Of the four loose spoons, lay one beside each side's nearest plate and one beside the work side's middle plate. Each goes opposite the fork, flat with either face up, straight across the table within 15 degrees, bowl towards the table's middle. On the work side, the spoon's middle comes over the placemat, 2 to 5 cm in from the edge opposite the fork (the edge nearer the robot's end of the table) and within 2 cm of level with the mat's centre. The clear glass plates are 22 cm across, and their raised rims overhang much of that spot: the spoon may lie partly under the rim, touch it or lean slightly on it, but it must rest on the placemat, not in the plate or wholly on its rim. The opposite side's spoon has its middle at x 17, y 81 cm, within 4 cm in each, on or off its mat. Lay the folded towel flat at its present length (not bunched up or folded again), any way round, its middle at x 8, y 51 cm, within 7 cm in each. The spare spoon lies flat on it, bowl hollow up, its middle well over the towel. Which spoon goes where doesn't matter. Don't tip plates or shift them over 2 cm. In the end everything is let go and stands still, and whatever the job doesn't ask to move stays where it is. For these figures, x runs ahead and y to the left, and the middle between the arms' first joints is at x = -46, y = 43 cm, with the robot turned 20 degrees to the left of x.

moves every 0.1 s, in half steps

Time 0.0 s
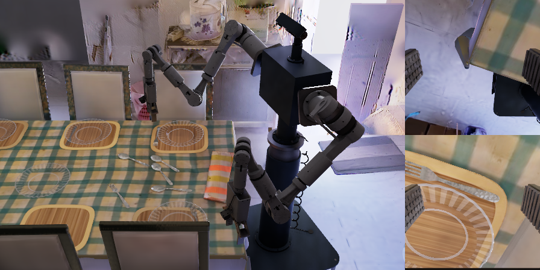C535 R433796711500600500467500595082e486761698 L523792515497600497464502593082e560771525

L491500507500504500500e495498502
L461504531502516501500e486494510
R501502496 L425504564503534503500e469486516
R501502498 L400504598505548504500e454478526
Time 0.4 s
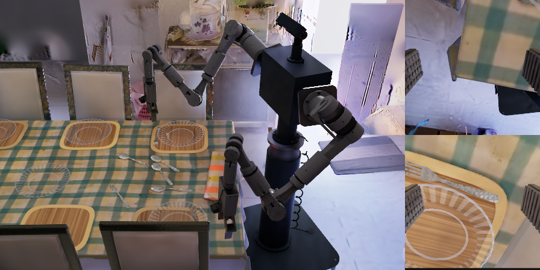C535 R433796711500600500467500595082e486761698 L512793525495600500483500598082e556769527

L388506632506560502500e442468536
L383508664506566502500e433460544
L393512689506568502500e428450550
L411518702507568498500e428442557
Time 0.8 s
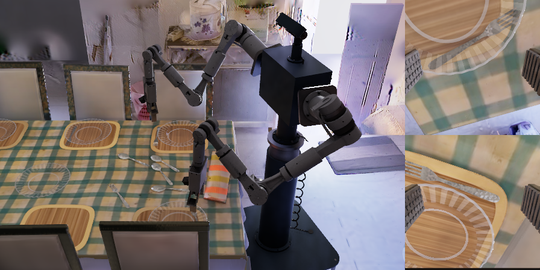C535 R433796711500600500467500595082e486761698 L487795562496600508533494594082e542759537

L429524700505564498500e430434564
L447528691505558498500e435430568
L459532670503550499500e442428572
L460532643499538502500e450426573
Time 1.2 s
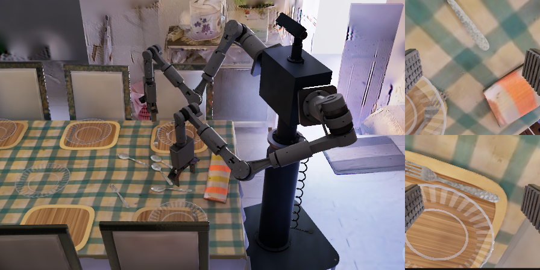C535 R433796711500600500467500595082e486761698 L476802603503599513569489572082e528744551

L455530618498528506500e459426572
L447524587497520509500e469430567
L439516567498514512500e477438564
L436506547497508514500e484446556
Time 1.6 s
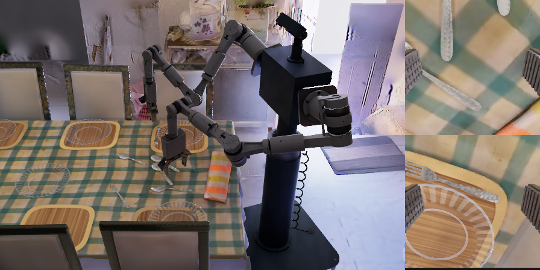C535 R433796711500600500467500595082e486761698 L464806621498599512579494561082e522730565

L440498531496504516500e491458543
L450494520500504513500e495470532
L469496510499502508500e498484518
L490500505e500496506
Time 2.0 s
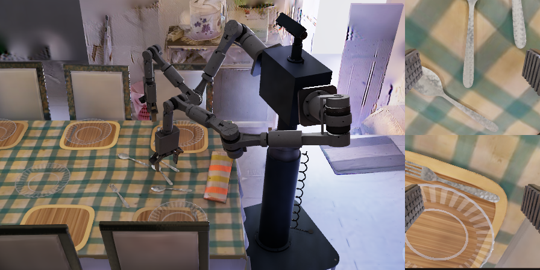C535 R433796711500600500467500595082e486761698 L456805625490599511580501559082e521724571

hold
hold
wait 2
L501514496498502499495
L501524492497504497495
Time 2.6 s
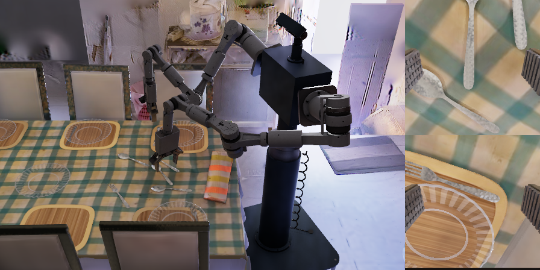C535 R433796711500600500467500595082e486761698 L455806625491599510581502558079e521724572

L503528492497504497495
L503526492496504499493
L503520492498504499493
L502520494499504497493e500494506
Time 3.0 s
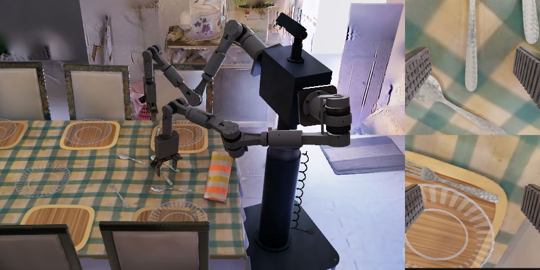C535 R433796711500600500467500595082e486761698 L456811623493599509583501556069e522725575

L501526492497504497493e502492518
L497516490496502501493
L501512498498500499495
L501516498500500500493
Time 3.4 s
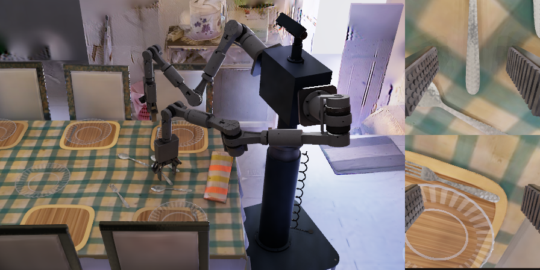C535 R433796711500600500467500595082e486761698 L456815622494600508584501555060e522725578

L498516499500500500493e501504498
L499516502500500500495
L498508495499500502493e499504496
L503502499500500500493
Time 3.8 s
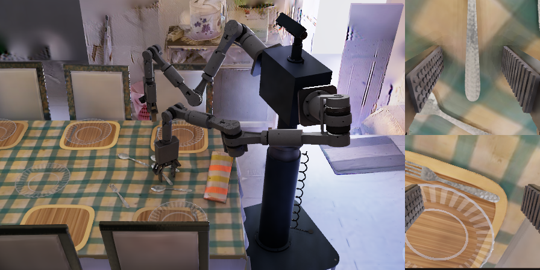C535 R433796711500600500467500595082e486761698 L456817622493599508584502554050e522725578

L502500501500500500495
L499500502500500500493
L499502502500500500493
L498500499500500500495
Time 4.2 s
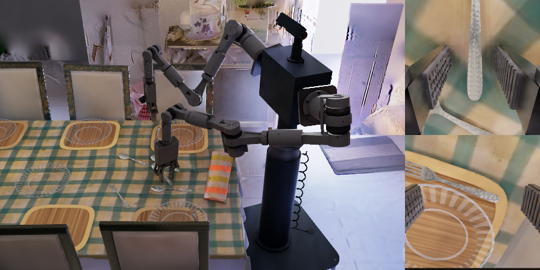C535 R433796711500600500467500594082e486761698 L455817622493599507584502555038e523726578

L500500500500500500493
L500500500500500500493
L502502501500500500493
L500500500500500500493
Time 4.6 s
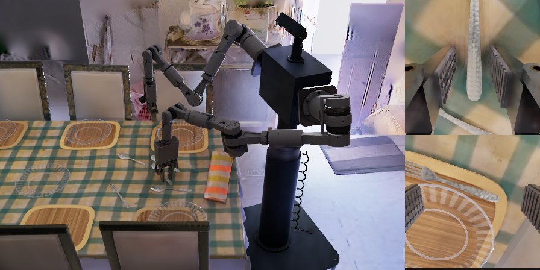C535 R433796711500600500467500594082e486761698 L455817622493599508584502555029e522725578

L500500500500500500493
L500500500500500500493
L500500500500500500493
L500500500500500500493
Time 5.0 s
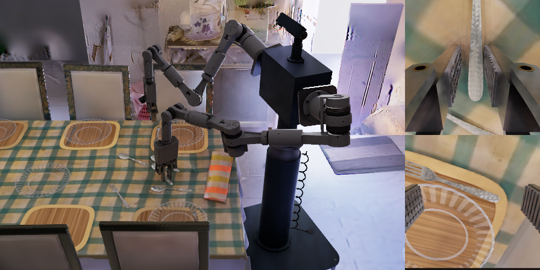C535 R433796711500600500467500594082e486761698 L455817622493599508584502555018e522725578

L500500500500500500493
L502500501500500500494
L500500500500500500495
L498500499500500500495
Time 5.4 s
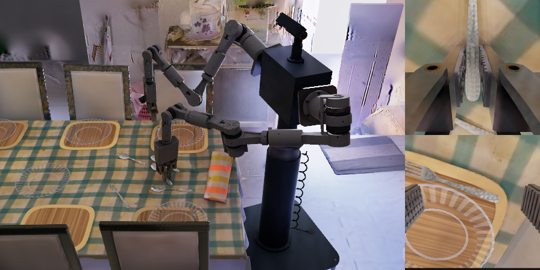C535 R433796711500600500467500594082e486761698 L455817622493599508584502555011e522725578

L500500500500500500495
L500500500500500500495
L500500500500500500507
L500488500
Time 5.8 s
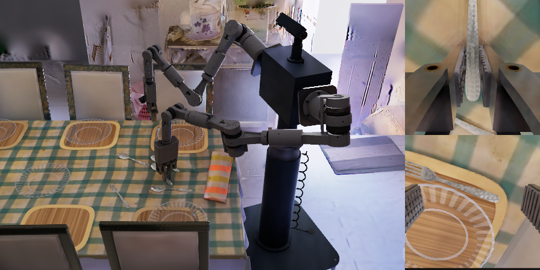C535 R433796711500600500467500594082e486761698 L456817622493599508584502555011e522725578

L500476500
L498472499
L498480499
L498480499
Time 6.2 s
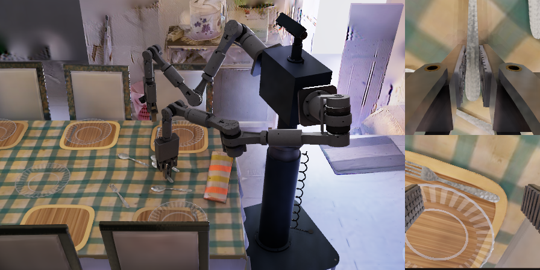C535 R433796711500600500467500594082e486761698 L456813622494599508584501555011e521723575

L498476499
L498472499e490470488
L498480499e491472490
L496492494
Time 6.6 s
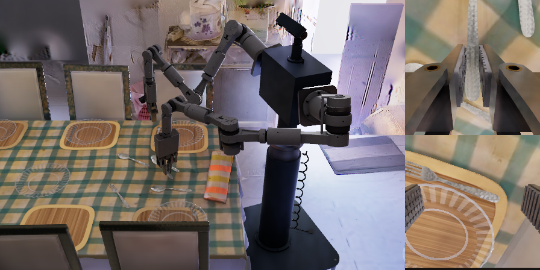C535 R433796711500600500467500594082e486761698 L456808622494600508584501555011e520719573

hold
hold
hold
L496500494e499500496
L482500479501506503500e498502482
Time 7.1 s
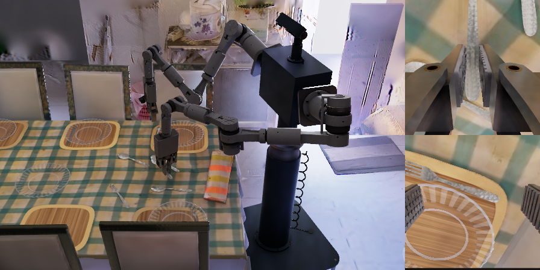C535 R433796711500600500467500594082e486761698 L455808621493599508584501554011e520719572

L465502457504512508500e495504462
L451502435505514510500e493506442
L442502415503518514500e497506433
L434502395502522518500e499508421
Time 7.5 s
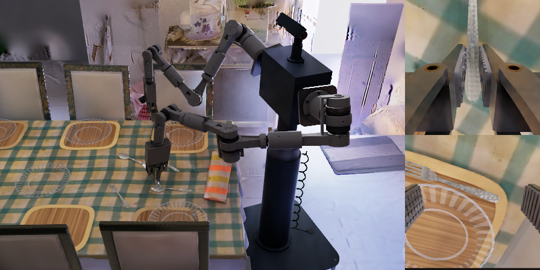C535 R433796711500600500467500594082e486761698 L443808607485598512591509541011e519719560

L433502380502522518500e503508416
L434502367499522519500e508508414
L440502355494524521500e513508411
L448500351492524523500e518508409
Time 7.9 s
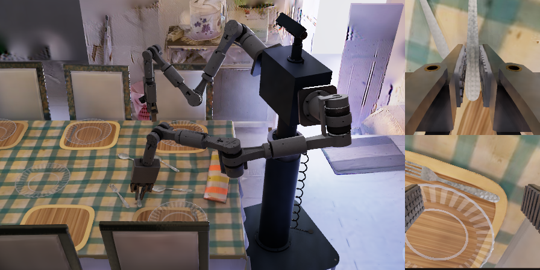C535 R433796711500600500467500594082e486761698 L429808578472595514594525522011e521721542

L456498352491522520500e521508414
L466498355489518517500e524506423
L476496374487516517500e523504432
L483496389489514513500e521502442
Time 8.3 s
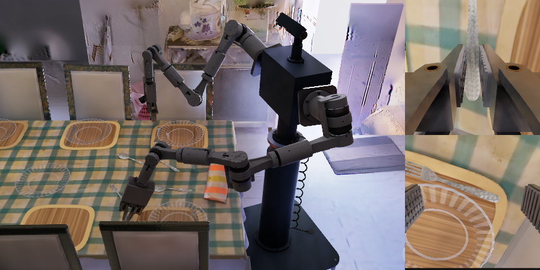C535 R433796711500600500467500594082e486761698 L422807550461591512592538505011e525722527

L489496419492510510500e517502459
L496498454493504506500e511502474
L501500481e503500491
hold
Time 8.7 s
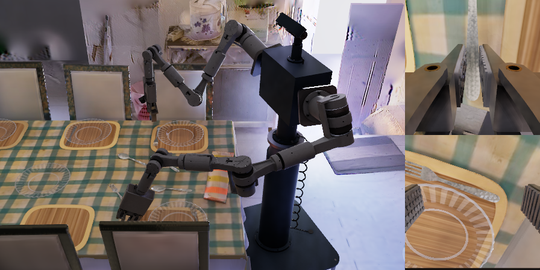C535 R433796711500600500467500594082e486761698 L421806541458590510591542501011e527723522

hold
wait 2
L500512500
L500524500
L500528500
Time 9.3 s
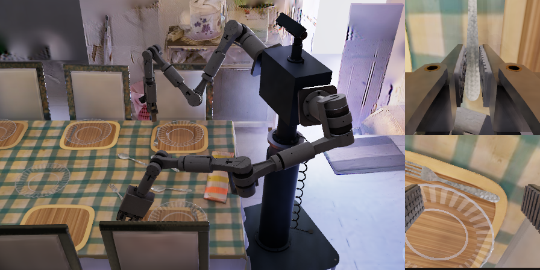C535 R433796711500600500467500594082e486761698 L421809541458590510591542501011e527724523

L502528501
L502520501
L502516501
L499516502
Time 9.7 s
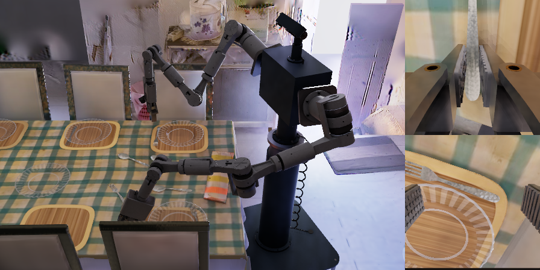C535 R433796711500600500467500594082e486761698 L421814541458590510591542501011e527726524

L500512500500500500514
L502504501500500500509
L500500500500500500506
hold
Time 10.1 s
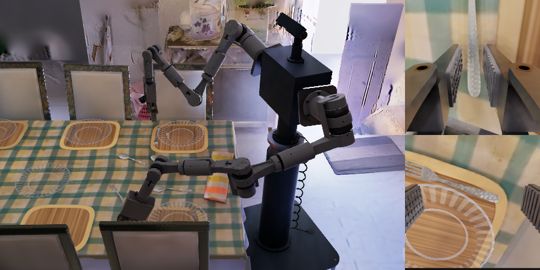C535 R433796711500600500467500594082e486761698 L421815541458590510591542501019e527727525

hold
hold
L504488499500500500514
L506476500500500500514
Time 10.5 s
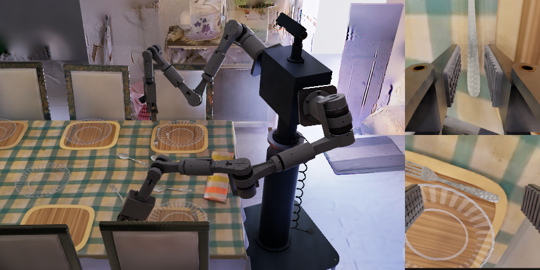C535 R433796711500600500467500594082e486761698 L422814541458590510591542501025e528726523

L506474500500500500511
L507472498
L507472498
L505480498
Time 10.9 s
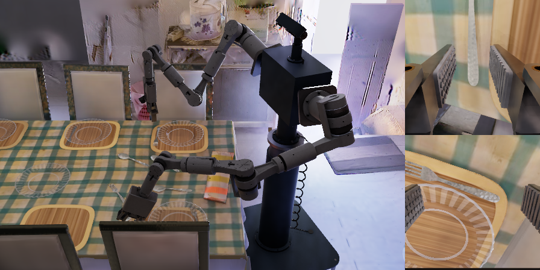C535 R433796711500600500467500594082e486761698 L424809541458590510591542501030e529723519

L506480500500500500534
L509476499500500500534
L509474499502500501525
L509474499502500501508
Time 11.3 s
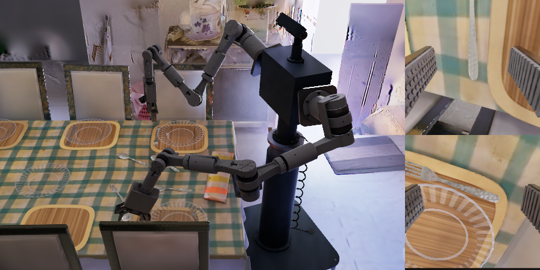C535 R433796711500600500467500594082e486761698 L426804541458590510591542501063e530721515

L509474499
L507480498
L503492499
hold
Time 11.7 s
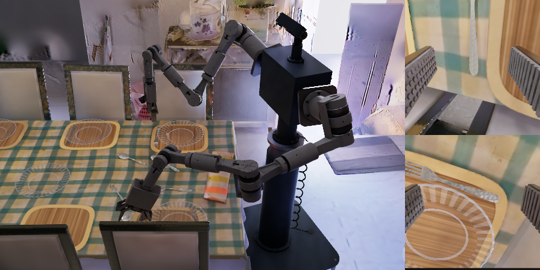C535 R433796711500600500467500594082e486761698 L427801541458590510591542501063e531719512

hold
hold
R499500496e500500500
R493498485e499496496
R486498469499500502500e499494491
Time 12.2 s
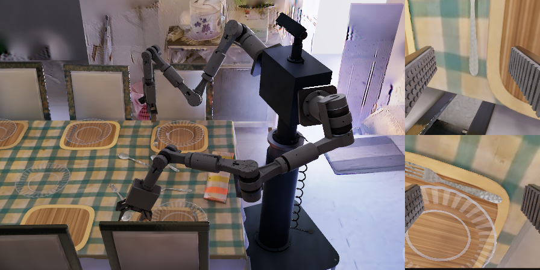C535 R432796709500600500468500595082e486760697 L427801541458590510591542501063e531719512

R482496451497498503500e500492487
R479494435497498503500e501488485
R478494420497498503500e501486481
R479492405496498505500e501484479
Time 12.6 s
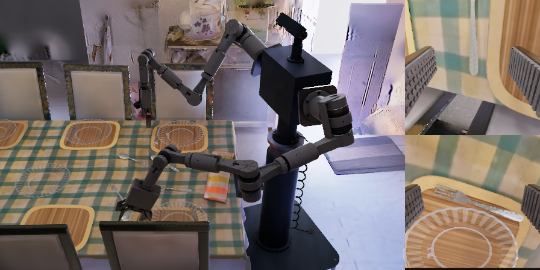C535 R427795694497600498467501595082e486758694 L427801541458590510591542501063e531719512

R483490394494498504500e502482477
R489490383495498502500e501478475
R499492374495500502500e501476473
R509492369496500501500e503476474
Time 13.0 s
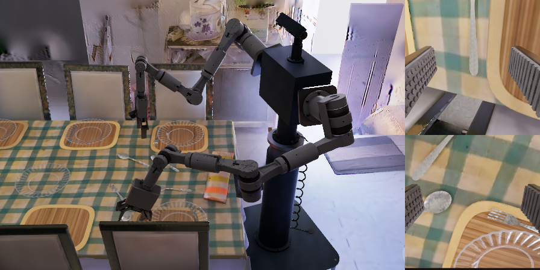C535 R426793668495600493468505595082e487753689 L427801541458590510591542501063e531719512

R521492367496502501500e503474474
R531494369496504501500e506474472
R542498375496504499500e506472472
R550500380497506497500e505472474
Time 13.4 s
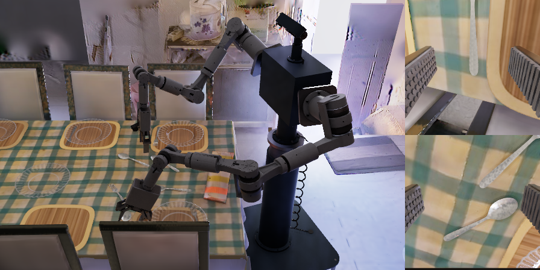C535 R433792640496599490473508596082e488748683 L427801541458590510591542501063e531719512

R557504391499510496500e504472476
R562508401501510496500e504472476
R566512413501510496500e508474477
R567516429504514495500e508474479
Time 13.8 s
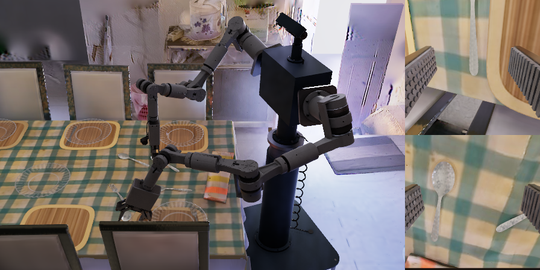C535 R446795619498600491483508598082e489742678 L427801541458590510591542501063e531719512

R564520440506514496500e507474481
R558518451505514498500e507476481
R552520462505516498500e506478483
R546520472505516498500e505480485
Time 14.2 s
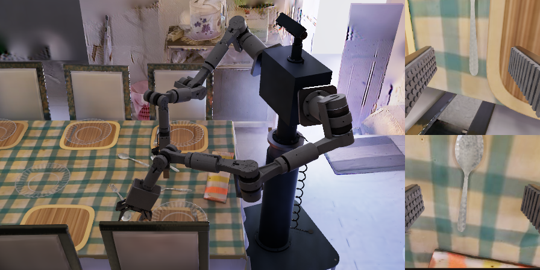C535 R459799609500600495495505600082e490737674 L427801541458590510591542501063e531719512

R541520481507514498500e505482487
R531516486507512498500e504482489
R522512491504510499500e503488491
R517510495502508501500e503496497
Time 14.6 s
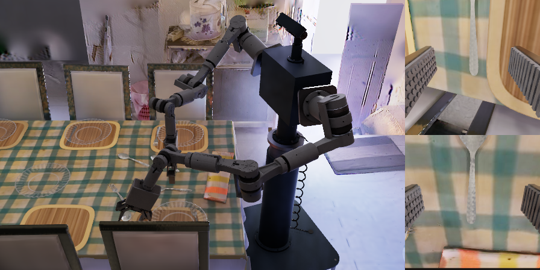C535 R465802606501600499504501600082e491734672 L427801541458590510591542501063e531719512

R510506497e501498498
Re501496498
hold
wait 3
R509508499500502500495
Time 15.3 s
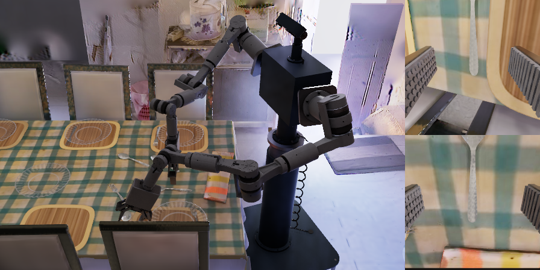C535 R466803606500600499506501600081e491735672 L427801541458590510591542501063e531719512

R520514499500502500495
R523516500500500500493
R523518500501500498493e493504508
R522518497500500500493e488500509
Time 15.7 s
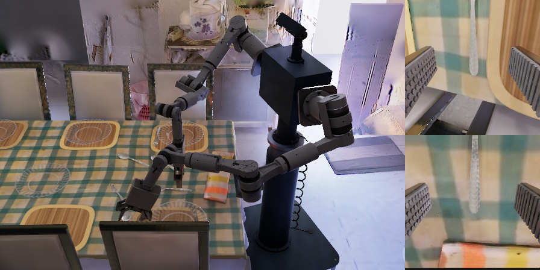C535 R472807605501600499506501600071e492737673 L427801541458590510591542501063e531719512

R517518500501500503493
R519518501502500501493
R522518499500500500493
R522518499500500500493e493504508
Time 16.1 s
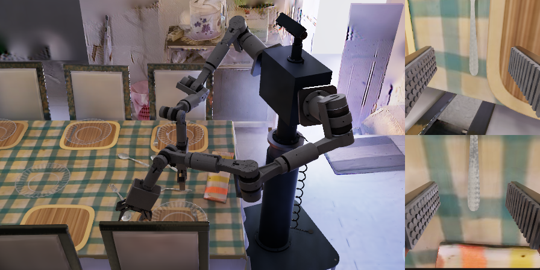C535 R476810605501600499507501600059e493739674 L427801541458590510591542501063e531719512

R522518499501500498493e489498507
R516518504502500501493
R513512500500500500493
R509512499500500500493
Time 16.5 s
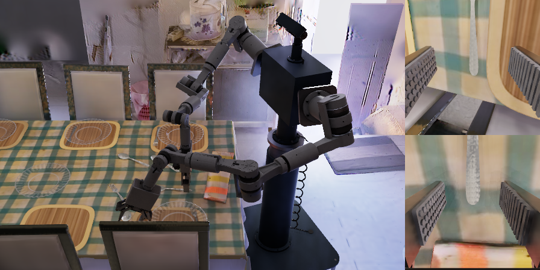C535 R479813605501600499507500600048e492740675 L427801541458590510591542501063e531719512

R506516500500500500493e490494505
R504518499500500500493e485492507
R499520504501500503493
R497510501500500500493
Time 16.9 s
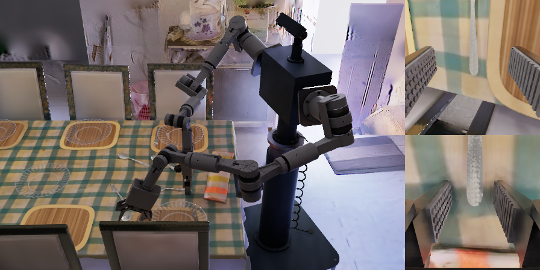C535 R480817605500600499507501600036e491739676 L427801541458590510591542501063e531719512

R500502500500500500493
R500500500500500500493
R500500500500500500493
R500500500500500500493
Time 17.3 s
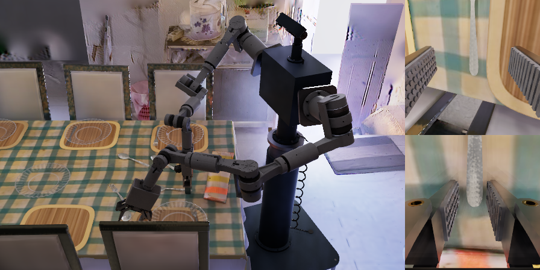C535 R480817605501600499507501600025e491739676 L427801541458590510591542501063e531719512

R500500500500500500493
R500500500500500500495
R500500500500498500493
R500500500500500500493
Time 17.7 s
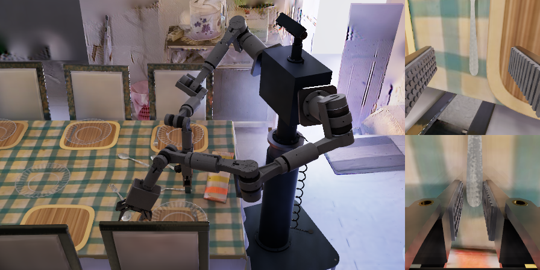C535 R480817605501600499507501600015e491739676 L427801541458590510591542501063e531719512

R500500500500500500495
R500500500500500500495
R500500500500500500495
R500500500500500500495
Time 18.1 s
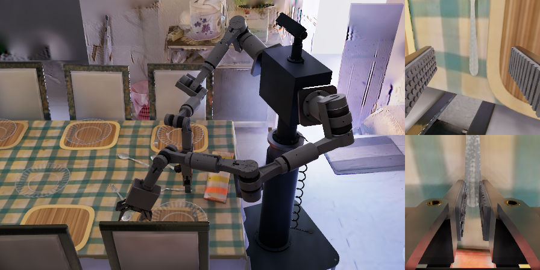C535 R480817605501600499507501600011e491739676 L427801541458590510591542501063e531719512

R500500500500500500507
R500488500
R500476500
R499472497
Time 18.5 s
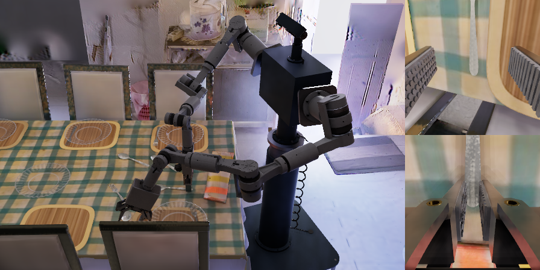C535 R481815605501600500506500600011e491739676 L427801541458590510591542501063e531719512

R498472499e480474501
R498484499e480476503
R496482501
R500474500
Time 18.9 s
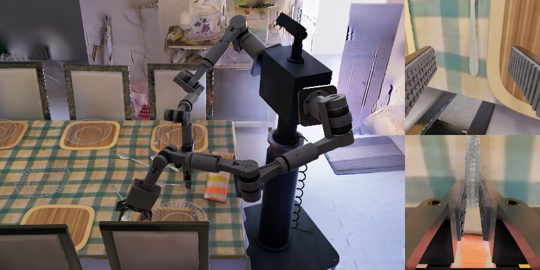C535 R481810605501600499506500600011e488735676 L427801541458590510591542501063e531719512

R499472497
R498472499
R498472499e485474501
R498474499e483472500
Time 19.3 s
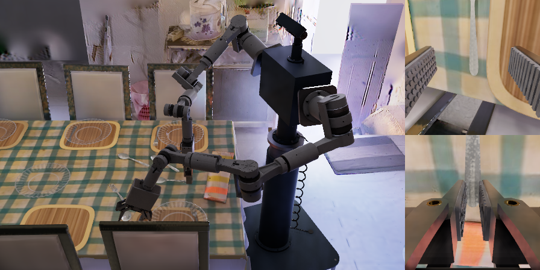C535 R481804605502600499506501600011e486731676 L427801541458590510591542501063e531719512

R498472499
R499472497
R498472499
R500472500
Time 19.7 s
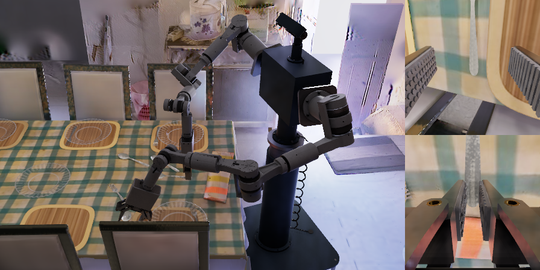C535 R481799605501600500506500600011e484728676 L427801541458590510591542501063e531719512

R500484500
R499496497e491484501
Re493486502
hold
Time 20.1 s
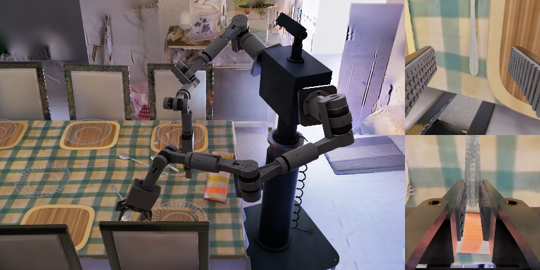C535 R481797604501600499506501600011e483726676 L427801541458590510591542501063e531719512

hold
hold
hold
R497500501e497498501
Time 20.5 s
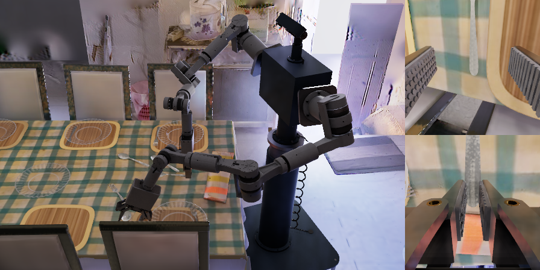C535 R481797605501600499506501600011e483726676 L427801541458590510591542501063e531719512

R492502505500496500500e494500504
R484504509500492500500e491500507
R478506513500490500500e485498512
R470508519500488500500e481498517
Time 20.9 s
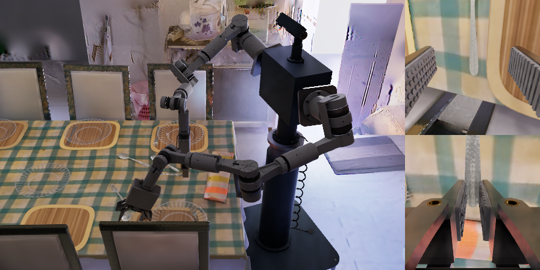C535 R477798607501600499500501600011e480725678 L427801541458590510591542501063e531719512

R461510524503484499500e478498520
R456512528503482499500e475496523
R450514533500480500500e469498531
R446514538500478500500e465498536
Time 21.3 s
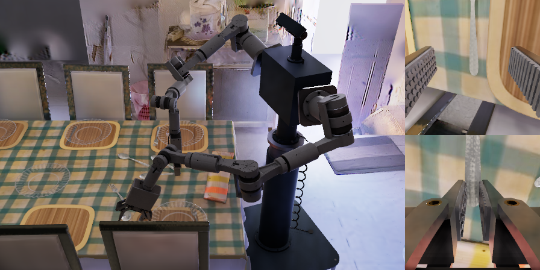C535 R467800613502600500484500599011e475725684 L427801541458590510591542501063e531719512

R439516544501476498500e465494538
R435516551501474498500e463494544
R433516556502474501500e464494546
R431514560501472498500e462492550
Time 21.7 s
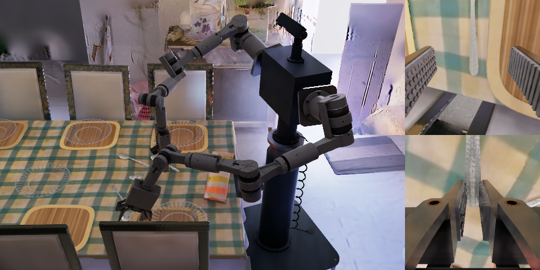C535 R454803623503600501463500593011e467724693 L427801541458590510591542501063e531719512

R432514564501472498500e463490555
R430514570501472498500e464490557
R428514576501470498500e465488560
R429512578500470500500e467486562
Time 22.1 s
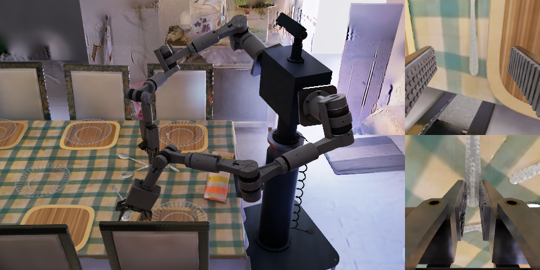C535 R439806638504600501442501581011e460721705 L427801541458590510591542501063e531719512

R429510583500470500500e470484566
R429510589501470498500e472484566
R432508592501470498500e473482567
R437506592498470499500e477480568
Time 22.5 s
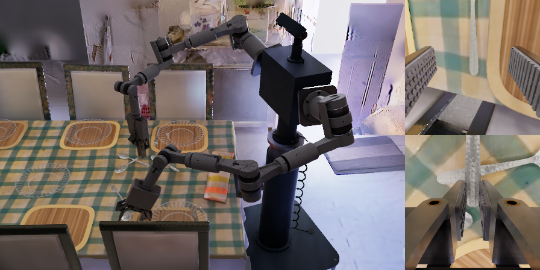C535 R425808655505600501423503564011e454718719 L427801541458590510591542501063e531719512

R438504594498470499500e479480569
R438502599500472500500e484478567
R443498596500474500500e487478565
R448496596500474500500e489478564
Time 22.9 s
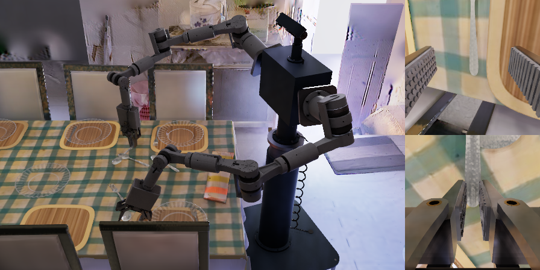C535 R413809675505600501410504544011e450713733 L427801541458590510591542501063e531719512

R452496597498474499500e493476566
R455494594497476501500e496476564
R458492591499478502500e497476561
R463490591499478502500e499476555
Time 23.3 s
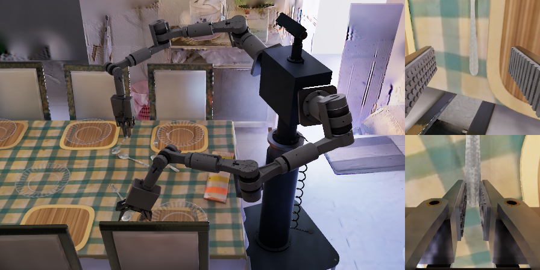C535 R403807694504600500403504525011e450708746 L427801541458590510591542501063e531719512

R467490584499480502500e502476552
R469490585499482502500e504478548
R473490573499484502500e505480544
R477490568499486502500e505480538
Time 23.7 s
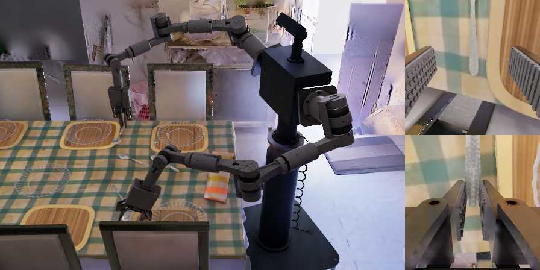C535 R398805710503600500401503510011e450704756 L427801541458590510591542501063e531719512

R482490561499486502500e506482536
R485490554501488503500e506484530
R486492544499492502500e504486525
R490492534499494502500e504490518
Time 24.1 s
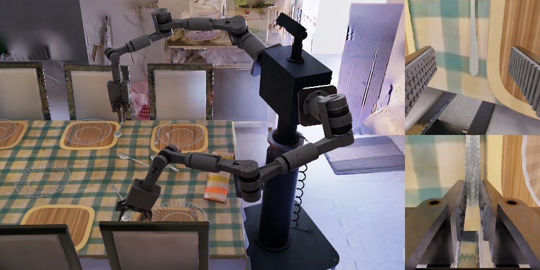C535 R394804720501600500400501502011e451701762 L427801541458590510591542501063e531719512

R495494526500494500500e503494514
R496496516e502496507
R498500506e501498503
hold
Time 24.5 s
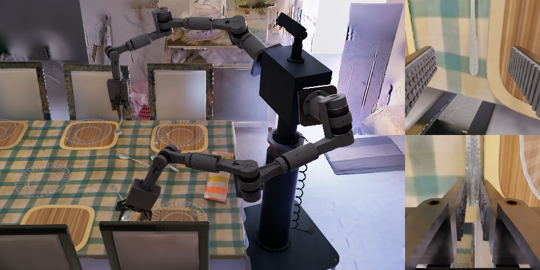C535 R394803723501600500400501500011e452700763 L427801541458590510591542501063e531719512

hold
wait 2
R491508501
R485518501
R483522500502502501500
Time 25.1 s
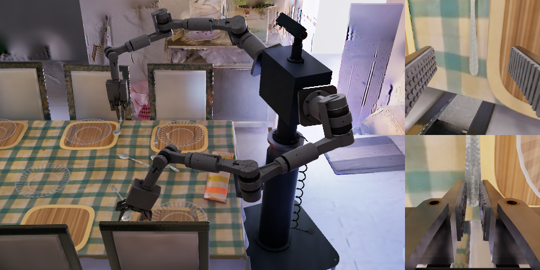C535 R392805725501600500400501500011e451702761 L427801541458590510591542501063e531719512

R483522500
R484522498
R490512498
R490512498502500501500
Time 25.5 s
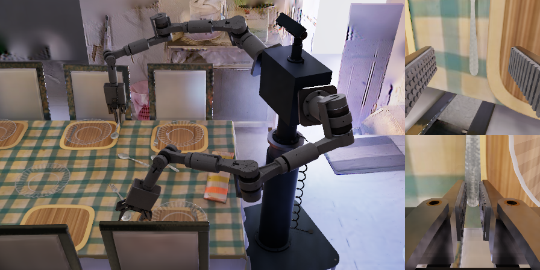C535 R389809725501600501400501501011e450705756 L427801541458590510591542501063e531719512

R485518501
R483522500
R484522498503500499500
R485518499
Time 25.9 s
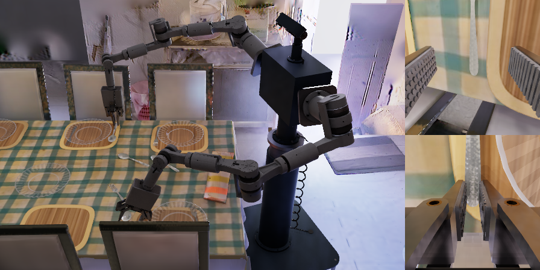C535 R385814725501600503400501500011e450709749 L427801541458590510591542501063e531719512

R491512497
R494508498
R494506498500504500500
R494504498
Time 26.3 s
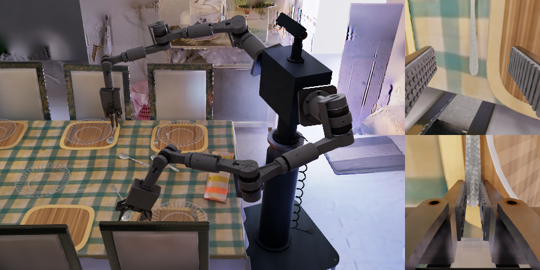C535 R383815725501600503400501502011e450711744 L427801541458590510591542501063e531719512

R497502497500502500500
R496502499500504500500
R498500499500504500514
R499500497500500500506
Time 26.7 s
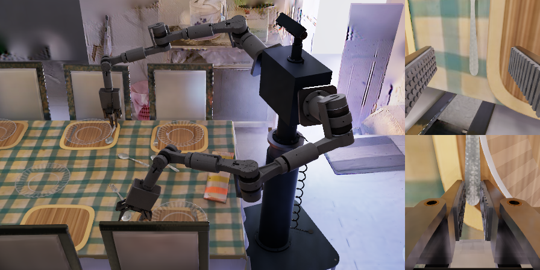C535 R382816725501600503400501504016e450711741 L427801541458590510591542501063e531719512

hold
hold
hold
hold
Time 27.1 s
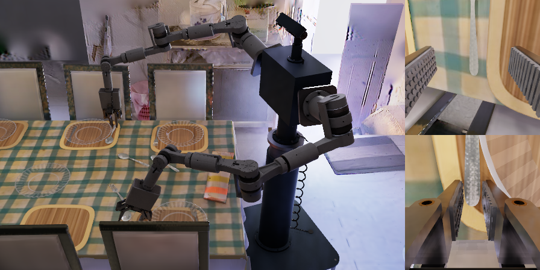C535 R382816725501600503400501504017e450711741 L427801541458590510591542501063e531719512

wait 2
R502488501497500501500
R504476501
R506472507498500499500
R502472505
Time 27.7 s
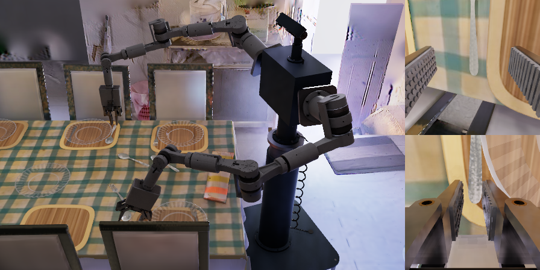C535 R383811724501600501400501504017e450708747 L427801541458590510591542501063e531719512

R501482503497500501500
R502482501497500501528
R500474500500500500528
R500472500500500500520
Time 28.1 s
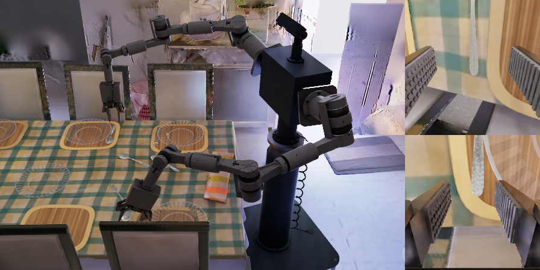C535 R384807724501600500400501503042e450705751 L427801541458590510591542501063e531719512

R501472498
R499482502
R497494501
R500498500
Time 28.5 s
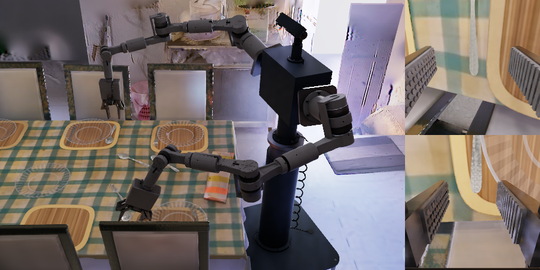C535 R384803724501600500400501503044e450703752 L427801541458590510591542501063e531719512

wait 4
R501500498e499500496
R501502496500502500500e499502496
R505502493501504498500e499504496
R507504488501508498500e500504494
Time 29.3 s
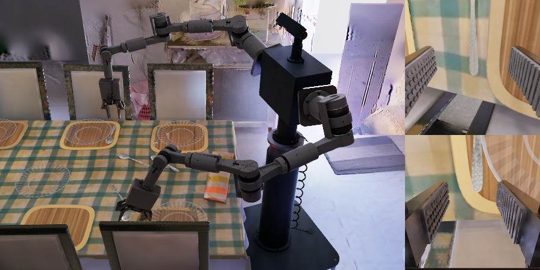C535 R384803724501600500400501506044e450703752 L427801541458590510591542501063e531719512

R509504482500510500500e499502496
R511504481501510498500e499502496
R514506480501512498500e499504491
R514506473501514498500e500502494
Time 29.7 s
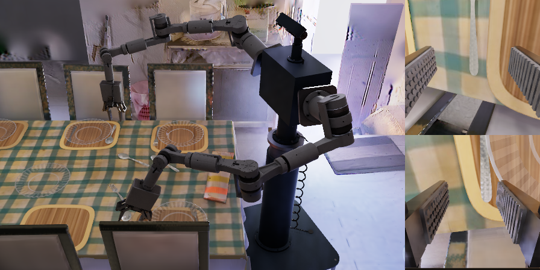C535 R387804719502600500401502516044e449704751 L427801541458590510591542501063e531719512

R517506470501514498500e500506489
R520508469501518498500e499506491
R521508467501518498500e500506489
R524508464501520498500e498506487
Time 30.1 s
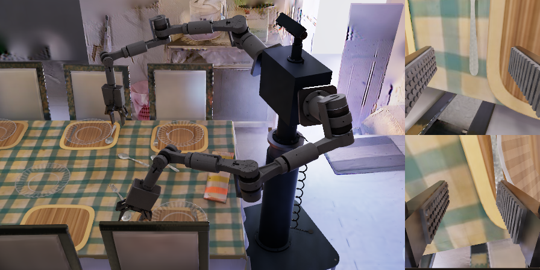C535 R391806712504600500405503530044e449705749 L427801541458590510591542501063e531719512

R527508461501522496500e499508485
R527508461503522497500e500510483
R528508457503524499500e499508485
R529508455501524498500e501506485
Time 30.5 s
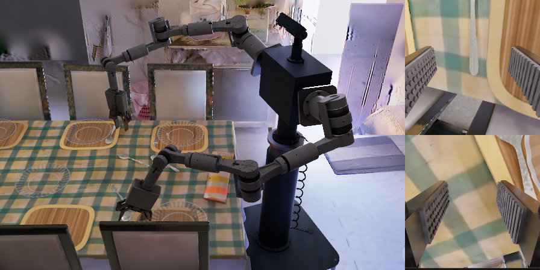C535 R397807704506600501412505548044e449707746 L427801541458590510591542501063e531719512

R530506458503526499500e500508483
R533506457503526499500e500508483
R535506455503526499500e501510481
R535506455503528499500e501510481
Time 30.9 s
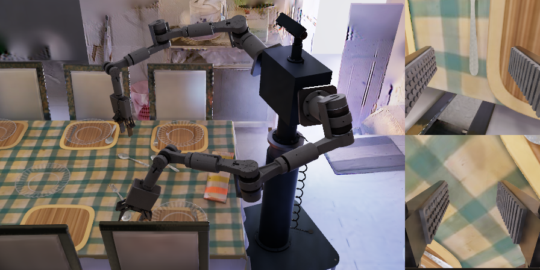C535 R404809695507600502425504566044e449708743 L427801541458590510591542501063e531719512

R536506454503528499500e501510479
R537504456504530499500e501510479
R540504455504530499500e501510481
R540504455502530501500e502508482
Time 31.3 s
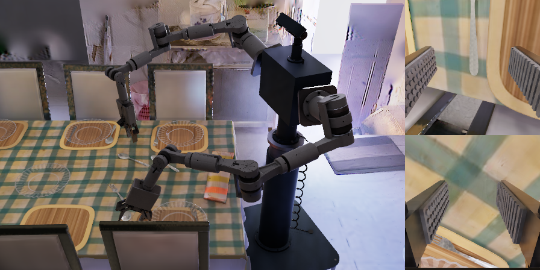C535 R412809686508600504443502582044e450711738 L427801541458590510591542501063e531719512

R540504455502530501500e502508484
R540502459504530501500e503510480
R541502458504530501500e502510482
R541500458502530501500e502508482
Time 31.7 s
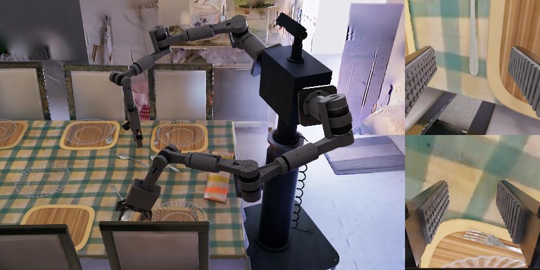C535 R421810677508600504465499594044e450712735 L427801541458590510591542501063e531719512

R540500459502530501500e502508484
R540500461503530503500e504508482
R542498462501530503500e504508484
R541498464501530503500e504508484
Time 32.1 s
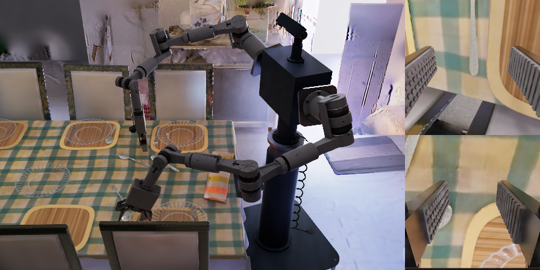C535 R429809669507600504490496599044e451714731 L427801541458590510591542501063e531719512

R538498465501530503500e504508482
R540496466501528503500e504508484
R537496469501528503500e504508484
R537496469499528502500e504508484
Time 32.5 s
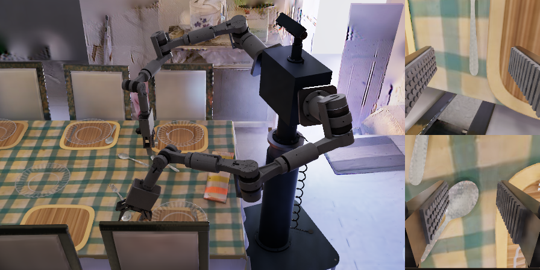C535 R437808662505600504513495599044e452716727 L427801541458590510591542501063e531719512

R536496471499526502500e503508486
R536496473499526504500e504506484
R533496474499526504500e503506486
R532496476499522502500e504506482
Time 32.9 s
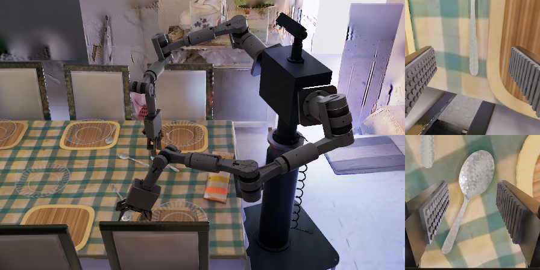C535 R444807656503600502534497594044e452717725 L427801541458590510591542501063e531719512

R532496477499522502500e504506484
R529496479499522502500e505506485
R527496480499520502500e505506487
R526496482499518502500e504504489
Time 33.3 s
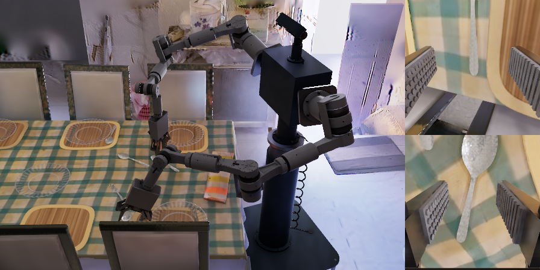C535 R450806652502600501549498587044e453719722 L427801541458590510591542501063e531719512

R525496484497516501500e503504491
R522496487497514501500e503504492
R517496487500512500500e503502491
R517498489500512500500e503502491
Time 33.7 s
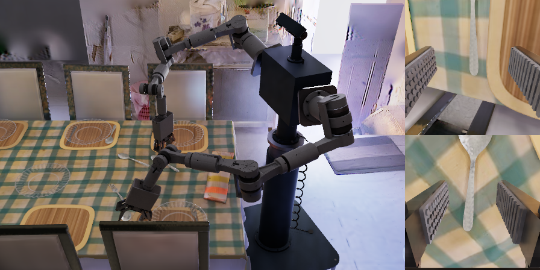C535 R454805649501600500559499581044e454719720 L427801541458590510591542501063e531719512

R514498492499510502500e501502496
R510498495500506500500e501502496
R510500495498504499500e501502498
R505500498e500500500
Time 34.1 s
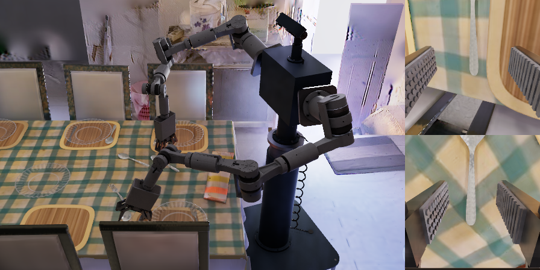C535 R456805648500600500563500578044e454720719 L427801541458590510591542501063e531719512

Re501500498
hold
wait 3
R509508493500502500495
R516514487500502500495
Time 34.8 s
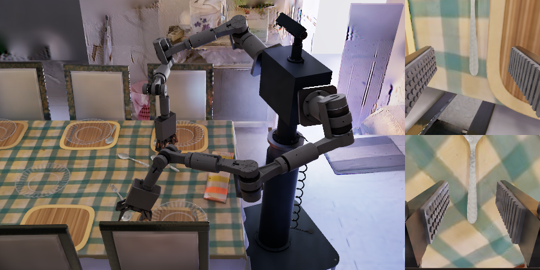C535 R457805647500600499563501577041e454720719 L427801541458590510591542501063e531719512

R519516483500500500493
R518516485500502500493
R518514485501502498493
R516512487500500500494
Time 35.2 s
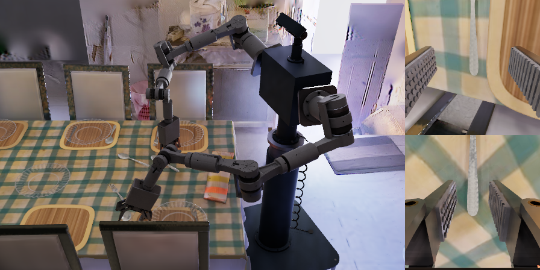C535 R461808643500600499564501577030e456722715 L427801541458590510591542501063e531719512

R516514487
R517516487
R518518485501502498500
R518518485
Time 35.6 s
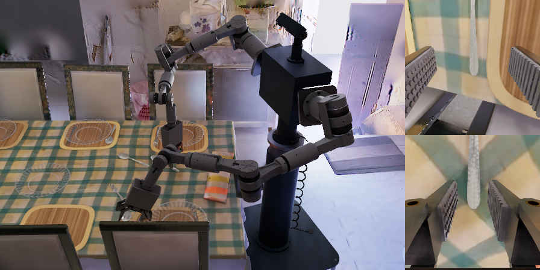C535 R464812640500600499565500576028e458725712 L427801541458590510591542501063e531719512

R516514485
R510514491
R506518496
R503520499
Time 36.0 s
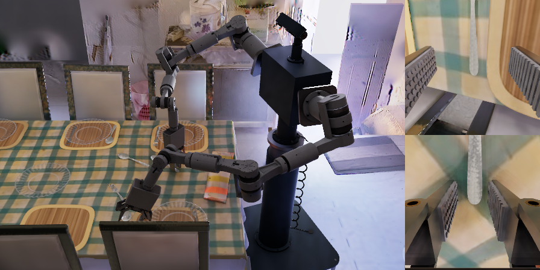C535 R466815638501600499565500576028e459727710 L427801541458590510591542501063e531719512

R503518499
R502510501502500501495
R502502501502500501495
R500500500500500500493
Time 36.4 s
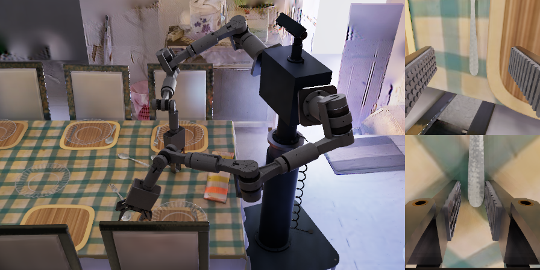C535 R466817638500600499565501576022e460728709 L427801541458590510591542501063e531719512

R500500500500500500493
R500500500500500500495
R500500500500500500493
R499500502500500500494
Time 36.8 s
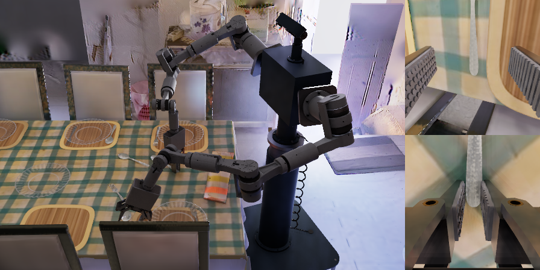C535 R466817638500600499565501576013e460728709 L427801541458590510591542501063e531719512

R500500500500500500495
R500500500500500500495
R500500500500500500495
R500500500500500500495
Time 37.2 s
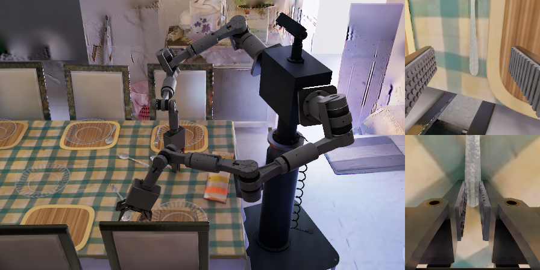C535 R466817638500600499565501576011e460727709 L427801541458590510591542501063e531719512

R500488500500500500507
R500476500
R500474500
R498472499
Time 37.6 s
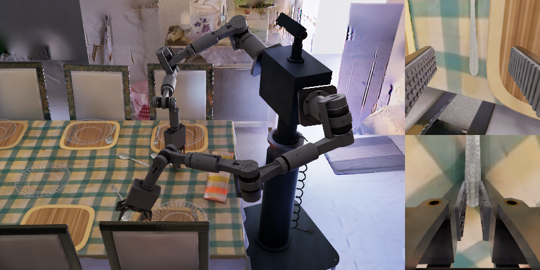C535 R467813639500600500564500576011e459726709 L427801541458590510591542501063e531719512

R498480499
R499482497
R500476500
R498472499
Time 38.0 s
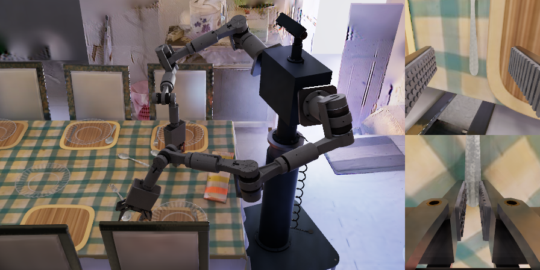C535 R467809639500600500564500576011e458723709 L427801541458590510591542501063e531719512

R498472499
R501480498
R499492497
hold
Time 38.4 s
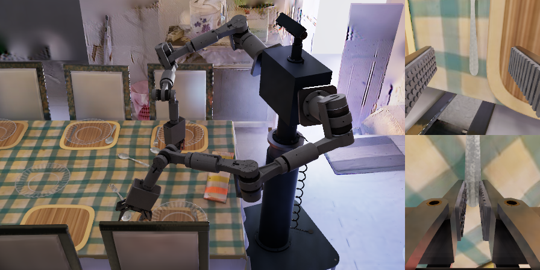C535 R467805638500600500564500576011e458721710 L427801541458590510591542501063e531719512

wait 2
Re499500504
R499500502497494501500e496496505
R499498504497486501500e495492509
R498498506499480504500e493486506
R498498506499474504500e493482508
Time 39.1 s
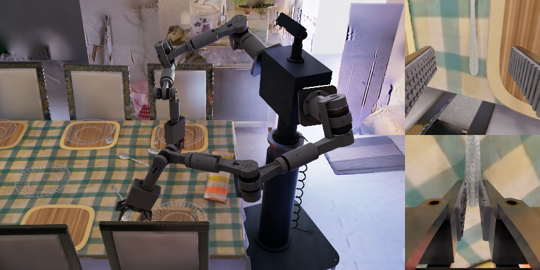C535 R466805639499600498555502584011e457719711 L427801541458590510591542501063e531719512

R497498509499468504500e492478510
R497500514498464506500e490474516
R498500518500460506500e490470516
R500500523501458504500e489466517
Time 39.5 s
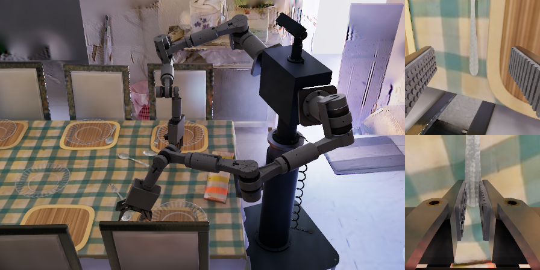C535 R466805642496600496528504596011e454713714 L427801541458590510591542501063e531719512

R500500528501454504500e488464521
R503502533502450505500e489462524
R505504538503448503500e489460524
R509504546504446501500e490456528
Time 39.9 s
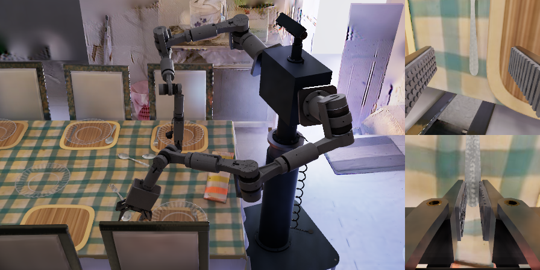C535 R468806649496600496488504599011e452705719 L427801541458590510591542501063e531719512

R510504555504446501500e491454531
R512504560504446499500e492454533
R515504565505446498500e495452532
R517504570505448498500e497450533
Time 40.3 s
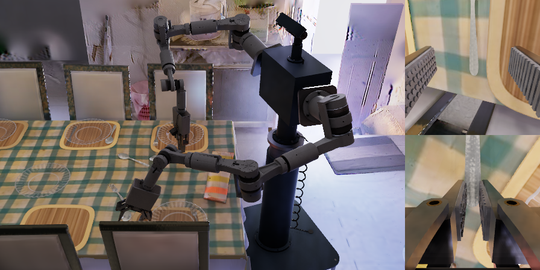C535 R471807662499600497447501585011e451695726 L427801541458590510591542501063e531719512

R519502575506448496500e498452535
R522500578505448493500e500452536
R524500579503452492500e501452537
R527498582503456492500e504454536
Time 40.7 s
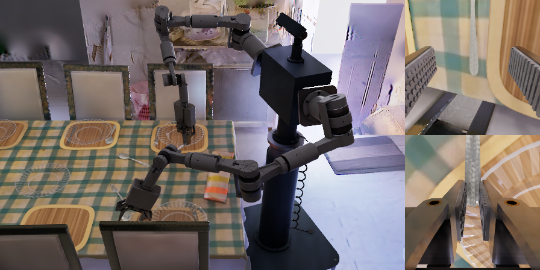C535 R477807679505600501418504558011e451685734 L427801541458590510591542501063e531719512

R532496582503458491500e506456536
R534494581502460490500e507458534
R535492579500462489500e508458535
R536490575500466487500e508462535
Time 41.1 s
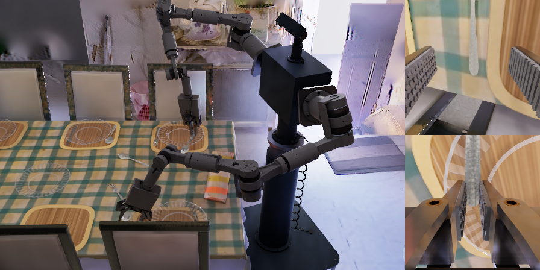C535 R485806695513599504405511530011e452675742 L427801541458590510591542501063e531719512

R537488569500470489500e509466533
R536488564497472490500e512466532
R537486556496474488500e512468530
R535486551495478490500e511472529
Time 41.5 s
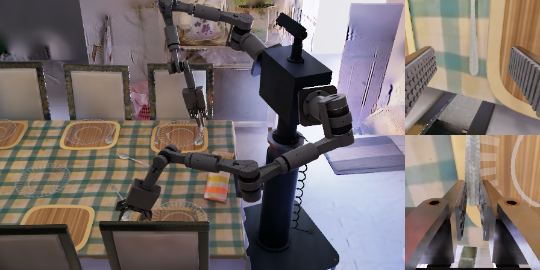C535 R494803708521598504402520508011e454668749 L427801541458590510591542501063e531719512

R532488546496482492500e511476528
R531488537496484492500e511480523
R527488531496486492500e510480521
R523490525496490494500e508484518
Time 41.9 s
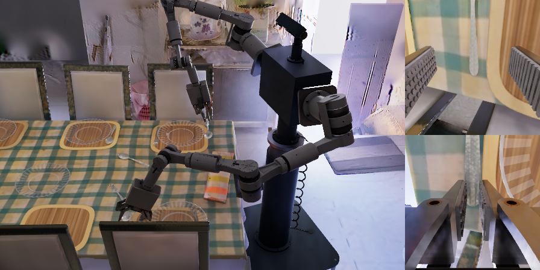C535 R501801715526596504404526496011e456664753 L427801541458590510591542501063e531719512

R518492520495492496500e507488515
R513494516497494497500e505492510
R506496507e502496505
Re500500500
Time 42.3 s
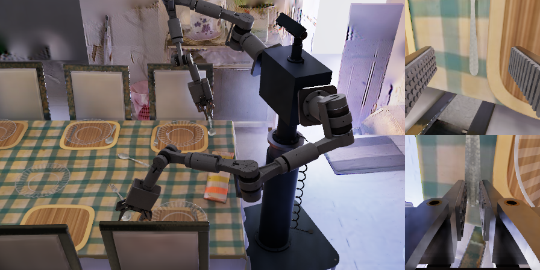C535 R503800718528596503404528492011e457663755 L427801541458590510591542501063e531719512

hold
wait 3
R495512502501498504500
R490524503500498506500
R490526503500498506500
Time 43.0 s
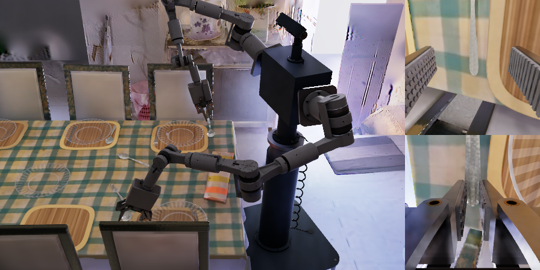C535 R502802718525597503403525491011e457663752 L427801541458590510591542501063e531719512

R492524505501498509500
R492524505501496509500e495502449
R492526504502496507500
R492516504
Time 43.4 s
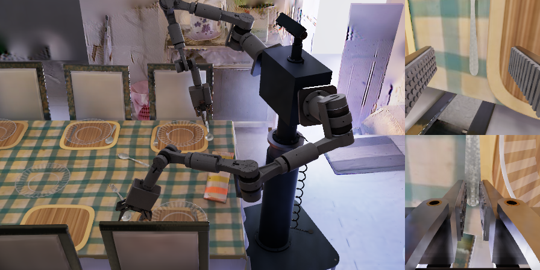C535 R500807719519598504402519490011e455665743 L427801541458590510591542501063e531719512

R495516502501500504500
R490524503499502508500
R492526505499500508500
R490524505502500507500e494520470
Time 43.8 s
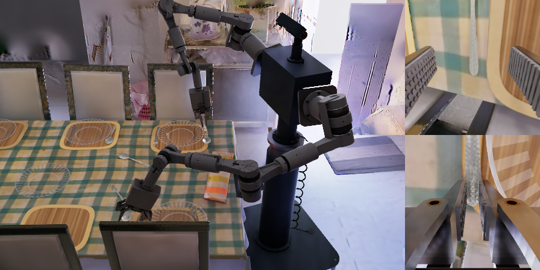C535 R497812720513599504401513492011e454668740 L427801541458590510591542501063e531719512

R490524503502502507500e495520473
R495514502501512504500
R496506501499522502500
R496502501499524502500
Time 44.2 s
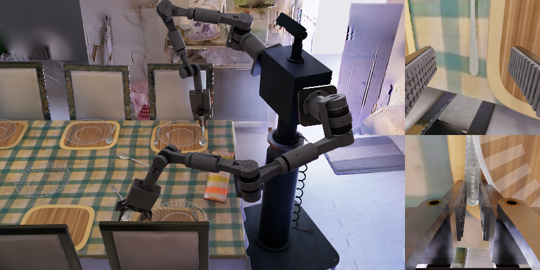C535 R496815720510599503401510503011e453671739 L427801541458590510591542501063e531719512

R496502501499524502500
R500502500500514500514
R500500500500502500506e501498492
Re502496490
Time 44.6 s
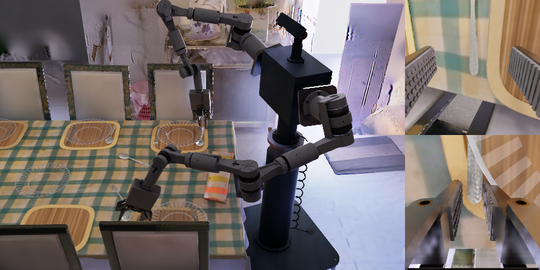C535 R496815720510599502401510511019e453672741 L427801541458590510591542501063e531719512

hold
hold
hold
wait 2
R502488501501500496500
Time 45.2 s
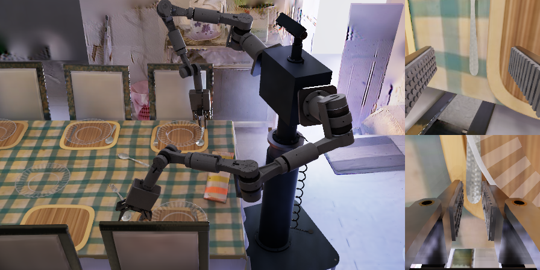C535 R496815720511599502401510511017e453671741 L427801541458590510591542501063e531719512

R504478501501500492500
R502474501501500492500
R500472500502500494500
R500482500
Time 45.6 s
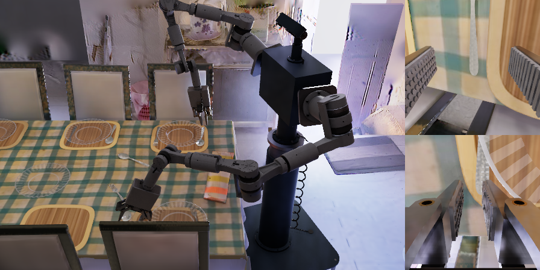C535 R497810720516599503402516510017e456664741 L427801541458590510591542501063e531719512

R498482499499500496536
R500476500500500494536
R499474497501502496527e512474515
R499472497501500496508e512476515
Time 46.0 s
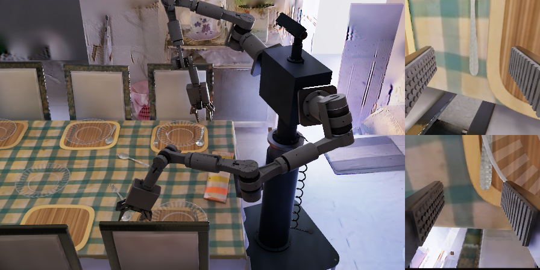C535 R497805720520598504402520510052e457660745 L427801541458590510591542501063e531719512

R498482499
R499496497
hold
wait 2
R493502491e499502491
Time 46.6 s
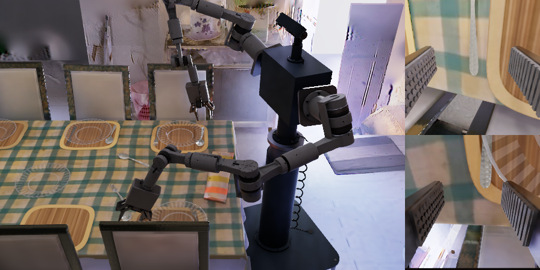C535 R497803720521598504403520511052e458659745 L427801541458590510591542501063e531719512

R469508461502500505500e497506461
R446514421504498512500e497510420
R441516376502496518500e502516384
R449514337501496520500e514522358
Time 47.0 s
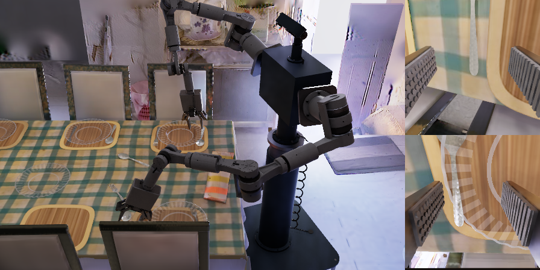C535 R485806700511599507401510511052e459661727 L427801541458590510591542501063e531719512

R476510304498498518500e530526343
R515508284496500516500e548532334
R557504285494500511500e565536339
R591500299493502506500e579536354
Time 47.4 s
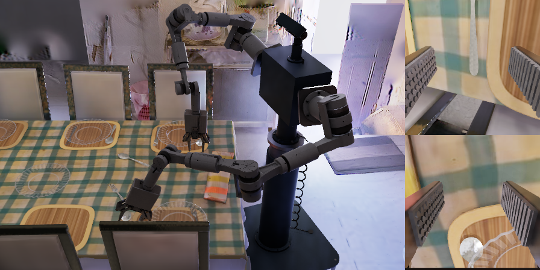C535 R490807655500600504401500513052e469668695 L427801541458590510591542501063e531719512

R614500329495502502500e585536373
R617500366494502498500e578532403
R600500407496502499500e564526430
R565500451e540516459
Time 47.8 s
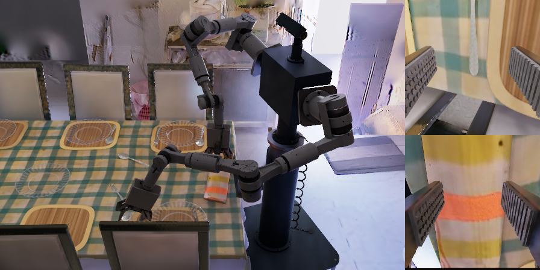C535 R513807629501600501401501515052e484674675 L427801541458590510591542501063e531719512

R528500482e516506485
R505500498
hold
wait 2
R496512501
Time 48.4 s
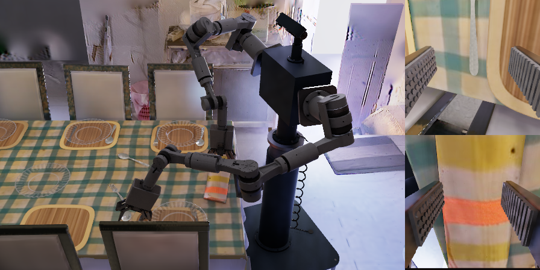C535 R514807628501600501401501515052e485675673 L427801541458590510591542501063e531719512

R494524500
R495528502
R495528502e487530502
R496522501e483530505
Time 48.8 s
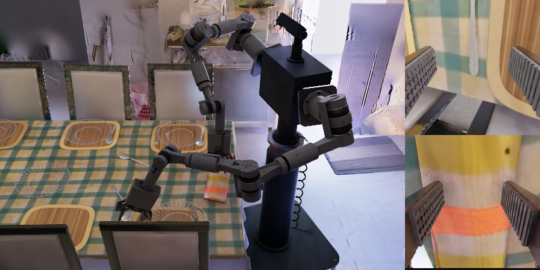C535 R512812629500600501401500515052e484680673 L427801541458590510591542501063e531719512

R497520501
R499522502
R499522502
R502520501
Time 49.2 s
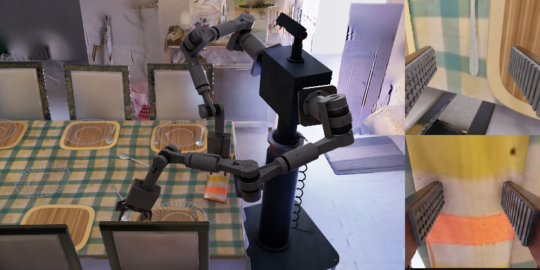C535 R512816628500600501401500515052e482684673 L427801541458590510591542501063e531719512

R491510501501512498500
R480502503501522498500e479512516
R473500503500526500500e476512519
R471502502500526500500
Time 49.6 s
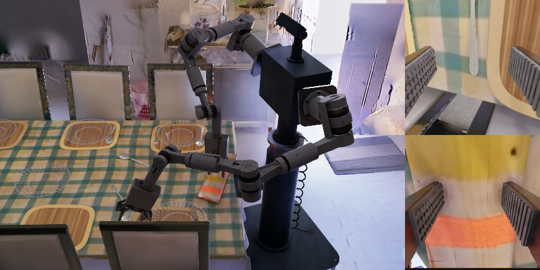C535 R509817628502600500405502530052e480686675 L427801541458590510591542501063e531719512

R475502504500522500500
R475500504500522500500
R471500504500526500500
R475502504499522502500
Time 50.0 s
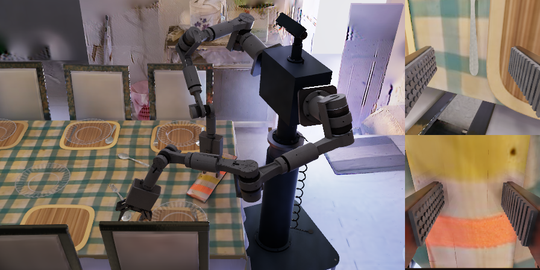C535 R504817629502600500412502547052e477686677 L427801541458590510591542501063e531719512

R475502504500522500500
R473500503500526500500e481510517
R473500503500522500500
R477502504500522500500
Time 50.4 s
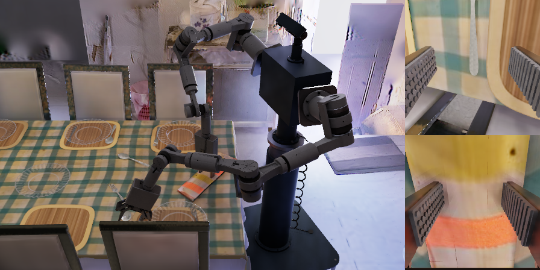C535 R499817629502600499421502562052e474687680 L427801541458590510591542501063e531719512

R473502505502526501500
R476500502500522500500
R474502501500522500500
R473502505500524500500
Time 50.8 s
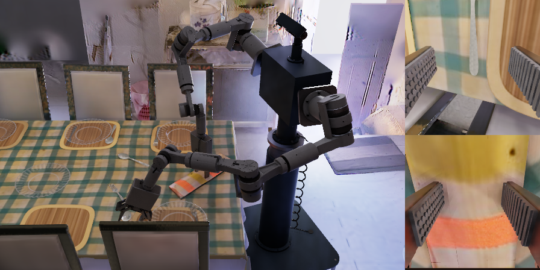C535 R493817630502600499434502575052e473687682 L427801541458590510591542501063e531719512

R475500504500522500500
R473500503502512501500
R471502502499506502500
R471502502
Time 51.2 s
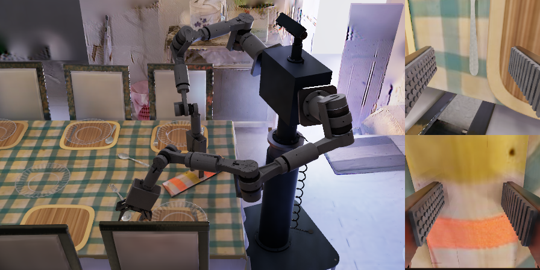C535 R488817630502600499441502581052e471687684 L427801541458590510591542501063e531719512

R471500504500504500500
R471500502
R471502502502504501500
R471502502502506501500
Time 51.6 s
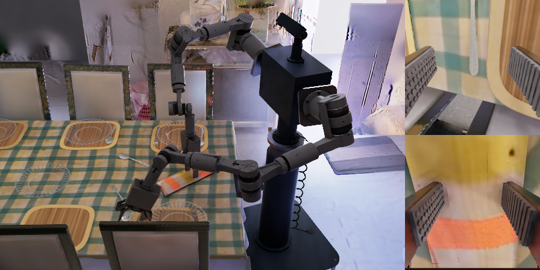C535 R482817630502600500444501583052e469688686 L427801541458590510591542501063e531719512

R480502503
R480502503
R474500501500504500500
R471500502
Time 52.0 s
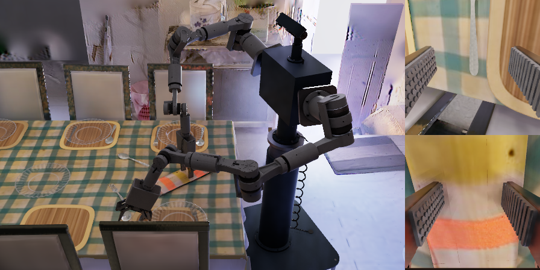C535 R477817630502600499446501584052e468689687 L427801541458590510591542501063e531719512

R471502502500504500500
R471502502
R471500502500504500500
R471500502
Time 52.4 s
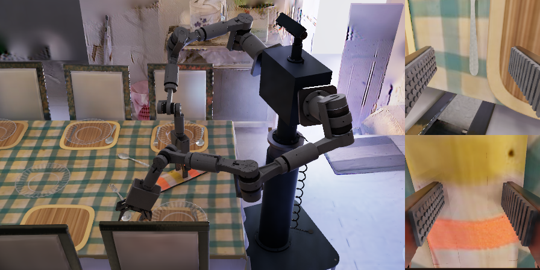C535 R471817631502600499448501586052e466691689 L427801541458590510591542501063e531719512

R478502503500504500500
R478502503
R474500501500504500500
R471502502
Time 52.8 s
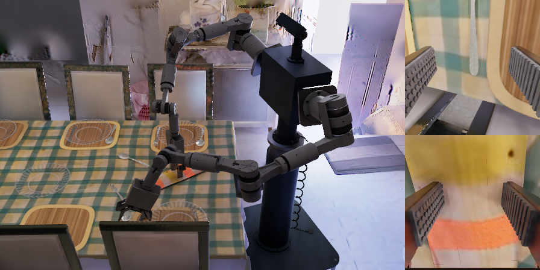C535 R466817631502600499451502587052e465692690 L427801541458590510591542501063e531719512

R471502502500504500500
R471500502
R471502504500504500500
R471502502
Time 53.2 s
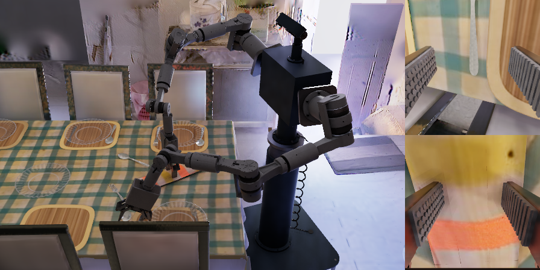C535 R460817631502600499454502589052e464694691 L427801541458590510591542501063e531719512

R478500501502502501500
R478502503502504501500
R476502502
R474500501500504500500
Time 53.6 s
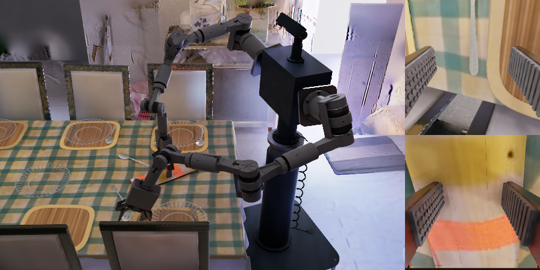C535 R454817631502600500456501590052e464695692 L427801541458590510591542501063e531719512

R474502501
R476502502500504500500
R478500501
R489500502
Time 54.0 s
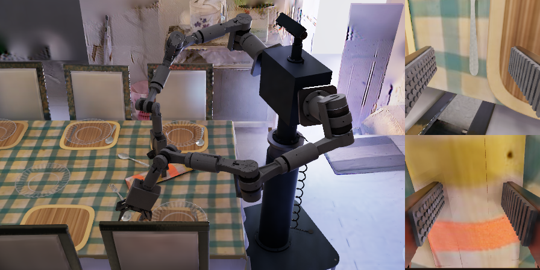C535 R449817632502600500458501591052e464696692 L427801541458590510591542501063e531719512

R497490501
R498478499
R498472499
R500480500
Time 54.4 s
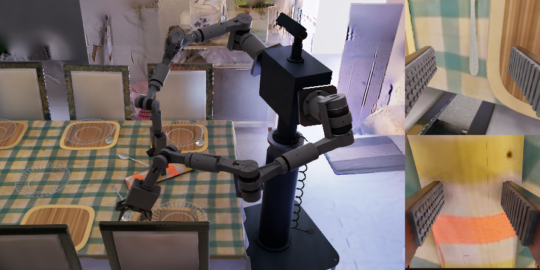C535 R449814632501600500458501591052e464694693 L427801541458590510591542501063e531719512

R500482500
R500476500
R498472499
R498482499
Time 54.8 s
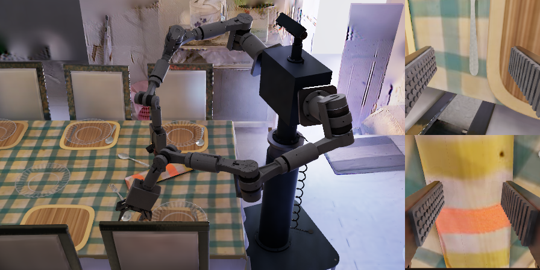C535 R449809633501600500458500591052e463691693 L427801541458590510591542501063e531719512

R498494499
hold
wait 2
R494498504500506500500e496498505
R474496514499524502500e490500516
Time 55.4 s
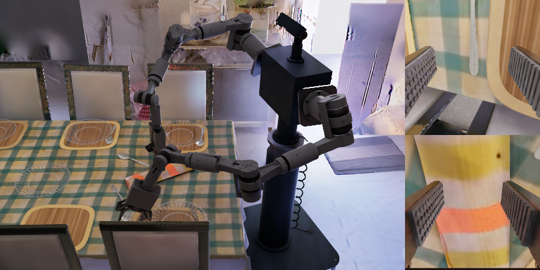C535 R448808633501600500463500593052e463690695 L427801541458590510591542501063e531719512

R450494526499544502500e484504526
R432494541498558499500e479506535
R419492551498566499500e477508540
R413492562500572500500e478510543
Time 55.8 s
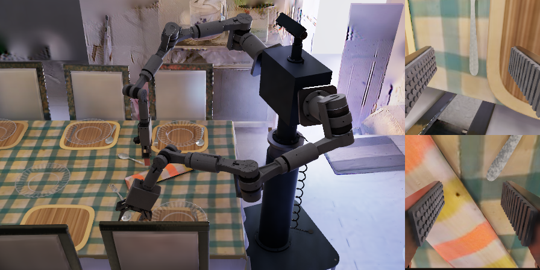C535 R433806642501600499508501600052e459691702 L427801541458590510591542501063e531719512

R419494564500570500500e480510542
R431494562500560500500e482508538
R447494551500548500500e487508529
R469498531500528500500e494506517
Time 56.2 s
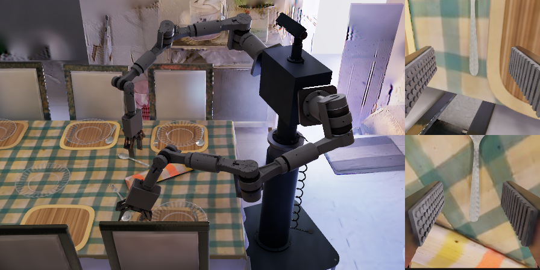C535 R419805654500600499548501588052e455692710 L427801541458590510591542501063e531719512

R490500511500510500500e499504504
R497500503
hold
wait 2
R503512499501498498495
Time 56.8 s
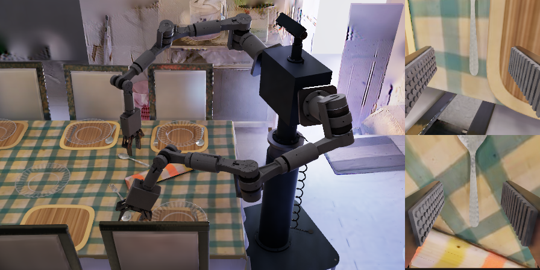C535 R418805655500600499550501586052e455693710 L427801541458590510591542501063e531719512

R505524498500498500495
R507528498500498500493
R506528500500498500493
R504520499500500500493
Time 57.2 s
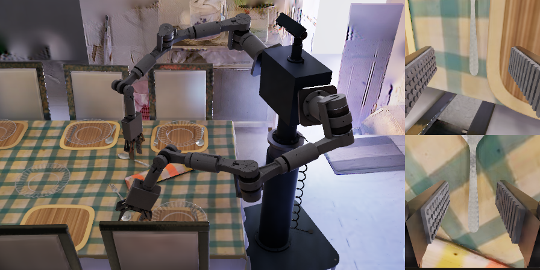C535 R420810655500600499549501587041e455696709 L427801541458590510591542501063e531719512

R503518499500500500493
R503524497500498500493
R504520499501498498495
R502514501500500500494
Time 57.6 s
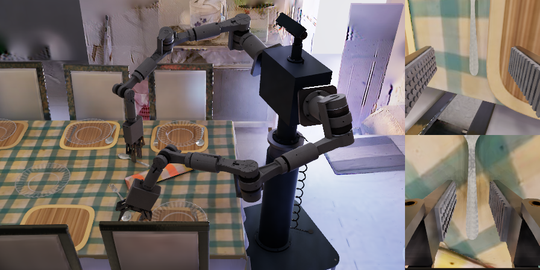C535 R420814654501600499549500587031e455699708 L427801541458590510591542501063e531719512

R500514500
R500516500
R502516501
R502510501500500500495
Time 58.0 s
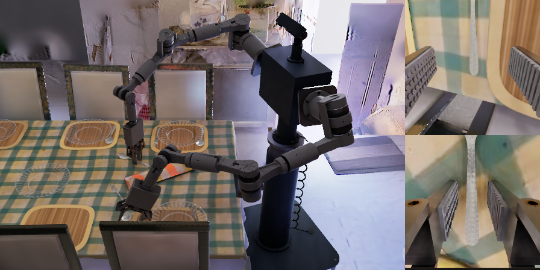C535 R421817654501600499549501587027e456701708 L427801541458590510591542501063e531719512

R500504500500500500495
R500500500500500500493
R494500500501498503493
R498500499500500500493
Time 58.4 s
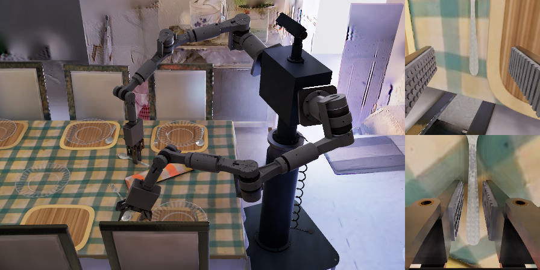C535 R421817654501600499549501587016e456701708 L427801541458590510591542501063e531719512

R500500500500500500493
R499500502500500500495
R500500500500500500495
R500500500500500500495
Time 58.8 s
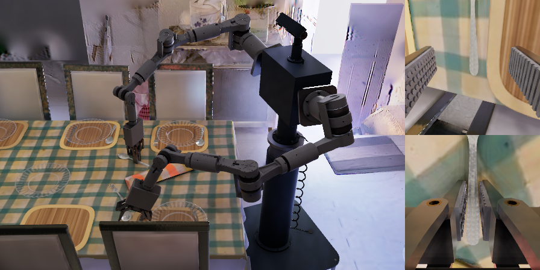C535 R421817654501600499549501587011e456701708 L427801541458590510591542501063e531719512

R500500500500500500495
R500500500500500500495
R500488500500500500507
R500476500
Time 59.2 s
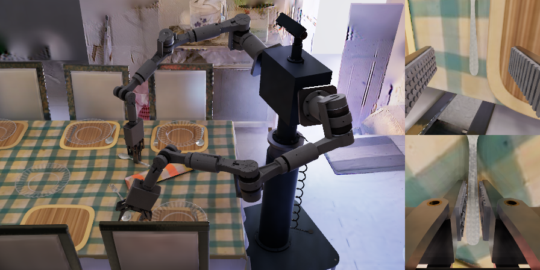C535 R421816654501600499548500588011e456700708 L427801541458590510591542501063e531719512

R499474502
R498482499
R498480499
R500474500
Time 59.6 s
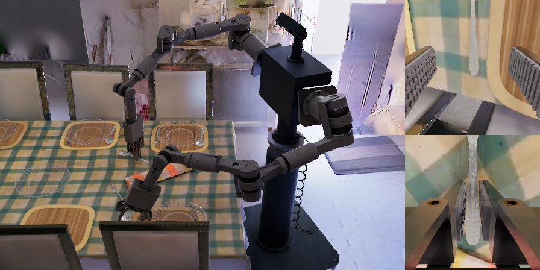C535 R421811654501600499548500588011e455697709 L427801541458590510591542501063e531719512

R498472499
R498480499
R500492500
hold
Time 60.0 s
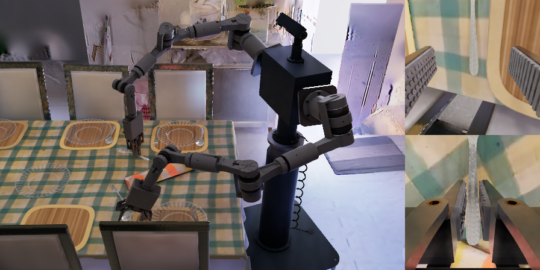C535 R421808654501600499548500588011e455695709 L427801541458590510591542501063e531719512

hold
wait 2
R515502488500488500500e502500494
R556504463501460498500e507500481
R600502436501428496500e514498469
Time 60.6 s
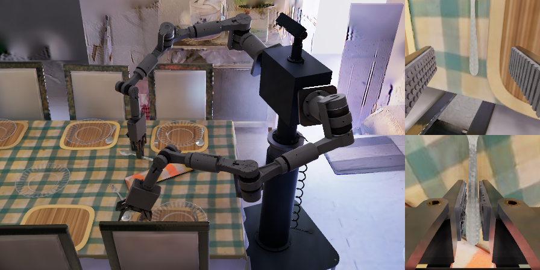C535 R428809650501600500528499596011e456694707 L427801541458590510591542501063e531719512

R629498421501410498500e519496460
R634496425498406499500e519494460
R616494440497418501500e517496466
R573494463499450502500e512498479
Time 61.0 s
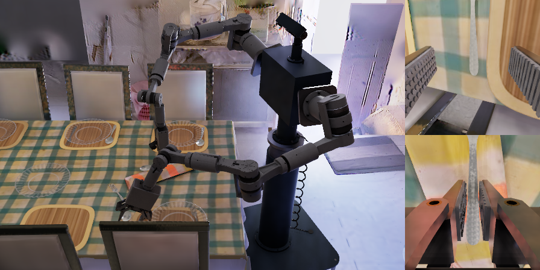C535 R454808635501600500466500594011e459694700 L427801541458590510591542501063e531719512

R529498485500482500500e505500491
R505500498
R500500500
hold
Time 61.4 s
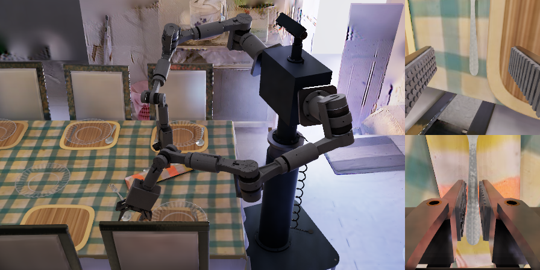C535 R456807634501600500462501592011e460694699 L427801541458590510591542501063e531719512

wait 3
R500512500
R499524502
R497528501
R500522500
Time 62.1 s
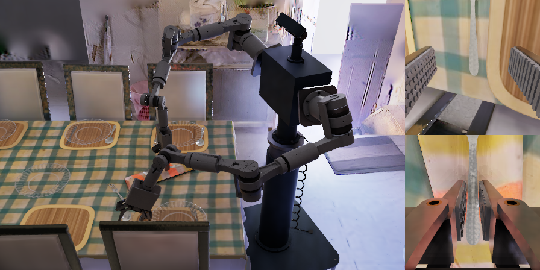C535 R455811634501600500462501593011e460696698 L427801541458590510591542501063e531719512

R502516501
R500514500
R500508500500500500514
R502502501500500500514
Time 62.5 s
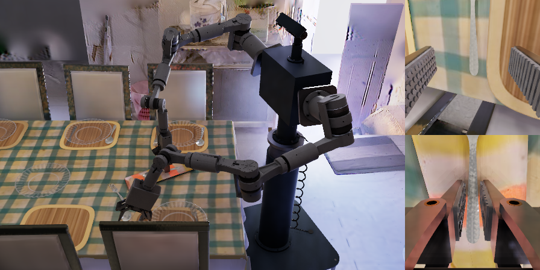C535 R455814634501600500462501593017e460698698 L427801541458590510591542501063e531719512

R501500498500500500511
hold
hold
hold
hold
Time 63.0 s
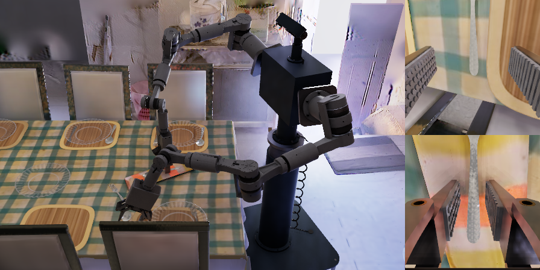C535 R455814634501600500462501593023e460697698 L427801541458590510591542501063e531719512

R500488500500500500513
R501476503500500500513
R501472503500500500510
R499472502
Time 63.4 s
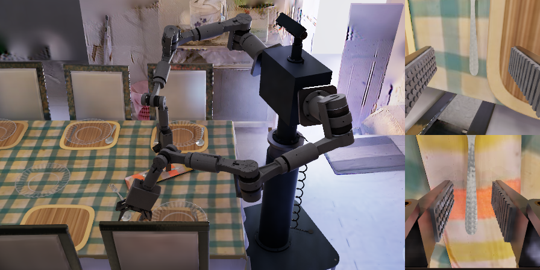C535 R455810635501600500462500592035e460695699 L427801541458590510591542501063e531719512

R500472500
R500480500
R503480503500500500534
R504476506500500500534
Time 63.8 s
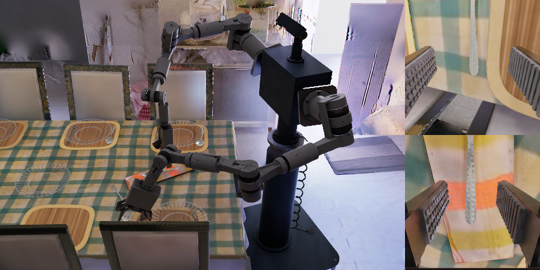C535 R456805635501600500462500592053e460691700 L427801541458590510591542501063e531719512

R503474503500500500524
R505472504500500500507
R505472504
R501482503
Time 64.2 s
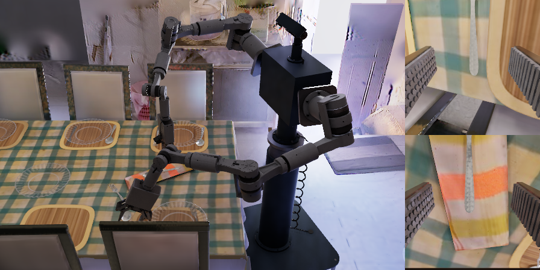C535 R457800636501600500462500592068e459688701 L427801541458590510591542501063e531719512

R499494502
hold
hold
hold
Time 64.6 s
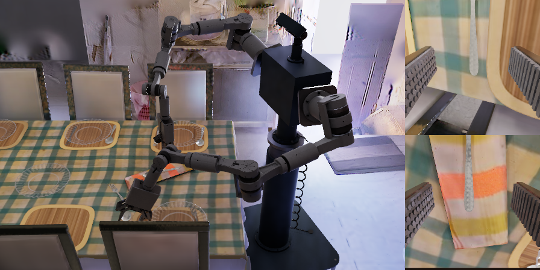C535 R457799636501600500461500592068e459687702 L427801541458590510591542501063e531719512

hold
hold
hold
hold
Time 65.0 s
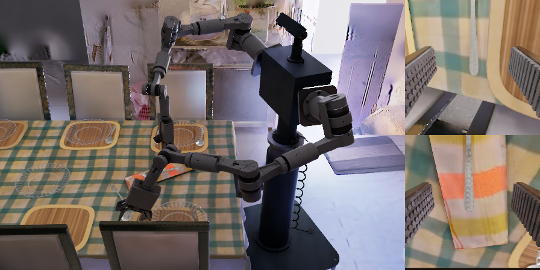C535 R457799636501600500462500592068e459687702 L427801541458590510591542501063e531719512

hold
hold
hold
hold
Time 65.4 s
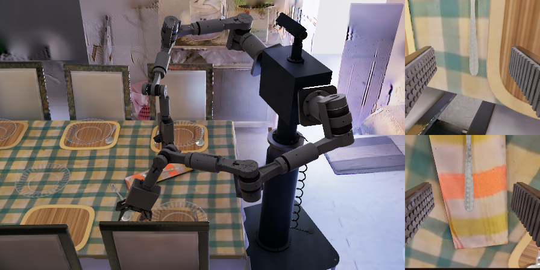C535 R457799636501600500462500592068e459687702 L427801541458590510591542501063e531719512

hold
hold
hold
hold
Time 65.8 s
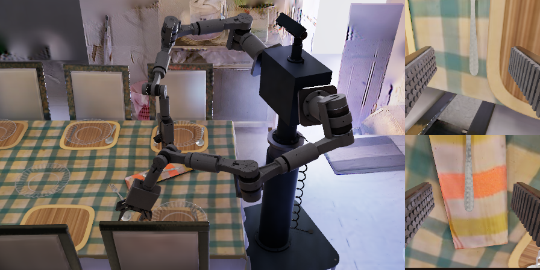C535 R457799636501600500462500592068e459687702 L427801541458590510591542501063e531719512

done
